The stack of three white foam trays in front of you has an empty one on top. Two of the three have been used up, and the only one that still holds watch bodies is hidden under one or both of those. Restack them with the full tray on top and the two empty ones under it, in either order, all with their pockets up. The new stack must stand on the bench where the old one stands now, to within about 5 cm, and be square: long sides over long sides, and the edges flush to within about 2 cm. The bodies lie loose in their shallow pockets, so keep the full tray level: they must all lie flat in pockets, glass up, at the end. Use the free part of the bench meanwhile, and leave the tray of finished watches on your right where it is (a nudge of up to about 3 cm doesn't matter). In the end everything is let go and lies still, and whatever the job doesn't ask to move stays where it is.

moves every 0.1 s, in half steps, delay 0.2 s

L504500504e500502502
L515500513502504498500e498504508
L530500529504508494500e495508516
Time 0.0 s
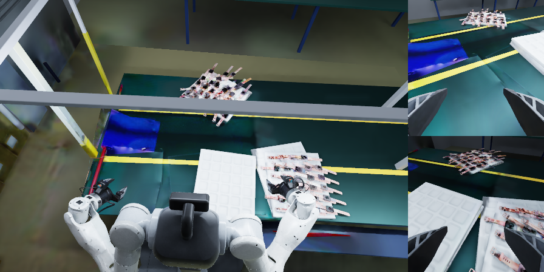C557 R597794374474559576595501531080e567780267 L397795365539559571588499453080e422777262

L544498542506512492500e493512526
L561496553507516490500e494516534
L577494562509518487500e492518542
L592490569509522487500e491518549
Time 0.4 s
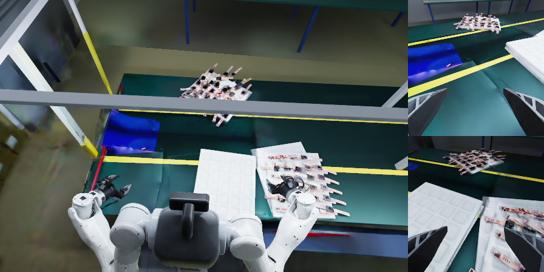C557 R597794374474559576595501531080e567780267 L406794373547554570584496446080e420779267

L606486573509528487500e487518559
L616480572509530487500e485516565
L626476568509532487500e488514569
L635474563509534489500e488512575
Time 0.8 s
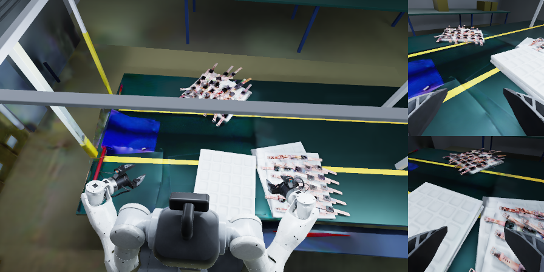C557 R597794374474559576595501531080e567780267 L426792387564544563573492432080e418782278

L643474555508536494500e486508579
L646474542506538498500e484502583
L646476530506540500500e484498585
L643482519506540504500e484492585
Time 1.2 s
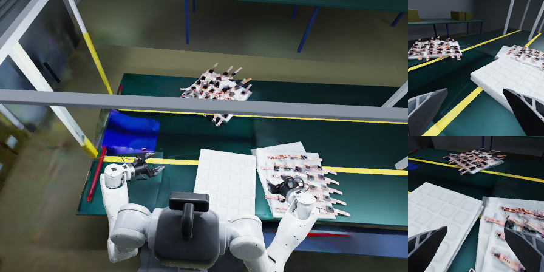C557 R597794374474559576595501531080e567780267 L455787398580538547553493416080e416784293

L635490509505538510500e484486585
L626500497503538514500e484480585
L616510488503536516500e484476583
L599524483501534520500e486470577
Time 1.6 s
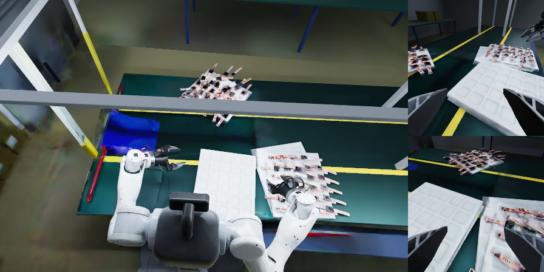C557 R597794374474559576595501531080e567780267 L482785400588541525528497404080e413781309

L581536478501532526500e486466575
L561544479501528528500e484462569
L541552478502524530500e483460563
L521560481502522532500e483458557
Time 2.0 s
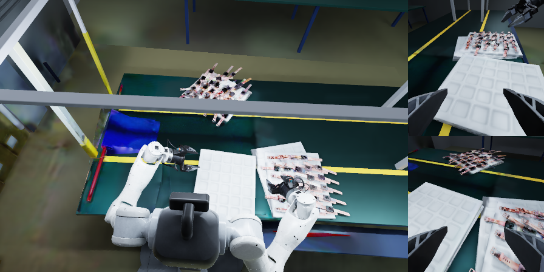C557 R597794374474559576595501531080e567780267 L500792395583555506506501400080e410775324

L505564486502518532500e485456553
L490566493502514532500e484456547
L476566495502512532500e484458541
L466562500502510530500e486460535
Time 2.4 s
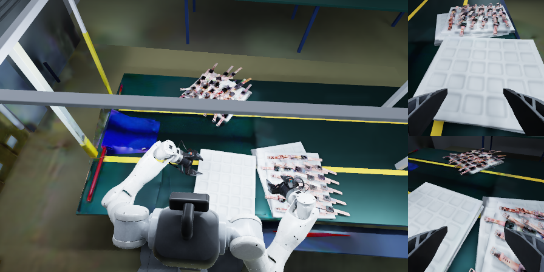C557 R597794374474559576595501531080e567780267 L502805392569572496493501400080e407767335

L458558504503508528500e485462529
L452550506503504526500e487464525
L452544506501502524500e489468521
L456536508501502520500e491472516
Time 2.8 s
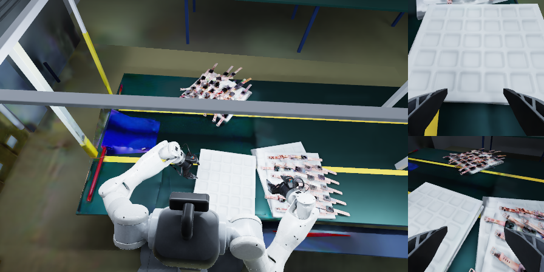C557 R597794374474559576595501531080e567780267 L494817392553584494487501401080e404759341

L462528508503502516500e493478512
L470518508503502512500e494484508
L482510505500500508500e498490506
L490504503e498496502
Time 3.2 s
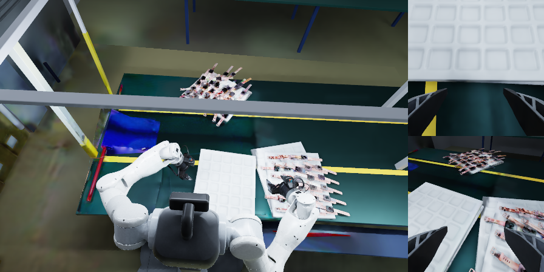C557 R597794374474559576595501531080e567780267 L487823393543590494486500401080e402755344

L496502500
hold
hold
hold
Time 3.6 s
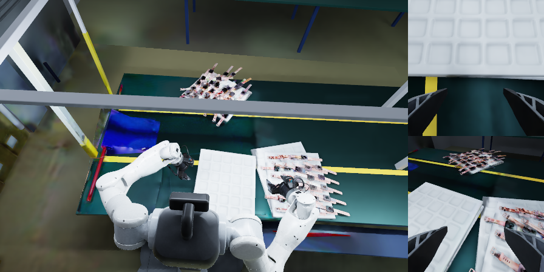C557 R597794374474559576595501531080e568779267 L486823394542591494486500401080e402754344

R496512502496488496500
R492524504493476490500
R496518504493480490500
R498516504493480490500e556464493
R494522506491474490500e566456495
R500524498489480491500
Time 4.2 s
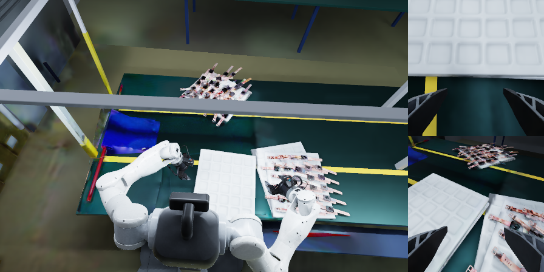C557 R595797375466563570589497545080e574776268 L486823394542591494486500401080e402754344

R498520502491480490500
R492526504491474488500
R498518506493480490500e546460508
R500516506494480492500e551454509
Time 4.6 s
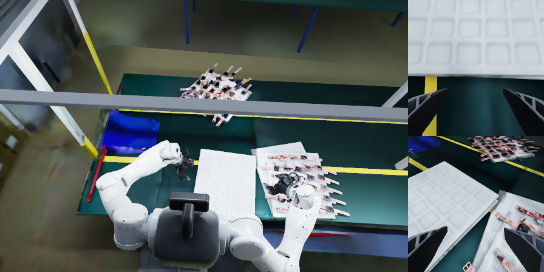C557 R593803375460570559580495560080e584770269 L486823394542591494486500401080e402754344

R498526500489472489500
R500518502493480490500
R500512508495480490500
R494522506491474488500e542456530
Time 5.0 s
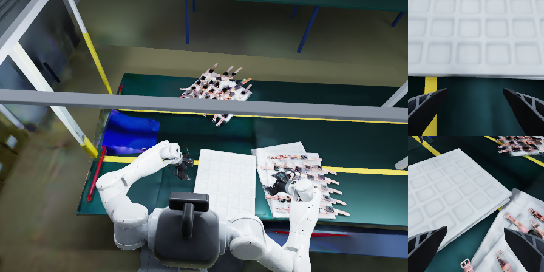C557 R592807376456575549569494572080e592763272 L486823394542591494486500401080e402754344

R500514508493480490500e539454522
R506512506495482490500
R500518506493478490500
R498516506493480490500e526468533
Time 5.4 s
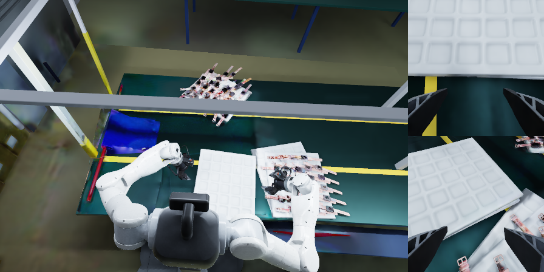C557 R591812377453579538557494582080e598757277 L486823394542591494486500401080e402754344

R501508512497482490500e526464531
R502510508495482490500
R502508508496484492500
R503504510498486494500
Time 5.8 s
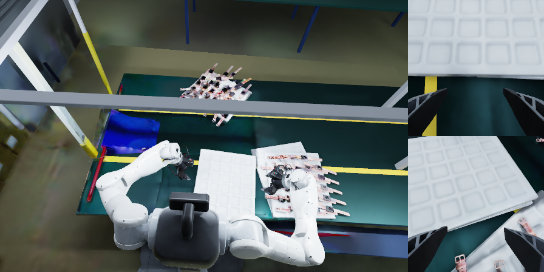C557 R589816377453584527544495590080e602752283 L486823394542591494486500401080e402754344

R501504510498486494500e509482528
R501506510498488494500e511480525
R505502510500490494500
R503502510500490496500
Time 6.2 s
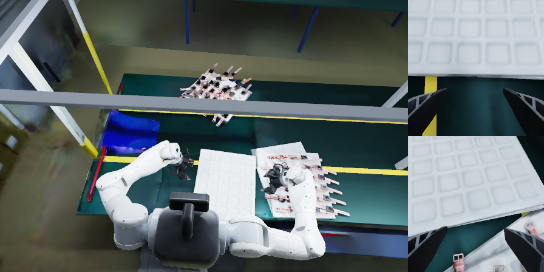C557 R589819377454586519534497594080e603750288 L486823394542591494486500401080e402754344

R500504506498490496500
R496504508498492496500e505488518
R496502508500494498500e507482514
R504498506500494496500
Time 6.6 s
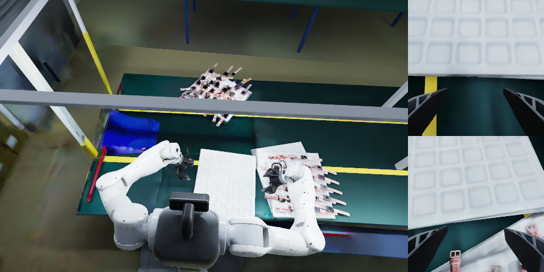C557 R588821378455588515527498596080e603749292 L486823394542591494486500401080e402754344

R504500506500494496500
R500504504500494498500
R498506504498494498500
R498506504498492498500e503490516
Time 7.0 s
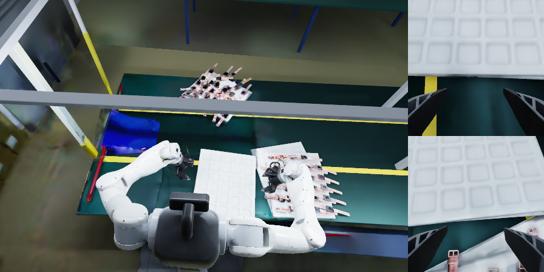C557 R589821379456589512523498597080e604748295 L486823394542591494486500401080e402754344

R496504506500492498500e505486516
R504498508500494496500
R502500508500494496500
R498504506498492498500
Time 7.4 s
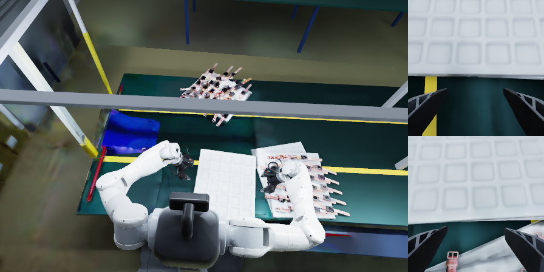C557 R588823379457590508518499598080e604748297 L486823394542591494486500401080e402754344

R496504504
R496500506e504488506
Re506486502
R508494502
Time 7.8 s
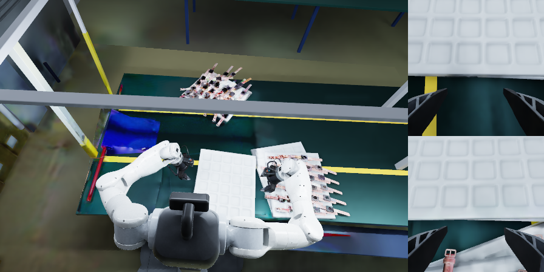C557 R587824379457590506514501599080e603748299 L486823394542591494486500401080e402754344

R504496504
hold
hold
hold
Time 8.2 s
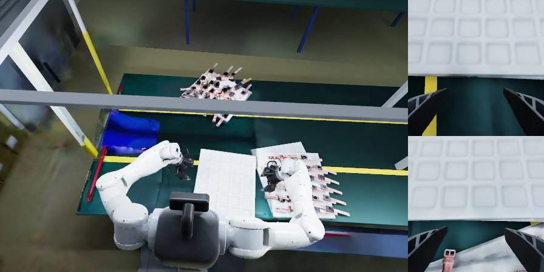C557 R588823379458590506514500599080e604747300 L486823394542591494486500401080e402754344

R498510500500500498460 L506510498500500500460
R494520502500498498460 L512520495500500500460
R490526501500498500462 L520526493500500498462
R490526503500500502481 L522526493500500498481
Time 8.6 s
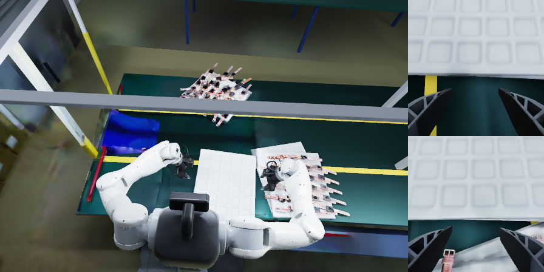C557 R588825379459591506514500599048e603747300 L486825394541591494487500401047e403755344

R492526502500500500493 L520526491500500500492
R490526501e499500510 L520524491
R490524503e499498510 L520524491
R498522504 L514526495
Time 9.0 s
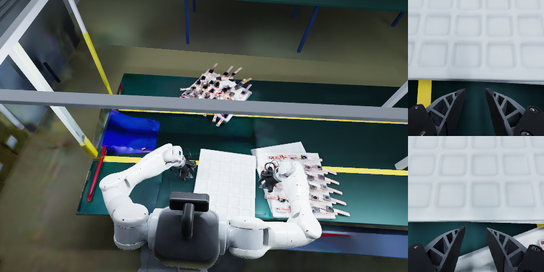C557 R585831380458591506513500599029e602749301 L490830393541591495487500401028e405758344

R500522504 L510528495
R496526500 L506526498
R498524500 L506522498
R496522500 L504520498
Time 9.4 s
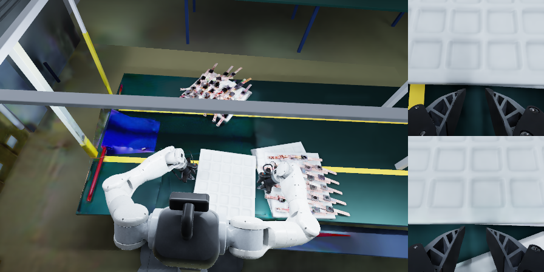C557 R586835380459591506513500599029e601750303 L491835392541591495487500401028e408760344

R498520500 L504520498
R498514500 L504516498
R498512502 L506512498
R498514502 L506512498
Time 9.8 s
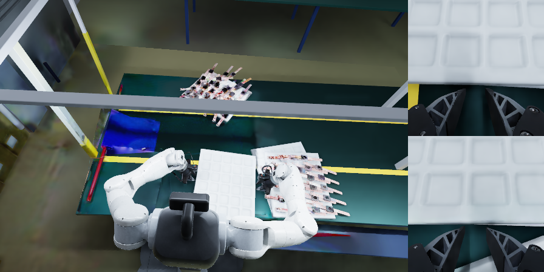C557 R585839380458591506513500599029e600752303 L491839392541591495487500401028e409761343

R496514500 L506512498
R498512500 L506512498
R498512500 L506512498
R498510500 L504510498
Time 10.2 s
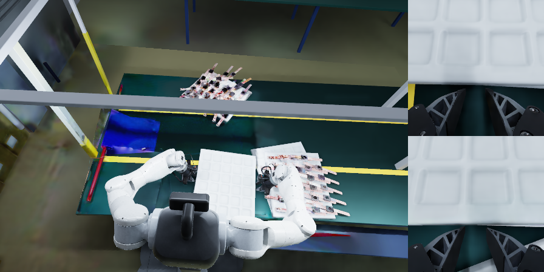C557 R585842380458591506513500599029e599753304 L491841392541591495487500401028e409762343

R498508500e500494508 L504508498
R500508500e500494508 L506508500
R504504504 L506508498
R502504504 L506508498
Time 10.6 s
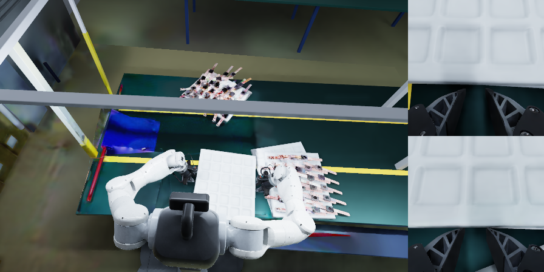C557 R584844380458591505513500599029e599753305 L491843392541591495487500401028e410762343

R500508500 L506508498
R500508500 L506506498
R500508500 L504506498
R498508502 L506508498
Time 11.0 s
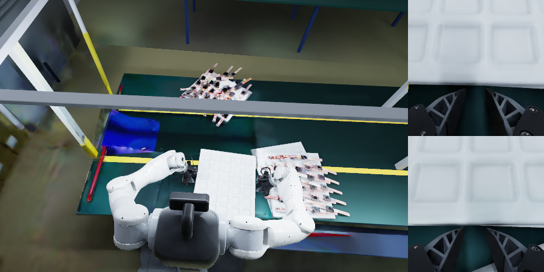C557 R585845380459591506513500599029e599754305 L491845392541591495487500401028e411763343

R498508502 L506508498
R498508500 L506508498
R498506500 L504506500
R498506500 L504504498
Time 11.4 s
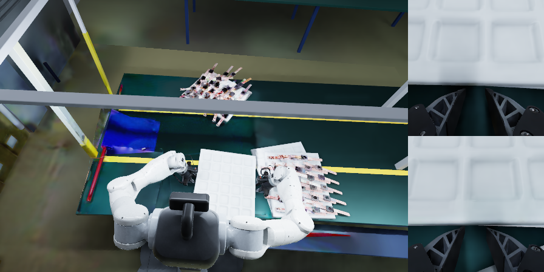C557 R585846380458591506513500599029e598754306 L491846392541591495487500401028e411763343

R498506500 L506502498
R498506498 L506500498
R498506496 L506500498
R498506496 L504502498
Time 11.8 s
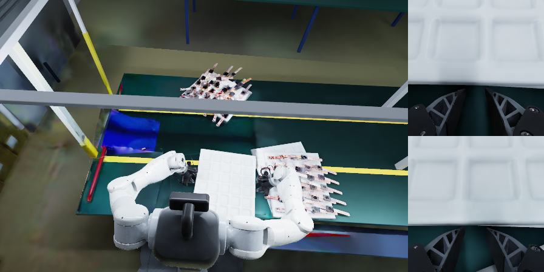C557 R585846381458591506513499599029e598754306 L491846392541591495487500401028e411763343

R498506496
R498506496
R498506496
R494490498 L506486498
R490472499 L510472497
R488478499 L514478499
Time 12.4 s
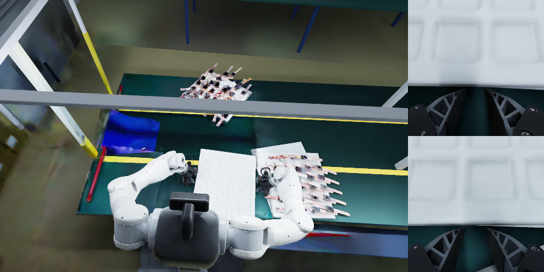C557 R584846381459591506513500599029e598754306 L492846392541591495487500401028e412763343

R488492499 L514490503
R488500499500498500500 L514494501
R490500499 L510494503
R492500500 L508494504
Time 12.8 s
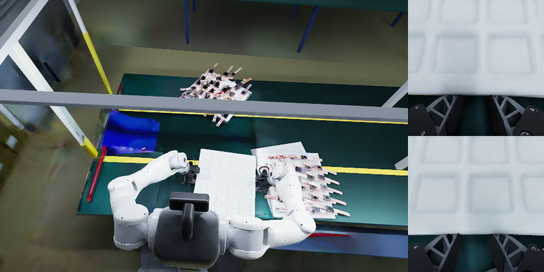C557 R582842381458591506513499599029e599753305 L495844391541591494487500401028e412763343

R492500500 L510494501
R488500501 L512492501
R486498501 L514490499
R484496503500496502500 L516486499500504498500
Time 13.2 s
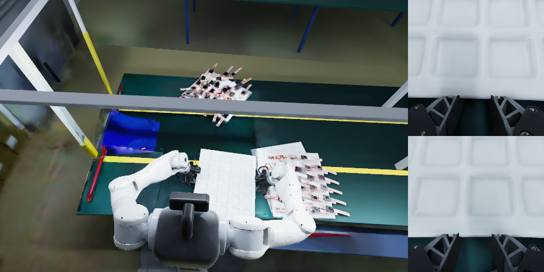C557 R582842381459591506513500599029e599753305 L495844391541591494488499401028e413763344

R482496503 L518484499
R478492505 L520482499
R474490503 L522480497
R474486503 L526474495502504496500
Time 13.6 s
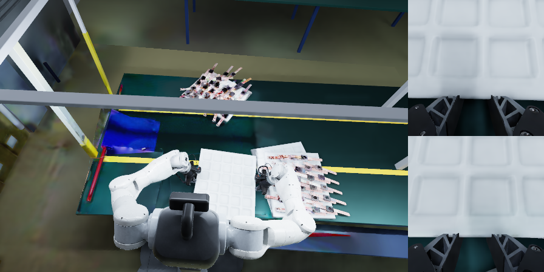C557 R582842381460592505513500599029e599753305 L495843391540592494487499401028e413763344

R472484503500496506500 L528470495502506494500
R468480504500496506500 L524468495500506494500
R466476506502496506500 L520466497500504494500
R460474506502496508500 L514464497502504494500
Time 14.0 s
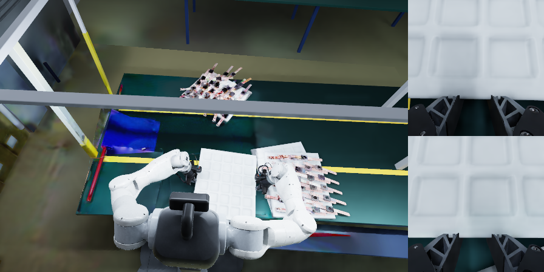C557 R582840381461592505513501599029e600752305 L495841391539592494487499401028e412762345

R456474502500498508500 L510462495502504494500
R450474503500496508500 L504462498502504494500
R446476501500496508500 L500462500500504492500
R454484500500496508500 L508470500500502492500
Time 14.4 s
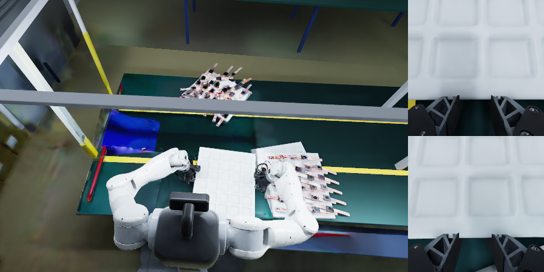C557 R579836382461592505513500599029e601750304 L493837391538592494486499401028e410760345

R466492500502496506500 L518478499502502494500
R470496500500496506500 L524482495502504494500
R470496498500496508500 L524484497502504494500
R470496500500496508500 L524484497502504494500
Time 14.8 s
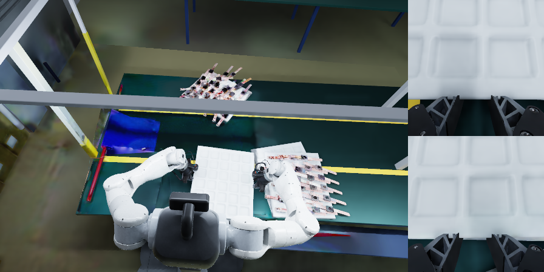C557 R577834382462592505513500599029e601750304 L491835391539592494487499401028e408759344

R470496500500496508500 L524484497500504494500
R470496500500496508500 L524484495500504494500
R470496500500498508500 L524484495502504494500
R470496502500498506500 L524484495502504494500
R470496500500496506500 L524484495500504494500
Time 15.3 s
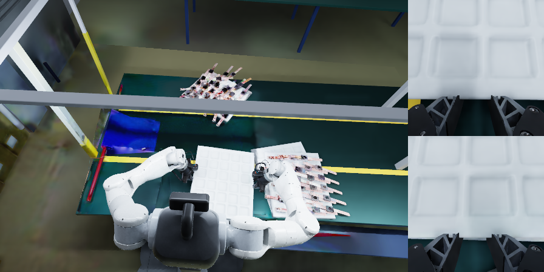C557 R577834382461592505513500599029e601750303 L491835391539592494486499401028e408759344

R468496500500496508500 L522486495500504494500
R468496500500496508500 L522486497500504494500
R470496500500496508500 L524486497502504494500
R470496500500496508500 L524486495502504494500
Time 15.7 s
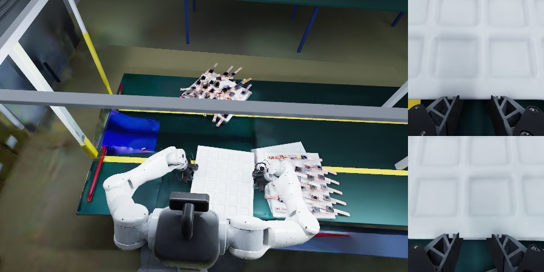C557 R577834382461592506513500599029e601750303 L491835391539592494486499401028e408759344

R470498500500496508500 L524484495500504494500
R470496500500496506500 L524484495500504494500
R470496500500496506500 L524486495500502494500
R470498500500496508500 L524486495500502494500
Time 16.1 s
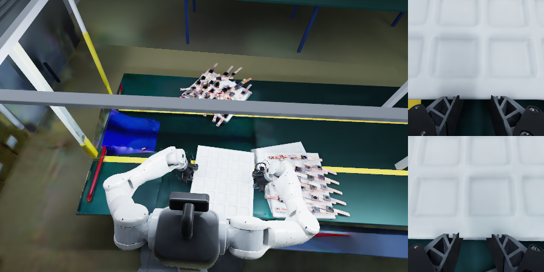C557 R577834382461592506513500599029e601750303 L491835391539592494486499401028e408759344

R470498500500496508500 L524484495502504494500
R470498500500496506500 L524484495502504494500
R470496500500496506500 L524486495500504494500
R470496500500496508500 L524486495500504494500
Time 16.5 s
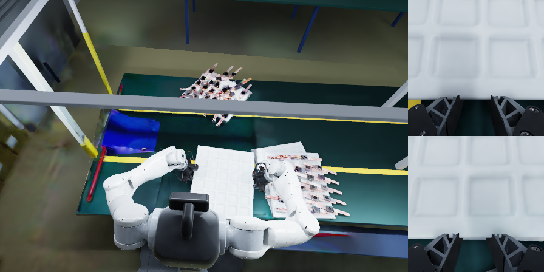C557 R577834382461592506513500599029e601750303 L491835391539592494486499401028e408759344

R470496500500496508500 L524486495500504494500
R470498500500496508500 L524484495500504494500
R470498500500498506500 L524484495502504494500
R458498500500498506500 L512486495502504494500
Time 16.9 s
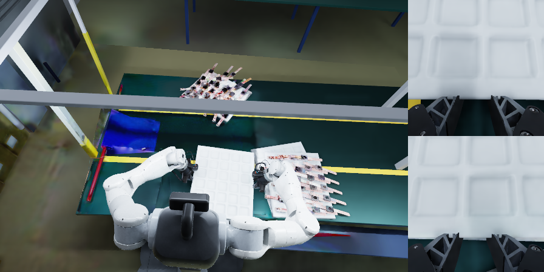C557 R577834382461592505512499599029e601750303 L491835391539592494486499401028e408759344

R446498499500496508500 L500488496500504494500
R440498499500494508500 L494488496500502494500
R438500499498496508500 L492486498500502494500
R438500499500496506500 L492486498502504494500
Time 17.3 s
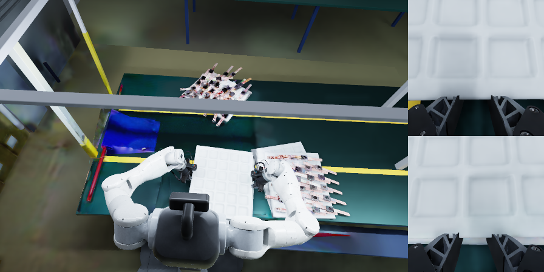C557 R574834382461592506513499599029e601750303 L487835391539592494486499401028e406758343

R438498499500496506500 L492486498502504494500
R438498497500494508500 L492488498500502494500
R444500497500494508500 L498486498500502494500
R444500497500496506500 L498486498500504494500
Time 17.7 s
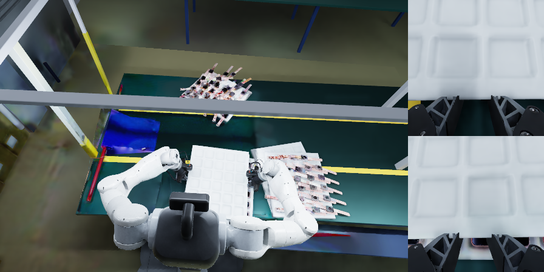C557 R568834383461592506513499599029e600751304 L481835392539592494486500401028e402757342

R440500495498496506500 L494488496500504494500
R438500495498494508500 L490488499500502494500
R438498497500494508500 L492488498500502494500
R440496499500496506500 L494486498502504494500
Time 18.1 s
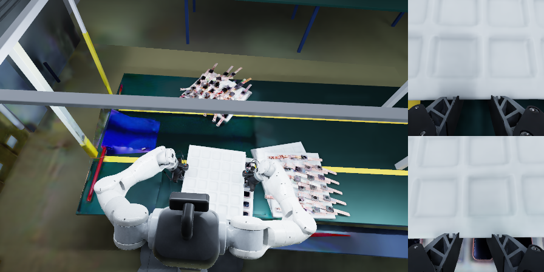C557 R562835382461592505513500599029e599753304 L476836392539592494486499401028e399756340

R438496497500496506500 L492488498502504494500
R438496497500496506500 L492488498500502494500
R444496499500496506500 L498488498500502494500
R444496499500494508500 L498488498500502494500
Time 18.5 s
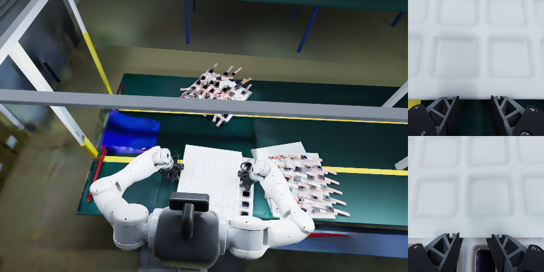C557 R557835383462592506514500599029e598754305 L470836392539592494486500401028e396755338

R440494497500494508500 L494488498500502494500
R438494497500496508500 L492490498500504494500
R438494497500496508500 L492490500500504494500
R438494497500494506500 L492490500
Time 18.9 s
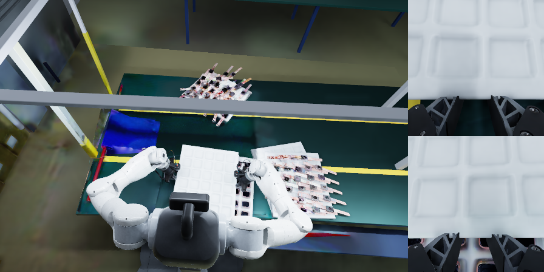C557 R551835383461592506514500599029e597756306 L465836393539592494486499401028e394753337

R438494497500494506500 L490488501
R436494499500496508500 L490490501
R444494497500496508500 L496490500
R444494497500494506500 L496490500
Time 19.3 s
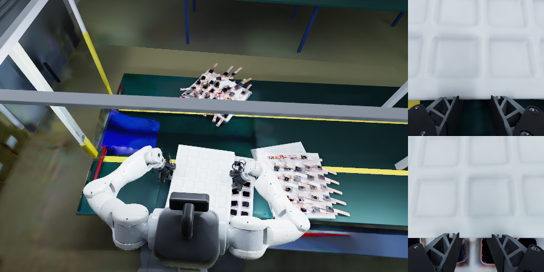C557 R545835383461592506514500599029e595758308 L459836393539592494485499401028e391752335

R442494497500494506500 L496488500
R438492497500496508500 L492490500
R438492497500496506500 L492490500
R438492495500494506500 L492490500
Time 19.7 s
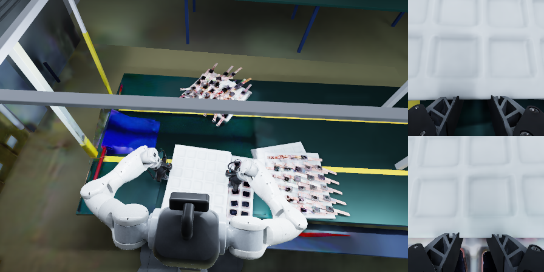C557 R540836384461592506514500599029e593759309 L453836393539592494485499401028e389751334

R438492495500494508500 L492490500
R440492497500496508500 L492490500
R444492495500496506500 L498490502
R444492495500494506500 L498490502
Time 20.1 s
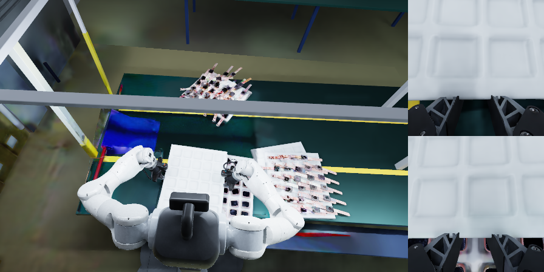C557 R534836384461592506514500599029e591761311 L447837393539592493485499401028e387749332

R442492497500494506500 L494490502
R438492497500494508500e476522507 L492490502
R438492495500496508500e476522507 L492490502
R437494491498496508500 L492492502
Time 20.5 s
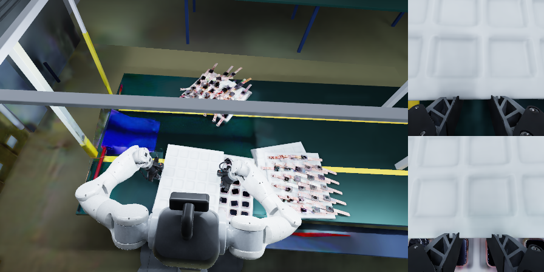C557 R529836384462592506513499599029e589763312 L442837394539592493485499401028e386748331

R439494491498494506500 L492492502
R440492493500496506500 L494490502
R446490495500496506500 L500490502
R446490493500494508500 L498490502
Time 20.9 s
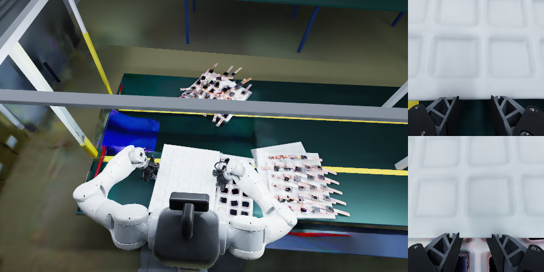C557 R522836384461592506514499599029e586766314 L436837394539592493485499401028e385747330

R442492493500494508500 L496490504502502494500
R440492493500496506500 L494492504502502494500
R440492493498496506500 L494492504502502494500
R440490493498494506500 L494492504
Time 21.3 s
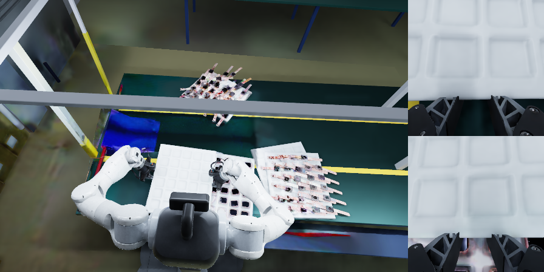C557 R517837384461592506514499599029e583767315 L431838394539592493485499401028e384746329

R442490493500494506500 L494490504500502494500
R442490493500496506500 L494490504500502494500
R446490495500496506500 L500490506502500494500
R446490495500494508500 L498490508502500494500
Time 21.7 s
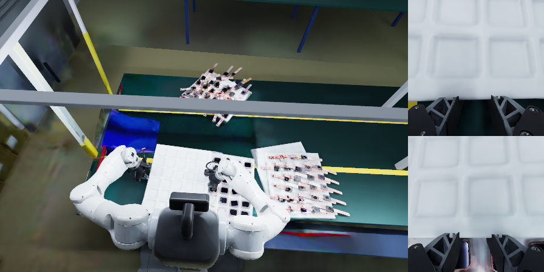C557 R511837385461592506514499599029e580769317 L425838394539592493485498401028e383746328

R444492493498494506500 L498490508502502492500
R441492491498496506500 L496490506502502494500
R440490493500496506500e468518506 L494490508502502494500
R442490493500494506500 L496490508502502494500
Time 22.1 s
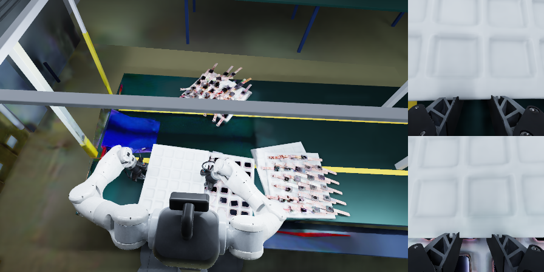C557 R505837385461592506514499599029e577770319 L419838394539592493486498401028e382745328

R439492489498496508500 L494492508502502494500
R441492489498496508500 L496490508504502494500
R445492489498494506500 L501490510504502494500
R447492489498494506500 L501490510502502494500
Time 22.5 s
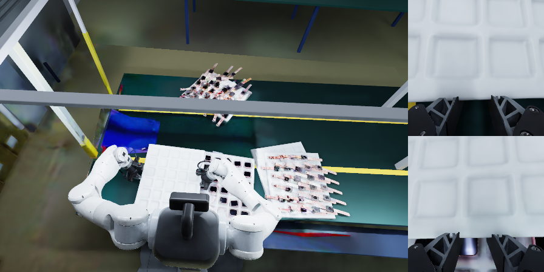C557 R499837385461592507514499599029e573772320 L413839394538592493486498401028e382744328

R446490493498496506500 L499492510502502494500
R444490493500496506500 L499492512504502492500
R444490493500496506500 L499492510502502492500
R444490493500496506500 L499492510502502494500
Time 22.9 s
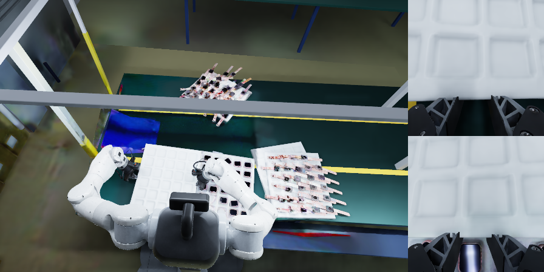C557 R494837385461592506513499599029e569773322 L407839395539592493486499401028e382744328

R446490495500496504500 L499492512504502494500
R444490493498496504500 L499492512502502494500
R448488493498496506500e466514502 L503492512502502494500
R454496492500496506500e466516498 L507500514504502494500
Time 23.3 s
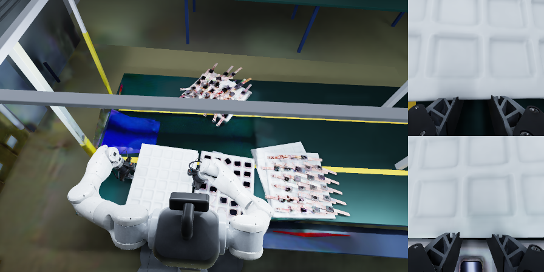C557 R488838385461592506513500599029e565775323 L401839394539592492486498401028e382744328

R451504489500496506500 L507506512504502494500
R451508487498494506500 L507508512502502494500
R453504488498494506500 L509510512502502494500
R455502488498496506500 L511508511502502494500
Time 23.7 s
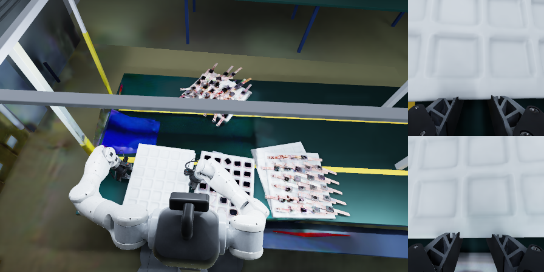C557 R484840386461592506513499599029e560776324 L397841395539592493486498401028e383745329

R457500490498496506500 L513506511502502494500
R461500488498496506500 L515504511504504494500
R467502488500496506500 L521504511504504494500
R471504487500494506500 L525506511
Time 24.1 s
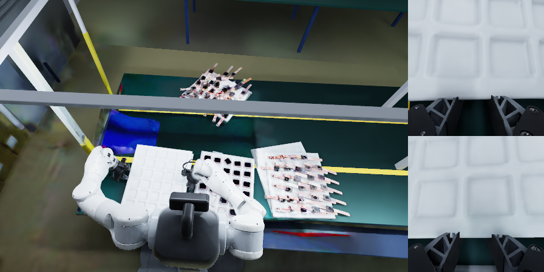C557 R481842386461592506514499599029e558777324 L394843395539592493486498401028e385747331

R473500487498494506500 L529504511
R473498487498496506500e482510491 L529504511
R473498489498496506500e479512489 L526504509502502496500
R473500487498496506500 L524504509
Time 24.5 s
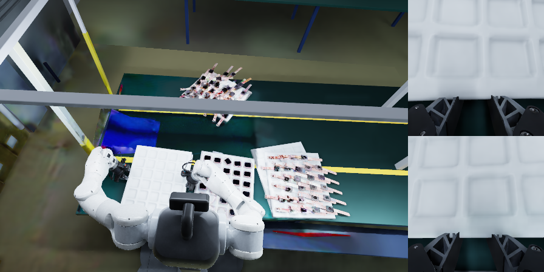C557 R480844386461592506513499599029e556778323 L394845395539592493486499401028e386747332

R477500487498496506500 L522502509502502494500
R477496489 L524500509504502494500
R481496489 L520498509504502494500
R482494491 L518498507502502494500
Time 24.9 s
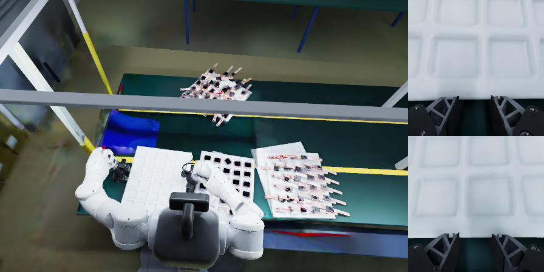C557 R480845386460592506512499599029e555779322 L394846395539592493486498401028e387748332

R484496491 L516498507
R486496493 L516496509e500492506
R488496493498500504500 L516494509504500496500e498492504
R490496493 L512496507
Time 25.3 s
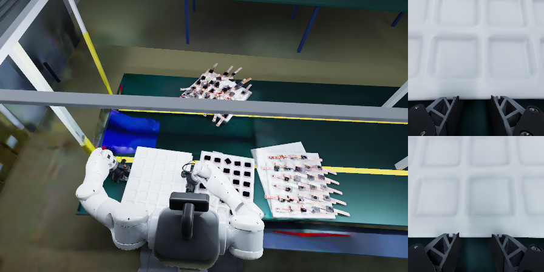C557 R480845386460591506512499599029e555779322 L394847395540591493486498401028e387748332

R492498492 L508496506
R492498494 L506496506
R496498496 L506496506502498496500
R500498496e495508488 L504496506
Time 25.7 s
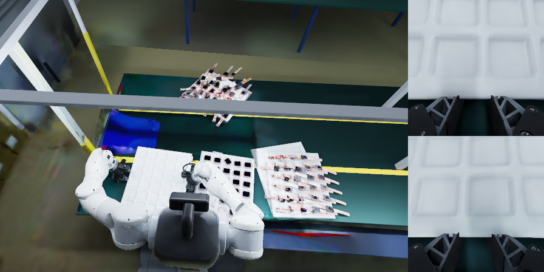C557 R480846385459591505512500599029e555779321 L393846395540591494486499401028e386747333

R502500496e495508488 L502498504
R500502496500502502500 L498498502
R500502496 L498498502
hold
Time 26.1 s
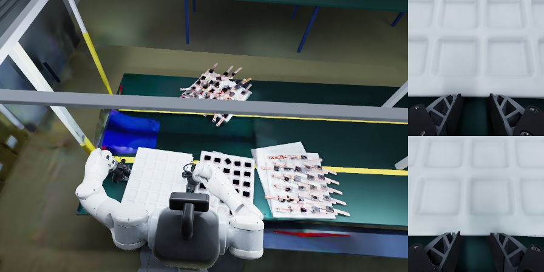C557 R481846385458591505512500599029e555780320 L393846395542591494487500401028e387748333

L502498504
L502496504
L502496504
hold
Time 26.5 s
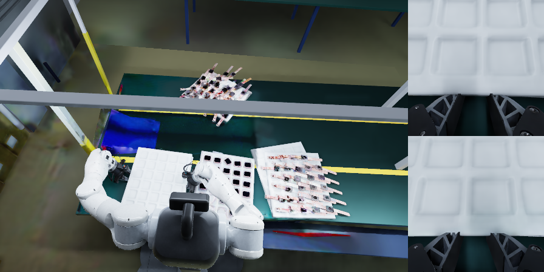C557 R481846385458591506512500599029e556780319 L393846395542591495487500401028e387747333

R510492495500502500500 L492490506
R518484491500504500500 L483482511500502500500
R520454491 L481450511
R516426493 L486422509
R516408503 L482408507
R518406507 L482408505
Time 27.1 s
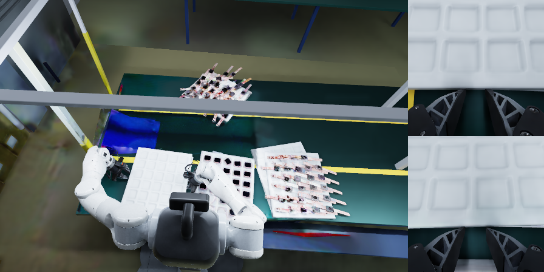C557 R483837382458591505514501599029e560779319 L390837396542591494486499401028e385744332

R520408507 L482408505
R520408507 L482410507
R514444507 L488446507
R507480510 L496480504
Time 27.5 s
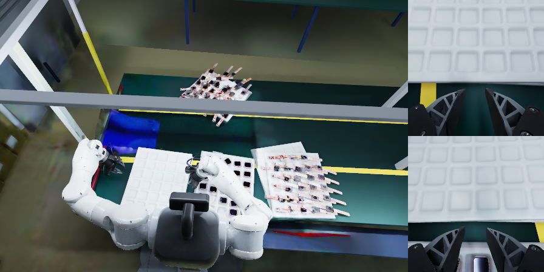C557 R487819382458591505514501599029e565775322 L387819397542590493486499401028e379737328

L500498498
hold
hold
hold
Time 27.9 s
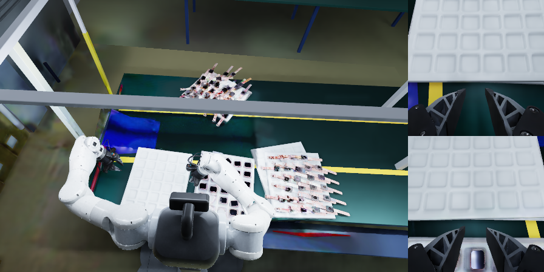C557 R487816383458590506514500599029e568773324 L387817397542591494486500401028e378735327

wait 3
R508504500e504498500
R532518502496498496500e516494495
R568538506494498494500e533488488
R603550509494498494500e551482479
R637558509492498492500e563476471
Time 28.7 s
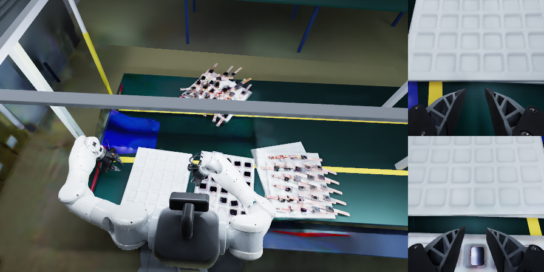C557 R493820383459591503512502599029e571772323 L387817397542591494486500401028e378735327

R662562504490498493500e570468466
R680554499492500494500e576460460
R694542496494504496500e578452456
R702528491496506498500e574446452
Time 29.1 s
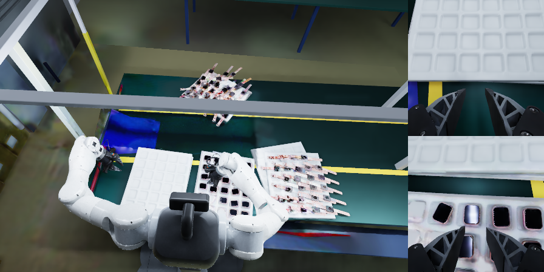C557 R521830384461592497508507599029e583766317 L387817397542591494486500401028e378735327

R702512489500508500500e568442452
R692496486504508500500e562438455
R677484485506508498500e552438457
R660474488508508498500e542444462
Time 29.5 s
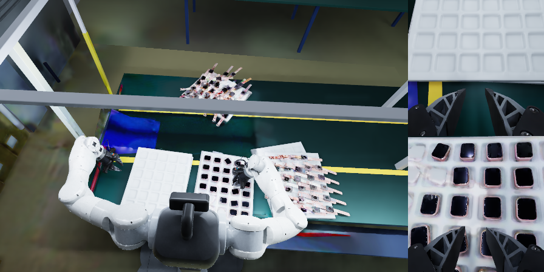C557 R558832382458591498510507599029e596755309 L387817397542591494486500401028e378735327

R632470489508508500500e532452468
R600474489508508498500e523462475
R562484493504504498500e513476483
R526494493e506490494
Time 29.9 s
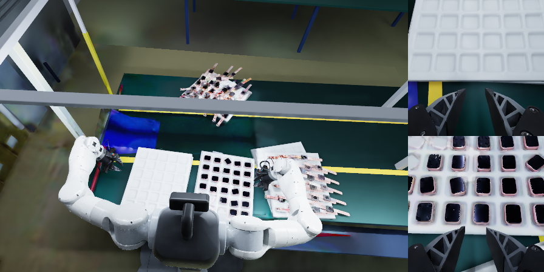C557 R584827381458590506514500599029e603746303 L387817397542591494486500401028e378735327

R506498500
hold
hold
hold
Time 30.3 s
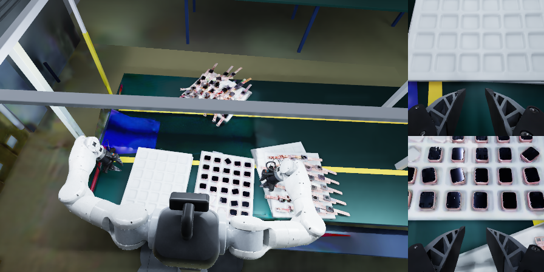C557 R587826380458591506515500599029e604744302 L387817397542591494486500401028e378735327

hold
L510504503e502502504
L541512512498500500500e509510512
L585524522496502498500e517520523
L632530531496504496500e528528533
L662536530496504496500e534532536
L685536522e540536538
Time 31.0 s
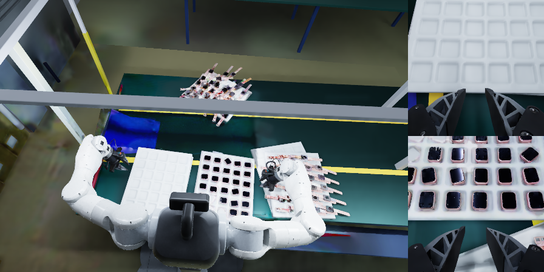C557 R587826380458591506515500599029e604744302 L401821401542590492487497401028e381738331

L699534510498504498500e546540538
L708526497e552542539
L708518485e556540537
L697508476502504500500e558538533
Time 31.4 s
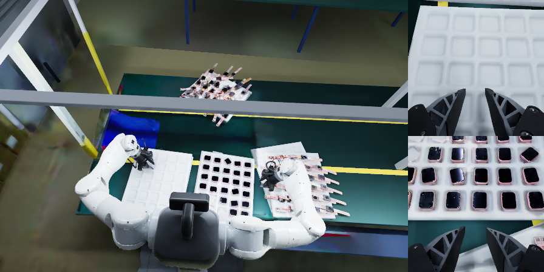C557 R587826380458591506515500599029e604744302 L440828404543590491487496401028e390746338

L679498467504504502500e556534529
L656490464504504500500e551530523
L626486463504504500500e545524518
L591488471504504500500e533518512
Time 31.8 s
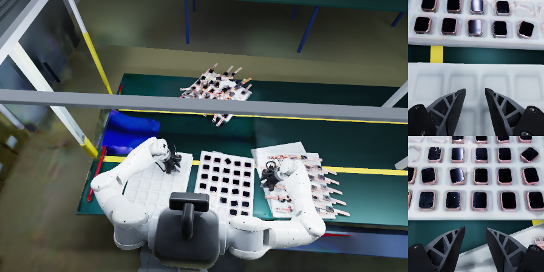C557 R587826380458591506515500599029e604744302 L476828399542591492487498401028e400752344

L557492481e520510507
L524496493e508504502
L506498500
hold
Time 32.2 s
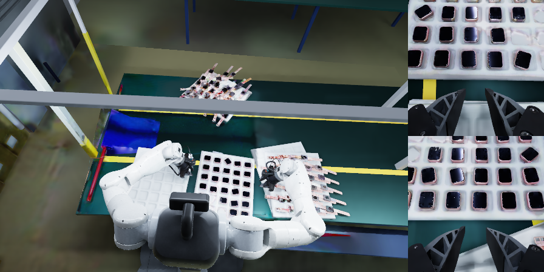C557 R587826380458591506515500599029e604744302 L488827395541591493485499401028e405755346

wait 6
R498512500 L504512500
R496524500 L506524500
R492530498 L508530500
R490532497 L508532498
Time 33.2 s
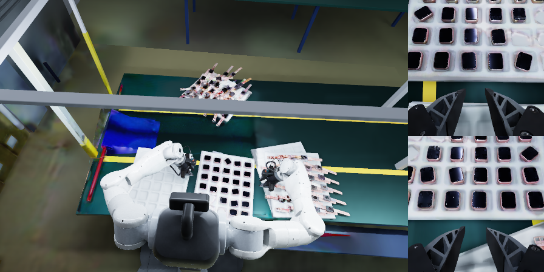C557 R587828381458591507515500599029e604745302 L490828395542591493485500401028e407756346

R492532494 L508530496
R492532494 L506530496
R494530496 L506528498
R494522496 L504520498
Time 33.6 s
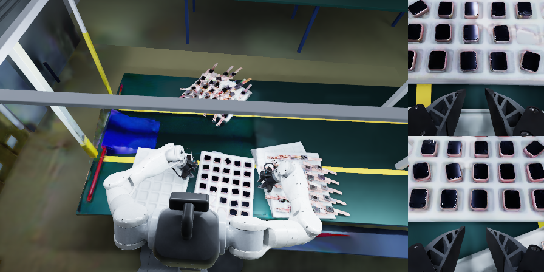C557 R586833381458591507515500599029e602748303 L491834395542591493485500401028e409758346

R496520496 L500518498
R498520496 L500520500
R496522494 L500522498
R496522496 L500520498
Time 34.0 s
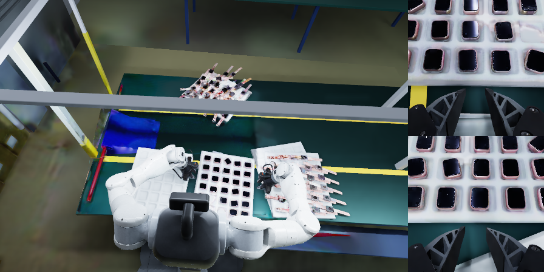C557 R586837381458591506515500599029e601750304 L492837395542591493485499401028e411760346

R498520496 L498518498
R498516496e500498502 L498516498
R498514496e502496502 L500514498
R502510500 L500514498
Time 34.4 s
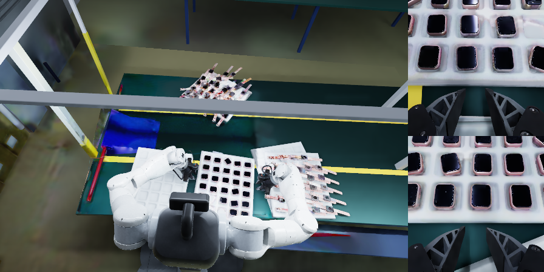C557 R585841380458591506515500599029e600751305 L492841395542591493485499401028e412761345

R502508502 L500512500
R498510500 L500512500
R498508500 L500512498
R498508498 L498510498
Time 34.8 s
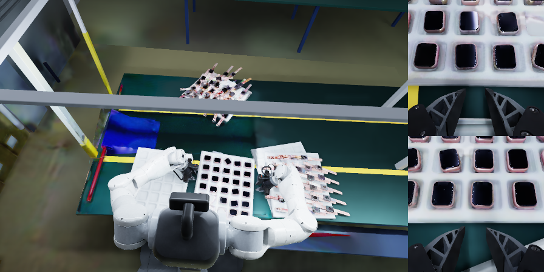C557 R585842380458591506515500599029e600751306 L492842395542591493485499401028e412761345

R498508498 L498510498
R500510498 L500510500
R500512498 L500510498
R498510498 L500510498
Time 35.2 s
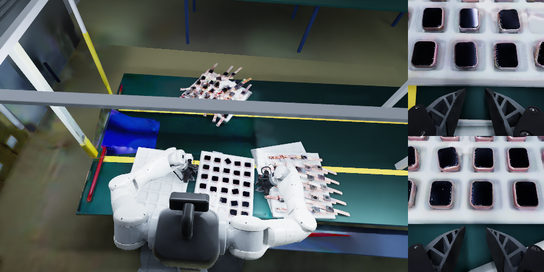C557 R585844381458591506515500599029e600752306 L492844395542591493485499401028e413762345

R498508500 L500510498
R500508498 L500510498
R498510498 L498510500
R498510498 L498510500
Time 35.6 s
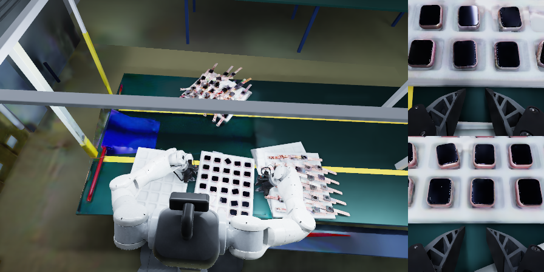C557 R585845381458591506515500599029e599752306 L492845395542591493485499401028e414762345

R498506498 L498508498
L500504498
hold
hold
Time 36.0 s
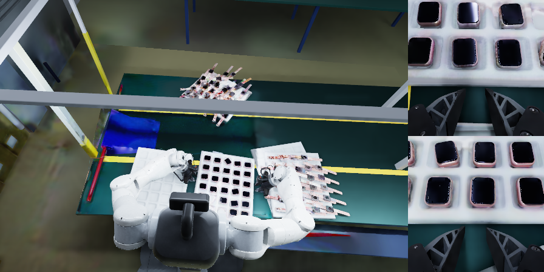C557 R585846381458591506515500599029e599753307 L492846395542591493485499401027e414763345

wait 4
R500498498 L500498498
R498496498 L500496498
R490496501 L508496500
R484498501 L514498499
R486500501 L516500499
R492504498 L508502502
R492504500 L504502502
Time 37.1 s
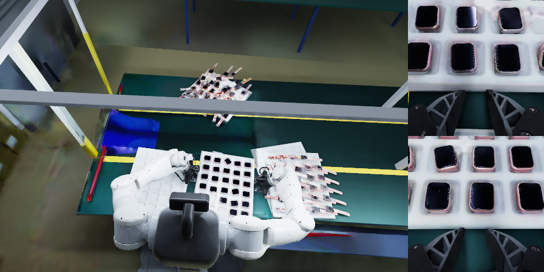C557 R583846381458591506515500599029e599753307 L495846394542591493485499401027e415763345

R492502500 L506498500
R490500501 L508498498502502500500
R490498501 L510496497
R488498501 L512494495
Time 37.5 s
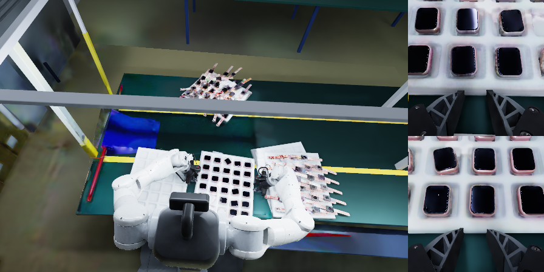C557 R581846381458591506515500599029e599753307 L495846394541591493485500401027e416763345

R486496501 L514492495
R484494503 L518490495
R480494503 L520488493500504498500
R478490505 L524482493500506496500
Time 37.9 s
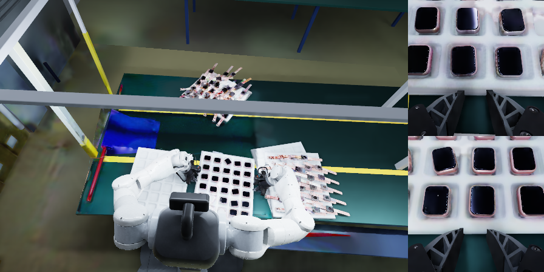C557 R581846381460591506516501599029e599753307 L495846394540591494485500401027e416763346

R476486505 L526478493500506496500
R474484507502496504500 L530474492500504494500
R472482507502496504500 L532472490500504494500
R468468510502496506500 L528460493500506494500
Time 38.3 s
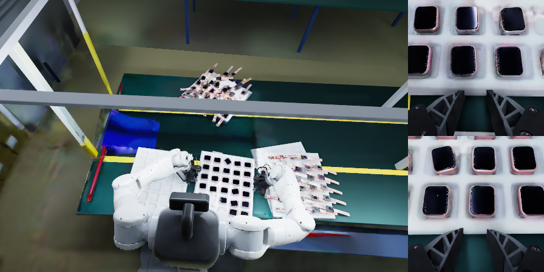C557 R581845381461592505516501599029e599752306 L495845394539592494484500401027e416762346

R466456510504496508500 L524448495500506494500
R461450512504496508500 L518444495500504492500
R456450510502498508500 L514444493500504492500
R446450511502498508500 L504444494500504492500
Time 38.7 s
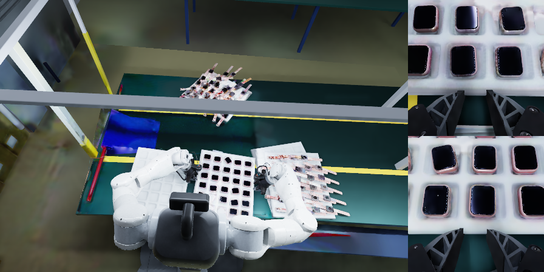C557 R581840381462592505515501599029e601750305 L495840394538592493484499401027e414760347

R442448511504496508500 L500442494502504492500
R450464511504496508500 L510458493500504492500
R466480508504496508500 L524474491500504492500
R470488506502496508500 L528482491500506492500
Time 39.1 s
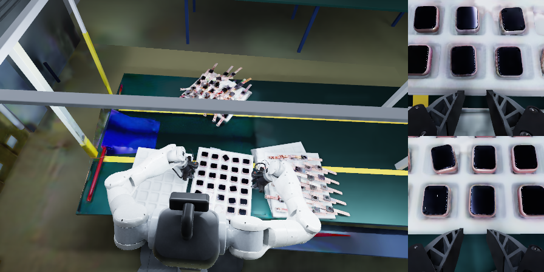C557 R576833381462592505515501599029e602748304 L490833395538592494485500401027e409758346

R468488506502496508500 L528484491500506494500
R468488506502496508500 L526484491500504494500
R468488508502496508500 L526484491500504494500
R468488508502498508500 L527484489500504492500
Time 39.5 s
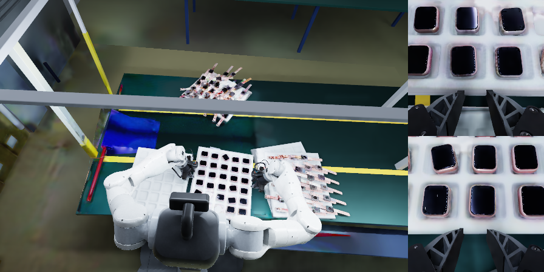C557 R576833381462592505515501599029e602747304 L490833395538592494485500401027e409758346

R468490508502498508500 L527484489500506492500
R468490506503496510500 L528484491500506494500
R468490506503496510500 L528484491500504494500
R468490506502498508500 L528484491500504494500
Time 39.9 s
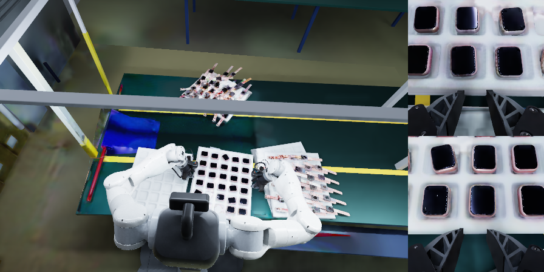C557 R576833381462592505515501599029e602747304 L490833395539592494485500401027e409758346

R468490506502498508500 L527484489500506492500
R470490506502496508500 L527484489500506492500
R468490506502496508500 L527484489500506492500
R468490506502496508500 L528484491500504494500
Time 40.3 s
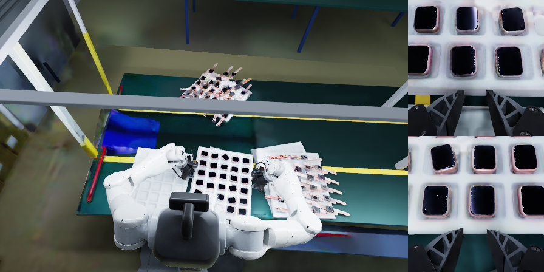C557 R576833381462592505516501599029e602747303 L490833395538592494484500401027e409757346

R458490506502496508500 L516486491500504494500
R446490507502496508500 L503486490500504492500
R436490507502496508500 L496486492500506492500
R436492505502496508500 L496486492498506494500
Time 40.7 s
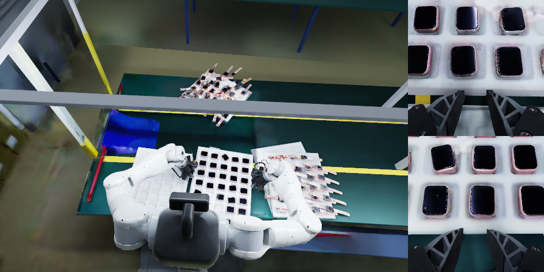C557 R574833382462592506516500599029e602748304 L488833395539592494485500401027e407757346

R438492505502496508500 L495486490498504494500
R436492505502496508500 L496486492500504492500
R436492503502496508500 L495486490500504492500
R438492503502496508500 L497486490500504494500
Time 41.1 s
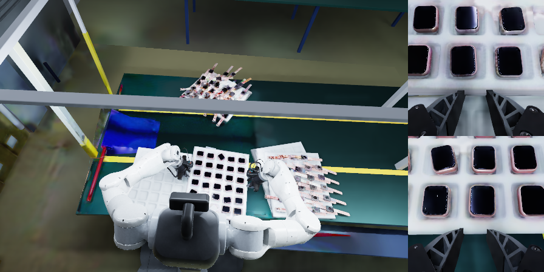C557 R568833382462592506516500599029e602749304 L482833395539592494484500401027e404756344

R440492503502496508500 L498486492500504494500
R438492503500496508500 L498486492498506492500
R438492501500496508500 L497486490498506492500
R436490505502494508500 L496488492500504494500
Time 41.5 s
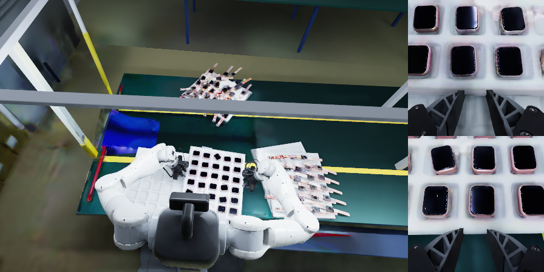C557 R562833382462592506516501599029e601750305 L476833395539592494484500401027e400755342

R436488505502494508500 L496488492500504494500
R438488505502496508500 L496488492500504494500
R438488505502496508500 L496486492500504492500
R438490503502496508500 L498486492498504492500
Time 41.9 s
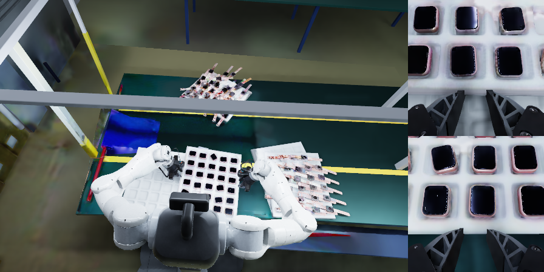C557 R556833382461592505516501599029e600752306 L470833395538592494484500401027e397754340

R438488503502496508500 L498488492498504494500
R438488503502496508500 L498488492500504494500
R438488503502494508500 L496488494500504492500
R438488503502494508500 L498488494500504492500
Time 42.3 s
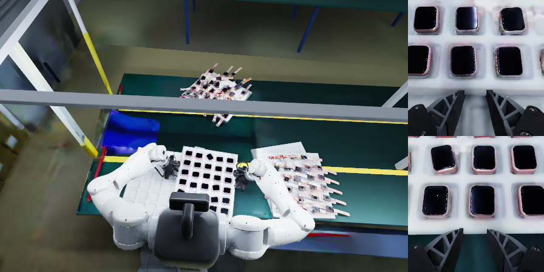C557 R550833382461592505516501599029e598753307 L464833395538592494484500401027e394752338

R436486505502496508500 L496488494500504494500
R436486503502496508500 L496490494500504494500
R436486503502496508500 L496490494498504494500
R438486503502496508500 L496490492498504492500
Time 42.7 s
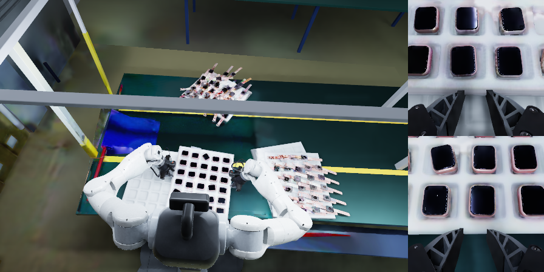C557 R544834382462592506516501599029e597755308 L458833396538592494484500401027e392751337

R438486503502494508500 L498488494500504492500
R438484503502494508500 L498488494500504494500
R438484503502496508500 L496490494500504494500
R436484503502496508500 L496490494500504492500
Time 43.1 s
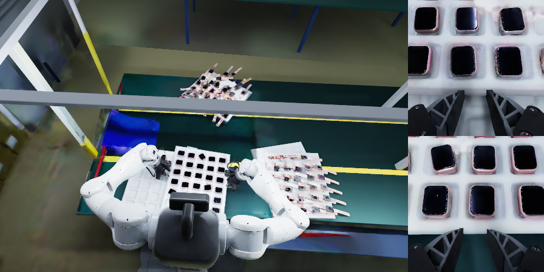C557 R538834382462592505516501599029e595757310 L452833396538592494484500401027e389749335

R438486501502496508500 L496490494498504492500
R438486503502494508500 L498490494498504494500
R438484503502494506500 L498490496500504494500
R438484503502496508500 L498490496500504494500
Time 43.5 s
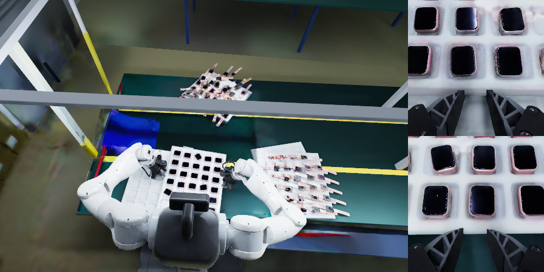C557 R532834383461592505516501599029e593759311 L446834396538592493484499401027e387748333

R438484501502496508500 L498490496500502492500
R440484501502496508500 L498490494500504492500
R438484501502494508500 L496492496500504494500
R438484501502494508500 L498492496500504494500
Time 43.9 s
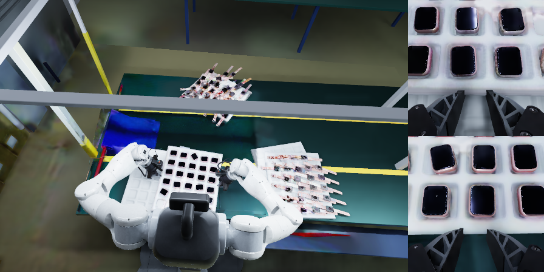C557 R526834383462592505516501599029e590761313 L440834396539592494484500401027e386747332

R438484501502496508500 L498492496500504494500
R438482501502496508500 L498490496500504492500
R438482501502494508500 L498490496500504492500
R438482501502494508500 L498492496498502492500
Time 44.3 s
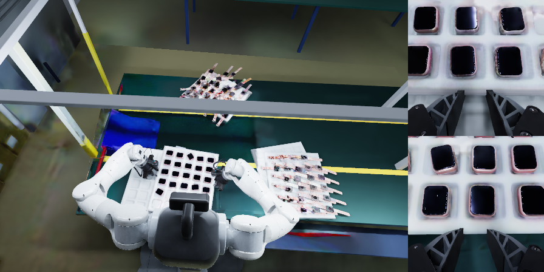C557 R520834383462592505516501599029e588763315 L434834396538592494484500401027e384746331

R440484501502496508500 L500492498498502494500
R440484501502496508500 L500492498500504494500
R440484499502496506500 L500490500502504492500
R438482499502496508500 L498490500502504492500
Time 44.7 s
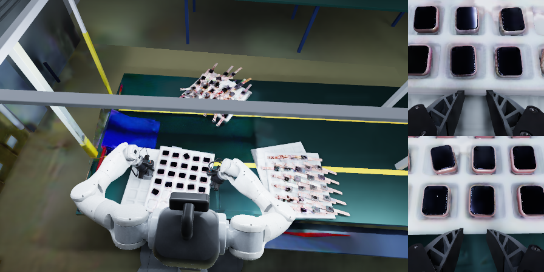C557 R514834383461592506516500599029e585765317 L428834396538592493485499401027e383745330

R438482501502494508500 L498492498500504492500
R440482499502494508500 L498492498500504494500
R440482501500496508500 L500492500500504494500
R440484499500496508500 L500492500500504492500
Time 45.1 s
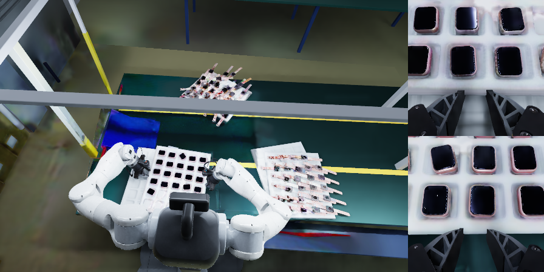C557 R508834383461592506515500599029e582766319 L422834396538592494484500401027e382744329

R440482501502496506500 L500490502500504492500
R440482499502496506500 L500490502500504492500
R440482501502494508500 L500490502502504492500
R442482501502494508500 L502492502502502494500
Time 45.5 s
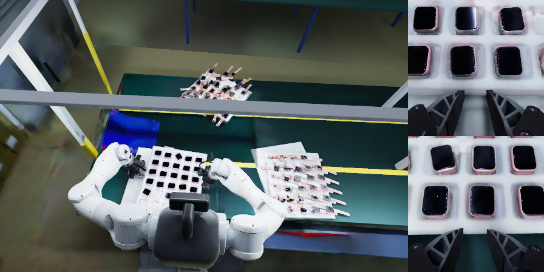C557 R502835383462592506516501599029e578768322 L416835396538592493484499401027e382743328

R442482499502496508500 L502492502502502494500
R440482499502496508500 L500492502502504492500
R440482499500496508500 L500492502500504492500
R440482499500496506500 L500494504500504492500
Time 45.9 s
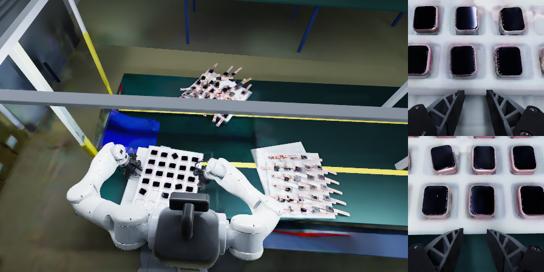C557 R496835384461592506515500599029e574769324 L410835396538592494484500401027e381743328

R442482499502496506500 L502492506502504492500
R444482501502496508500 L504494506502504492500
R444482499502496508500 L504492506502504492500
R442482499502496506500 L502492506502504494500
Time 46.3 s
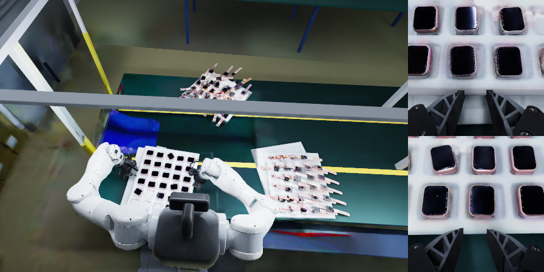C557 R490835384461592506515500599029e570770326 L404835396539592493484499401027e381743328

R442482501502496506500 L504494506502504494500
R442480501502494508500e464512508 L502494506502504492500
R442480499502494508500e462514506 L502494506500504492500
R442482497500496508500 L502494508500504494500
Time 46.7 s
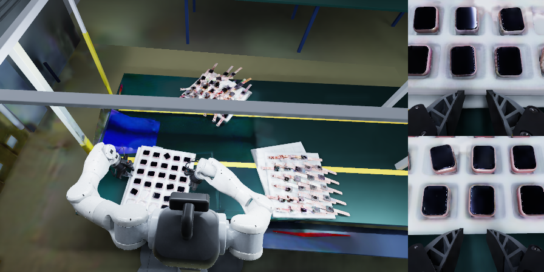C557 R484835384462592506515500599029e566772327 L398835396538592493484499401027e382742329

R454494494500498508500 L516506509502504494500e509498516
R466504496500496508500 L528516509504504492500e511502515
R472504493500496506500 L534516504502504492500
R472496495500496506500 L534508506502504494500
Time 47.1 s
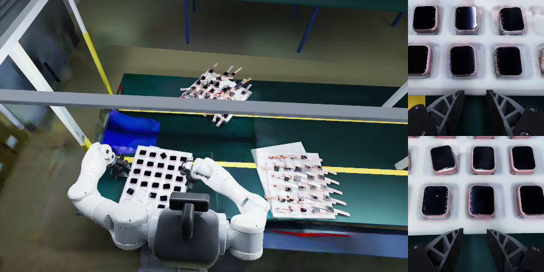C557 R480837384461592506515500599029e562773327 L394837396538592493485499401027e382742330

R474492495500496508500 L530504504502504494500
R478492495500496508500 L528504505500504492500
R482492495500498506500 L524502503500504492500
R486492495500498506500 L520500503502502494500
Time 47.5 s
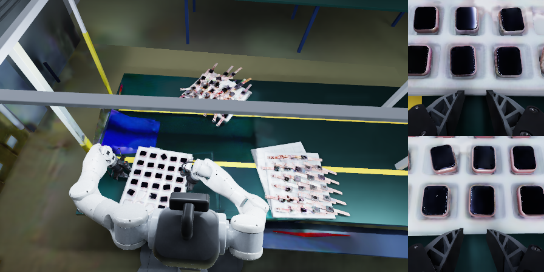C557 R480839384461592506515500599029e561774327 L394839397539592493485499401027e383743331

R490494495500498506500 L516500503502502494500
R496496496e497510486 L510500501
R502498496e499510484 L504500502500500496500
R504502496498502504500 L498500500
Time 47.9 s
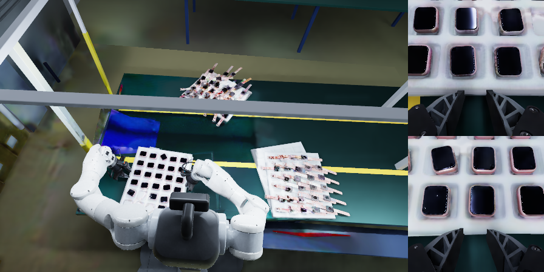C557 R480839384460591506514499599029e562775326 L394839396541591493485500401027e384744332

R512502493 L492500500
R516502493 L486500501
R518502493 L484498501
R514500493 L490498503
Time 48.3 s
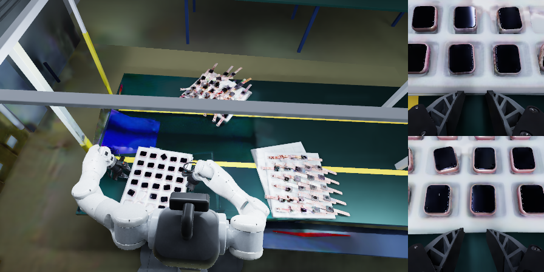C557 R482839384458591506515500599029e562776324 L392840396541591493485499401027e384744332

R508506496 L496502504
R502510498 L500506504502498500500
R502512498 L500508502
R500510498 L500508498
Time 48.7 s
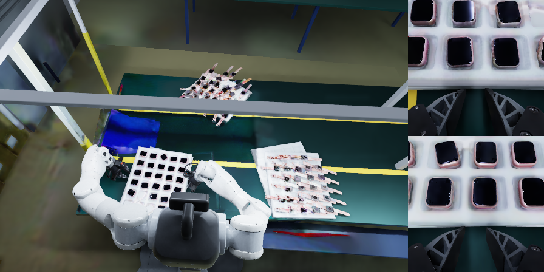C557 R483840383458591506515500599029e563776323 L391840396541591494485500401027e385745333

R500508498 L500508498
R500508498 L500508500
R500508498 L500506500
R500508498 L500506500
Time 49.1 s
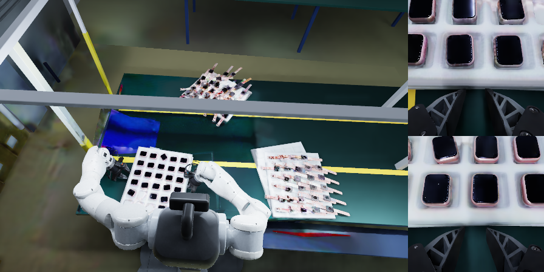C557 R483842383458591506515500599029e563776322 L391842396541591494486500401027e385745333

R500508498e489510491 L500508498
R500508498e489510491 L500508498
R498508496 L500508498e502496508
R500508498 L500508500e502496508
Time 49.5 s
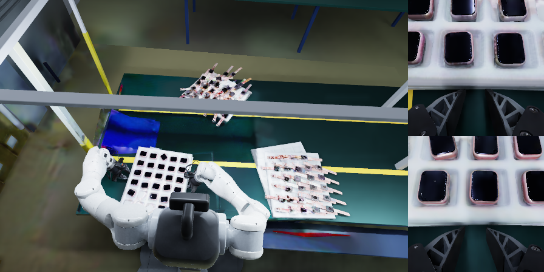C557 R483843383458591506515500599029e562777321 L391843396541591494486500401027e386746333

R500508500500498500500 L496506500
R500508500 L500504502
R500508500 L500504502
hold
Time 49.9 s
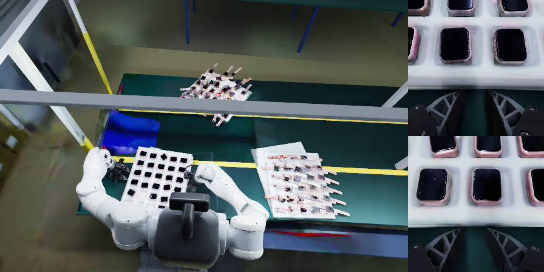C557 R483845383458591506514500599029e561778321 L391845396541591494486500401027e387746334

hold
hold
hold
hold
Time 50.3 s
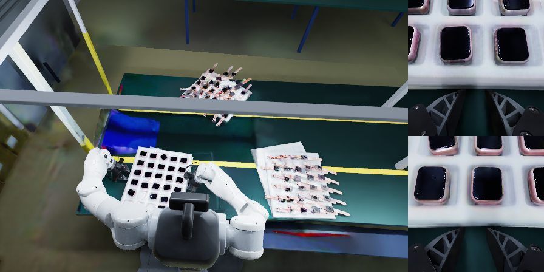C557 R483845383458591506514500599029e560778321 L391845396541591494486500401027e387746334

R490500501 L510500499
R482500503 L520502499
R484500503 L514500497
R490498505 L506500498
R492498502 L508500500
R492494502 L510498499
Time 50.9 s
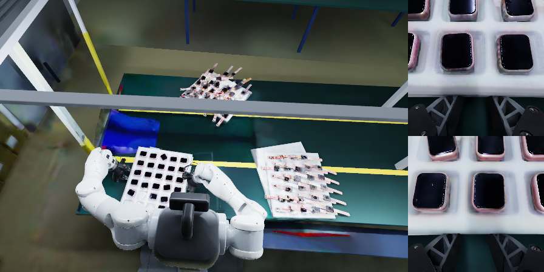C557 R481846383458591505514500599029e559778322 L394846396541591494486500401027e386746334

R492494502 L514498501
R488492503 L516498501
R486490501 L518496503500504496500
R484488501 L522494503
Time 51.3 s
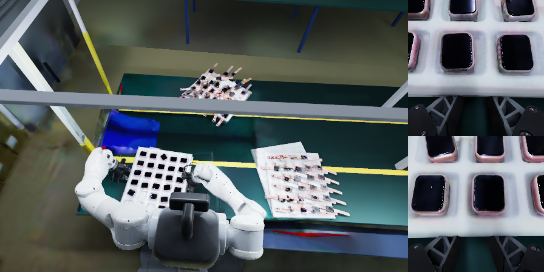C557 R480846383459591505514501599029e558778322 L394846396540591494487500401027e386746333

R480484501 L524494507
R478480501502496504500 L526490509
R474476499502496504500 L528486509502504496500
R472470499500496506500e486504501 L530482508502506496500
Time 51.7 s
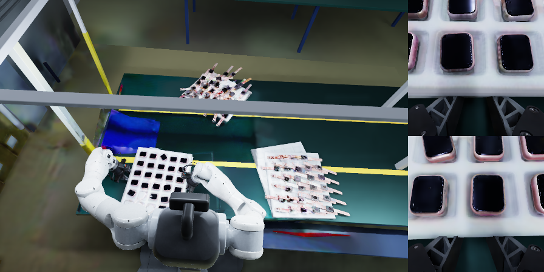C557 R481846383461592506515500599029e558778322 L394845395540592493486499401027e386745333

R468466500502494506500e484504501 L530482508502506496500
R468466498502496508500 L530480508502504494500
R472464493500496508500 L532478506502504494500
R482464495500496508500 L542476508504504494500
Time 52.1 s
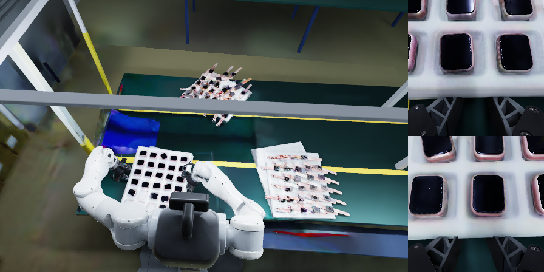C557 R481843384462592506515500599029e558778322 L394843395538592493485498401027e384744332

R490464499500496508500 L553476511504504492500
R486470499500496508500 L547482512504504492500
R478476497500496508500 L539486512504504492500
R472478495500496508500 L535490510502504492500
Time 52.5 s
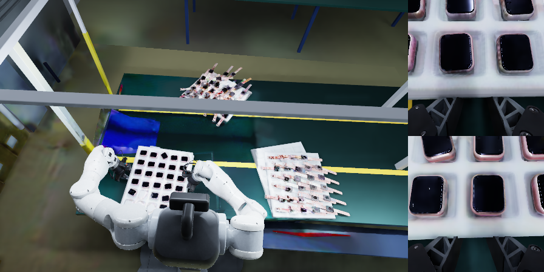C557 R483841384461592506515500599029e559778322 L396841395538592493485498401027e383742331

R472478495500496508500 L535490510502504492500
R472478497502496506500 L535492510504502492500
R474478497502496506500 L535492510504502492500
R472478497500496508500 L534492508502504492500
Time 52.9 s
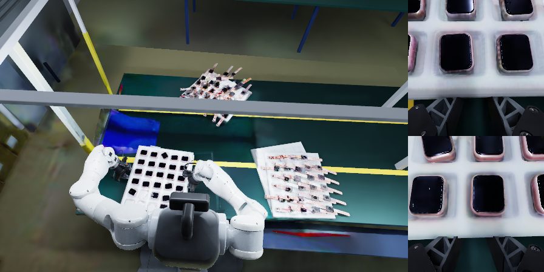C557 R483841384461592506515500599029e560778322 L396840395538592493485498401027e383742331

R472480495500496508500 L534492508502504492500
R474480497500496508500 L535492510502504492500
R474480497502496508500 L535492510504504492500
R474480497502496506500 L535492510504504492500
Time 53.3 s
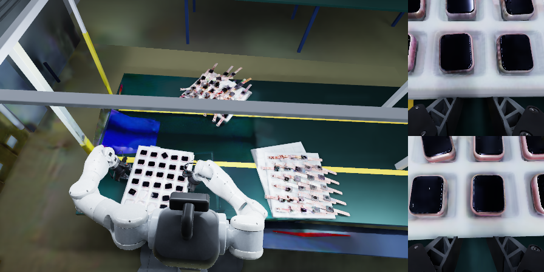C557 R483840384461592505515500599029e560777322 L396841395538592492485498401027e383742331

R474482495500496506500 L534492508502504492500
R472482495500496508500 L534492508502504492500
R472480497500496508500 L535492510502504492500
R472480497500496508500 L535492510504504492500
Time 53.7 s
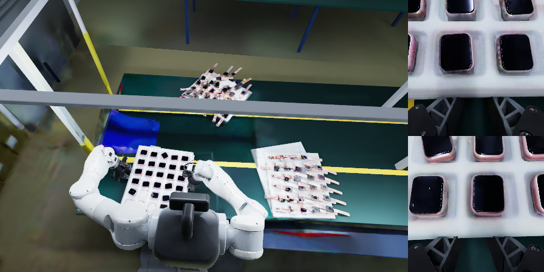C557 R483840384461592506515500599029e560777322 L396840395538592493485498401027e383742331

R472482497500496508500 L535492510504504492500
R472482497500496506500 L534492508502504492500
R472480495500496506500 L532492508502504492500
R472480495500496508500 L532492508502504492500
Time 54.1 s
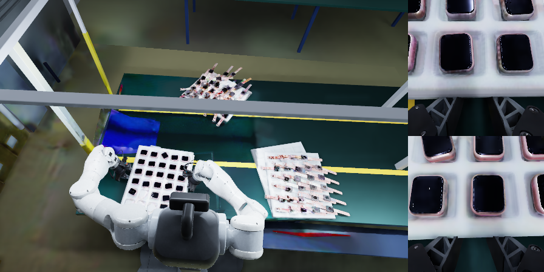C557 R483840384461592506515500599029e560777322 L396840395538592493485498401027e383742331

R472480497502496508500 L533492510504502492500
R472480497502496508500 L533492510504502492500
R472480495500496508500 L534492508502504492500
R474480495500496508500 L534492508502504492500
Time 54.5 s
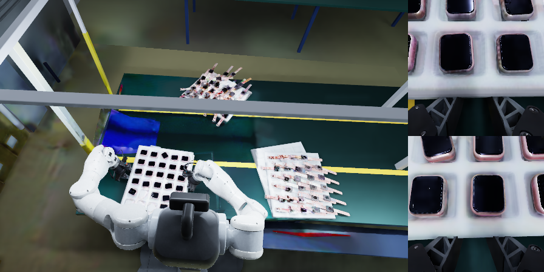C557 R483840384461592506515500599029e560777322 L396840395538592493485499401027e383742331

R474482495500496508500 L534492508502504492500
R474482497500496506500 L535492510502504492500
R474482495500496506500 L535492510502504492500
R474480497502496508500 L535492510504504492500
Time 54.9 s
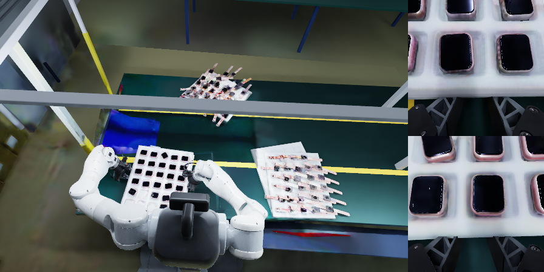C557 R483840384461592506515500599029e560778322 L396840395538592493485498401027e383742331

R472480497502496508500 L535492510504504492500
R472482495500496508500 L534492508502504492500
R472482495500494506500 L532494508502504494500
R472482495500494506500 L532494508502504494500
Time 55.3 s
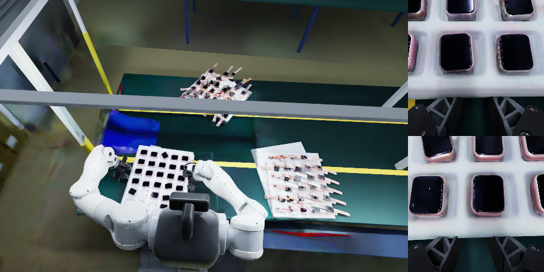C557 R483840384461592506515500599029e560777322 L396840395538592493485498401027e383742331

R472480495500496508500 L534492508502504492500
R472482495500496508500 L534492508502504492500
R472482495500496508500 L534494508504504492500
R484482495500496508500 L544494508504504492500
R496482494500496508500 L556492507502504492500
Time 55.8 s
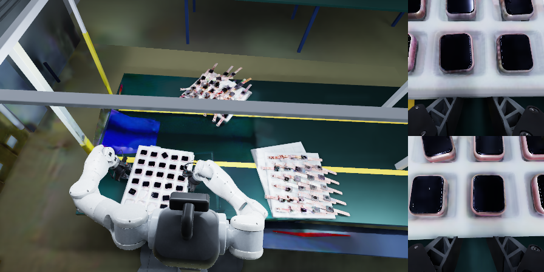C557 R483840384461592506515500599029e560777322 L396840395538592493485498401027e383742331

R504482494500496506500 L564492507502504492500
R504482494500496506500 L564492505502504494500
R502482492500496508500 L564492503502504494500
R502484492500496508500 L562492503502506492500
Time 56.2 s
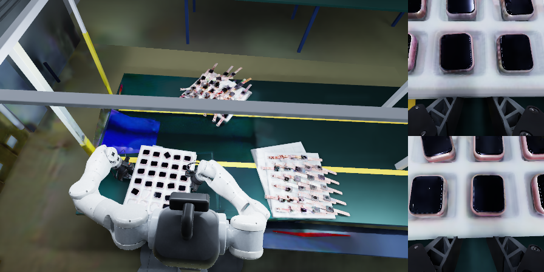C557 R488840384462592506515500599029e563777321 L401840395538592493486498401027e382742331

R502484492500496508500 L562494503502506492500
R502484492500496508500 L562494503502504492500
R504484492500496508500 L564494501502504492500
R504484492498496508500 L564494501502504492500
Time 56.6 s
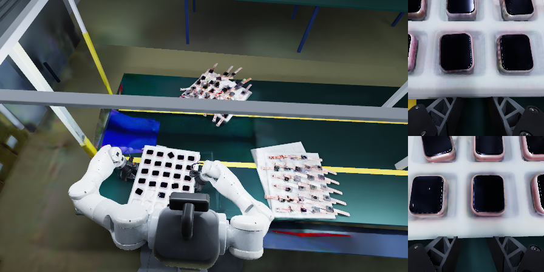C557 R494840384462592507515499599029e567776319 L407840395538592493485499401027e382742330

R502484492498496506500e505504488 L564492501502506492500
R502484492500496506500e505504486 L562492501502506494500
R502486492500496508500 L564492501502504494500
R506486494500496508500 L566492501502504492500
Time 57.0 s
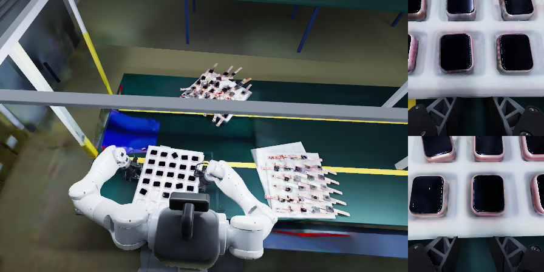C557 R500840383462592506515500599029e570776317 L413840395538592493485499401027e382742330

R506486494500496506500 L566492501502506492500
R504486492500496506500 L564492501500506492500
R504486492500496508500 L564492499500504492500
R504486494500496508500 L564490499502504492500
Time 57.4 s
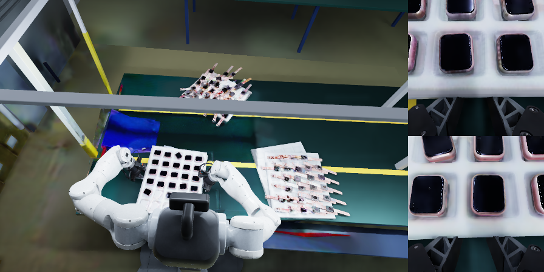C557 R506840383462592506515499599029e573775315 L419841395538592493485499401027e383742330

R506488494498496506500 L566490499502506492500
R504488492498496506500 L564492499500506492500
R504486494500496506500 L566492501502504492500
R506488494500498506500 L566490501502504492500
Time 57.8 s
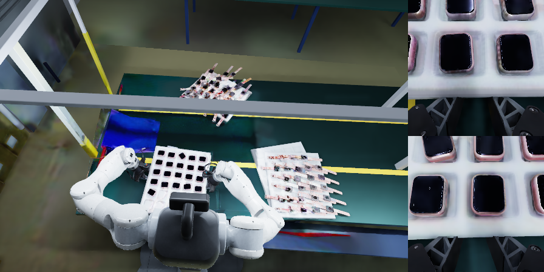C557 R511840383461592506514500599029e576774313 L425841395538592493485499401027e383743331

R504486494500496508500 L564490499502506492500
R502488494500496508500 L564490497500506492500
R504488494500496506500 L564490497500504494500
R504488492498496506500 L564488497502504494500
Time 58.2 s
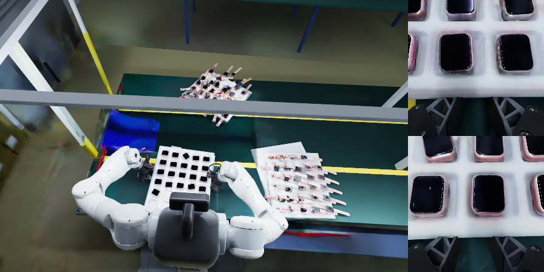C557 R517840383461592506515499599029e579772311 L431841395538592493485499401027e384744332

R504486494500498508500 L564488499502506492500
R504488494500498508500 L564488499502506492500
R506490494500496506500 L566488499502504492500
R504488496500496506500 L566488499500504492500
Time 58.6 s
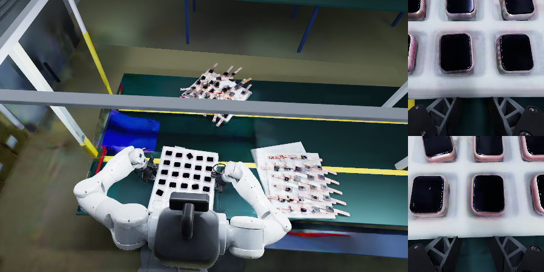C557 R523840383461592506515499599029e582771309 L437841394538592493485499401027e385745333

R504488494498496508500 L566488497500506492500
R504490494498496508500 L564488497502506492500
R504490494498498506500 L564486497502506492500
R504490494498498506500 L564486497500506492500
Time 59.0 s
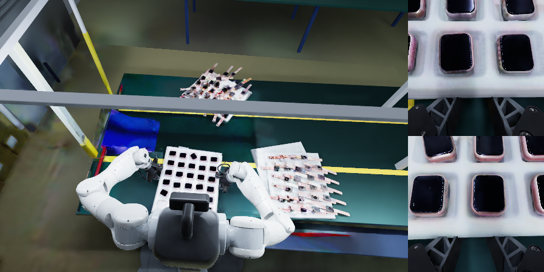C557 R529840383461592506514499599029e585769307 L442841394538592493485499401027e387746334

R504490494500496508500 L564486497500504492500
R504490494500496508500e516486495 L566486497502504492500
R506492494498498506500e516486497 L566486495502506492500
R506490496500498506500 L566486493502506492500
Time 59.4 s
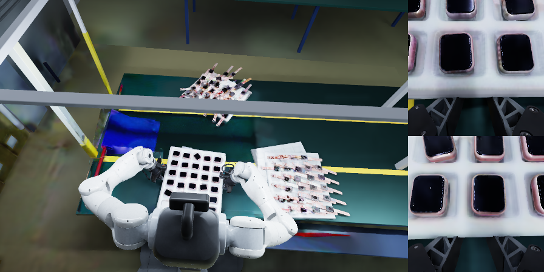C557 R535840382461592506515499599029e587767306 L448841394538592494485499401027e389748336

R504488498500496508500 L564488495502504492500
R502490496500496508500 L562488495500506492500
R504492496500498506500 L564488493500506494500
R502490496500498508500 L562486495500504494500
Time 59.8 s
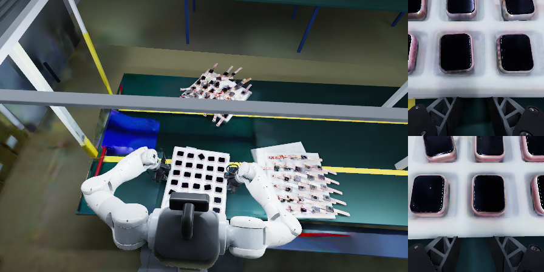C557 R541840382462592506515499599029e590765305 L454841394539592494485499401027e391749337

R504490496498498508500 L564484495500506492500
R504492496498496506500 L564484495502506492500
R504490498500496506500 L564484495502504492500
R502488500500498508500 L564484495502504492500
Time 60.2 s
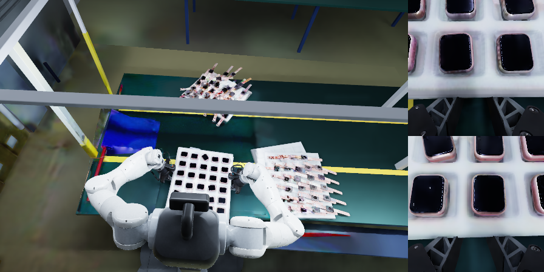C557 R547841381462592506515500599029e592763304 L460841393538592493485499401027e393750339

R504490498500498508500 L564486493500506492500
R502492496500498508500 L562486493500506492500
R500490498500498508500 L560486493500504492500
R500490498500496508500 L560486495500504494500
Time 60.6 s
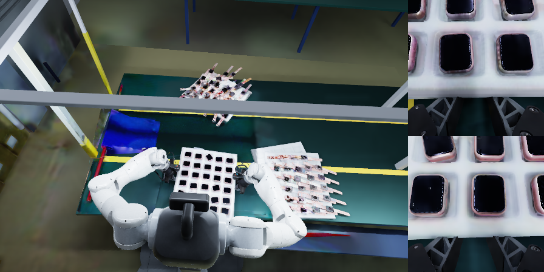C557 R553841381462592506515500599029e594762303 L467841393538592493485499401027e396752341

R502492498500496508500 L562484493500506494500
R502492500500498508500 L562484495502506492500
R500490500500498508500e510486501 L562484493502504492500
R502490498500498508500e510486501 L562486493500504492500
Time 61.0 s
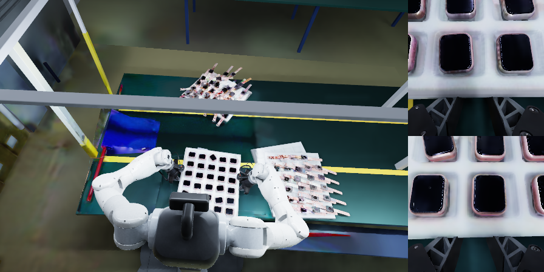C557 R559841381462592506515500599029e595760302 L472841393538592493484499401027e399753342

R504488502500496506500 L564484491500506492500
R500488504500496508500 L560484493500504494500
R498488504502498508500 L558484495502504494500
R500488504502498508500 L560484495502506492500
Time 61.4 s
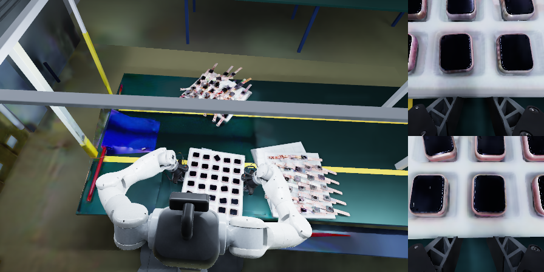C557 R565841380462592505515501599029e597758302 L478841392538592493485499401027e402754344

R500490502502498508500 L562484493500506492500
R502492502500498508500 L562484493500504492500
R500492502500498508500 L560482493500504492500
R498490504500498508500 L560484493500504494500
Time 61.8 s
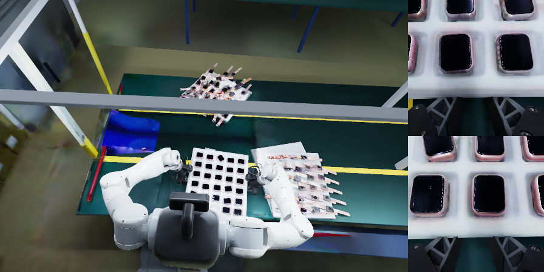C557 R571841380462592506515500599029e598757302 L484841392538592493484499401027e406756346

R496488506502496508500 L556484493500504494500
R494488508502496508500 L554482493502504492500
R488488507503498510500 L548482494502504492500
R480496507503498510500e502494506 L540490492500504492500
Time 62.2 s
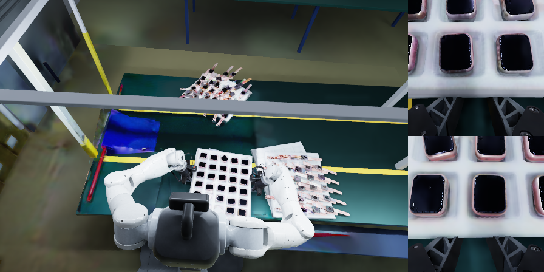C557 R576841379462592505515501599029e598756302 L490841392538592493484499401027e409757347

R474504507502498508500e498498508 L534498492500504494500
R472504507502498506500 L532502492500506494500
R471502512502498508500 L532498492500506492500
R468504508502496508500 L528496493500504492500
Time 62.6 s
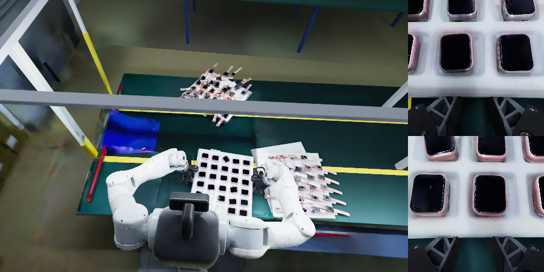C557 R578843379462592506516500599029e599755302 L491843392538592493484499401027e410757347

R468502508502496508500 L528494493500504494500
R472500505502496508500 L528494495500504494500
R474500505502498508500 L524494495500502492500
R474498505502498506500 L524490495500502492500
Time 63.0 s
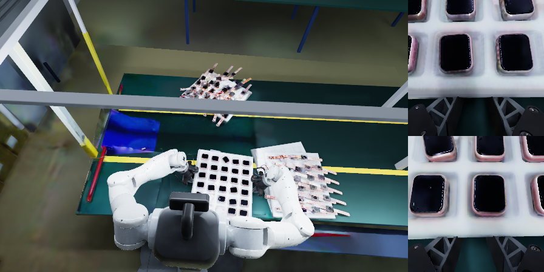C557 R578845380461592506515500599029e598756303 L491845392538592493484499401027e411758347

R476496503500498506500 L522490495500502494500
R478496503500498506500 L518492497500502494500
R480498503500498506500 L516492497500502494500
R480496503502498506500 L516492497
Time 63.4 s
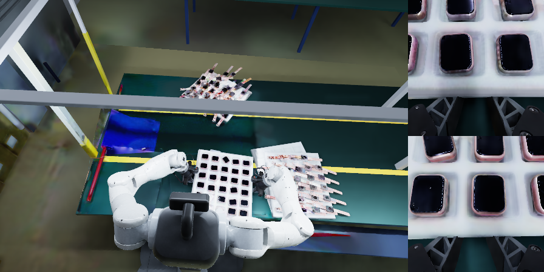C557 R578845379461592506516500599029e598756303 L491845392539592493484499401028e411758347

R482496503502498506500 L514494497
R486496503502498506500 L512494497
R488496503 L510496499500500496500
R490496501 L508498500
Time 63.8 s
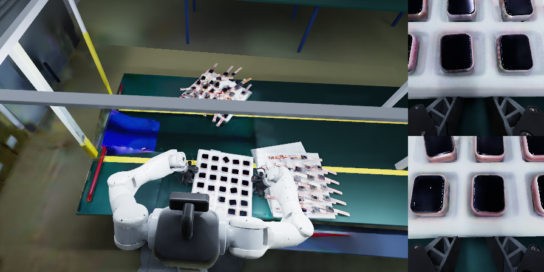C557 R578845379460592506515500599029e598756303 L491845392540591493484499401028e411758347

R492496500 L504498500
R494498500 L502498500502498496500
R498498500 L500498502
R500498500 L498500502
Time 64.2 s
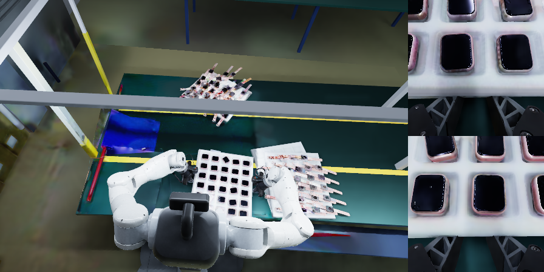C557 R578845379459591506515500599029e598756303 L491845392541591493484500401028e411759347

R500498498500502502500 L496500502
hold
hold
hold
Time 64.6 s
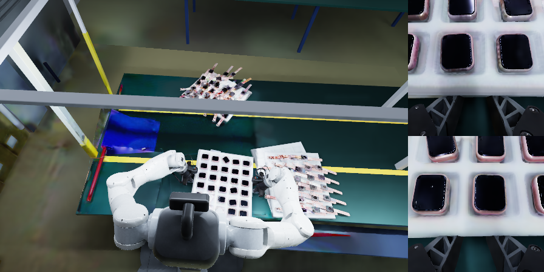C557 R578845379458591507515500599029e598756302 L491846392542591494484500401028e410759346

hold
R510490499 L490492503
R518482499 L480484503
R522450499500500500540 L482450505500500500540
R516422499500500500540 L486418505500500500540
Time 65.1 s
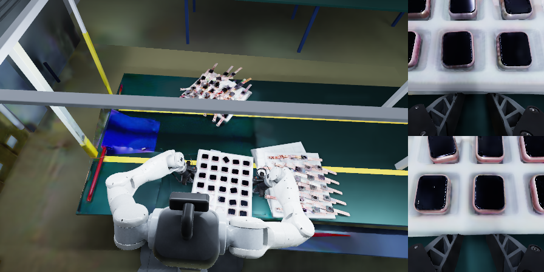C557 R579844379458591507515500599029e599754302 L489845392542591494485500401028e408757346

R522410499500500498537 L490404509502500500537
R524414495500500498518 L486410507502500500518
R524414497502500498507 L486410507502500500507
R524416497 L484410507
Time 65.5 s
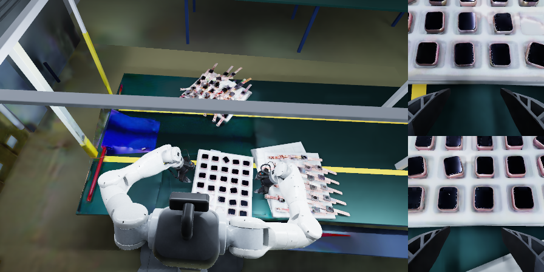C557 R582827379457590506516500599078e603747299 L486828393541591493485499401077e402752346

R518452497 L492444506
R510484501e506480502 L498482504
Re504488504
R502494504
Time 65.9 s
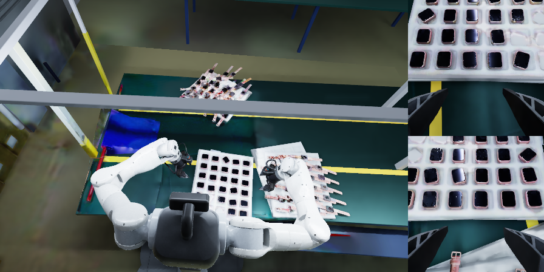C557 R584817378458590506516500599078e606741297 L484817394542591494485501401078e399747346

R500496504
hold
hold
hold
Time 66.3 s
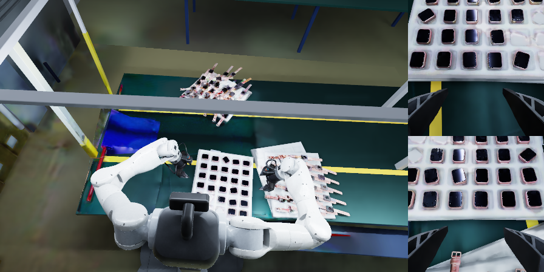C557 R585816378458591507515500599078e607740297 L484817394542591494485500401078e399747346

hold
hold
hold
hold
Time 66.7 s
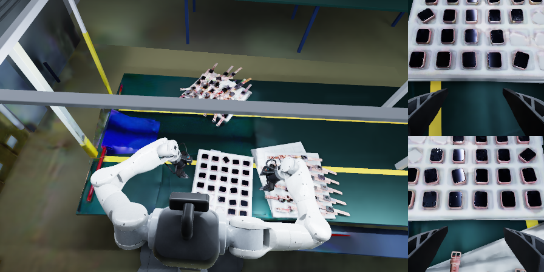C557 R585816378458591507515500599078e607740297 L484817394541591494485500401078e398747346

hold
hold
hold
hold
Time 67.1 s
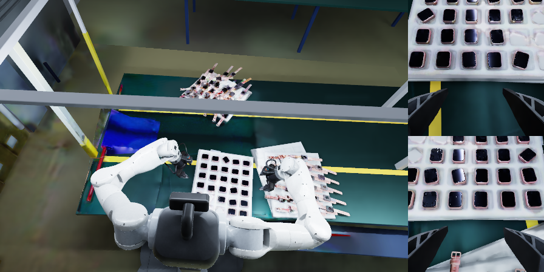C557 R585816378458591507515500599078e607740297 L484817394541591494485500401078e398747346

hold
hold
hold
hold
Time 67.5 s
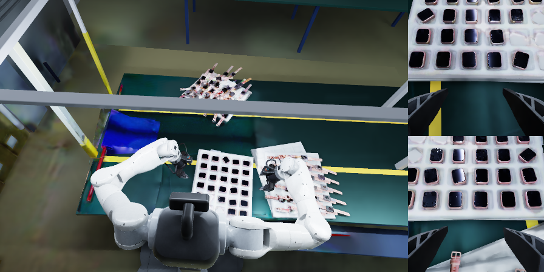C557 R585816378458591507515500599078e607740297 L484817394541591494485500401078e398747346

done
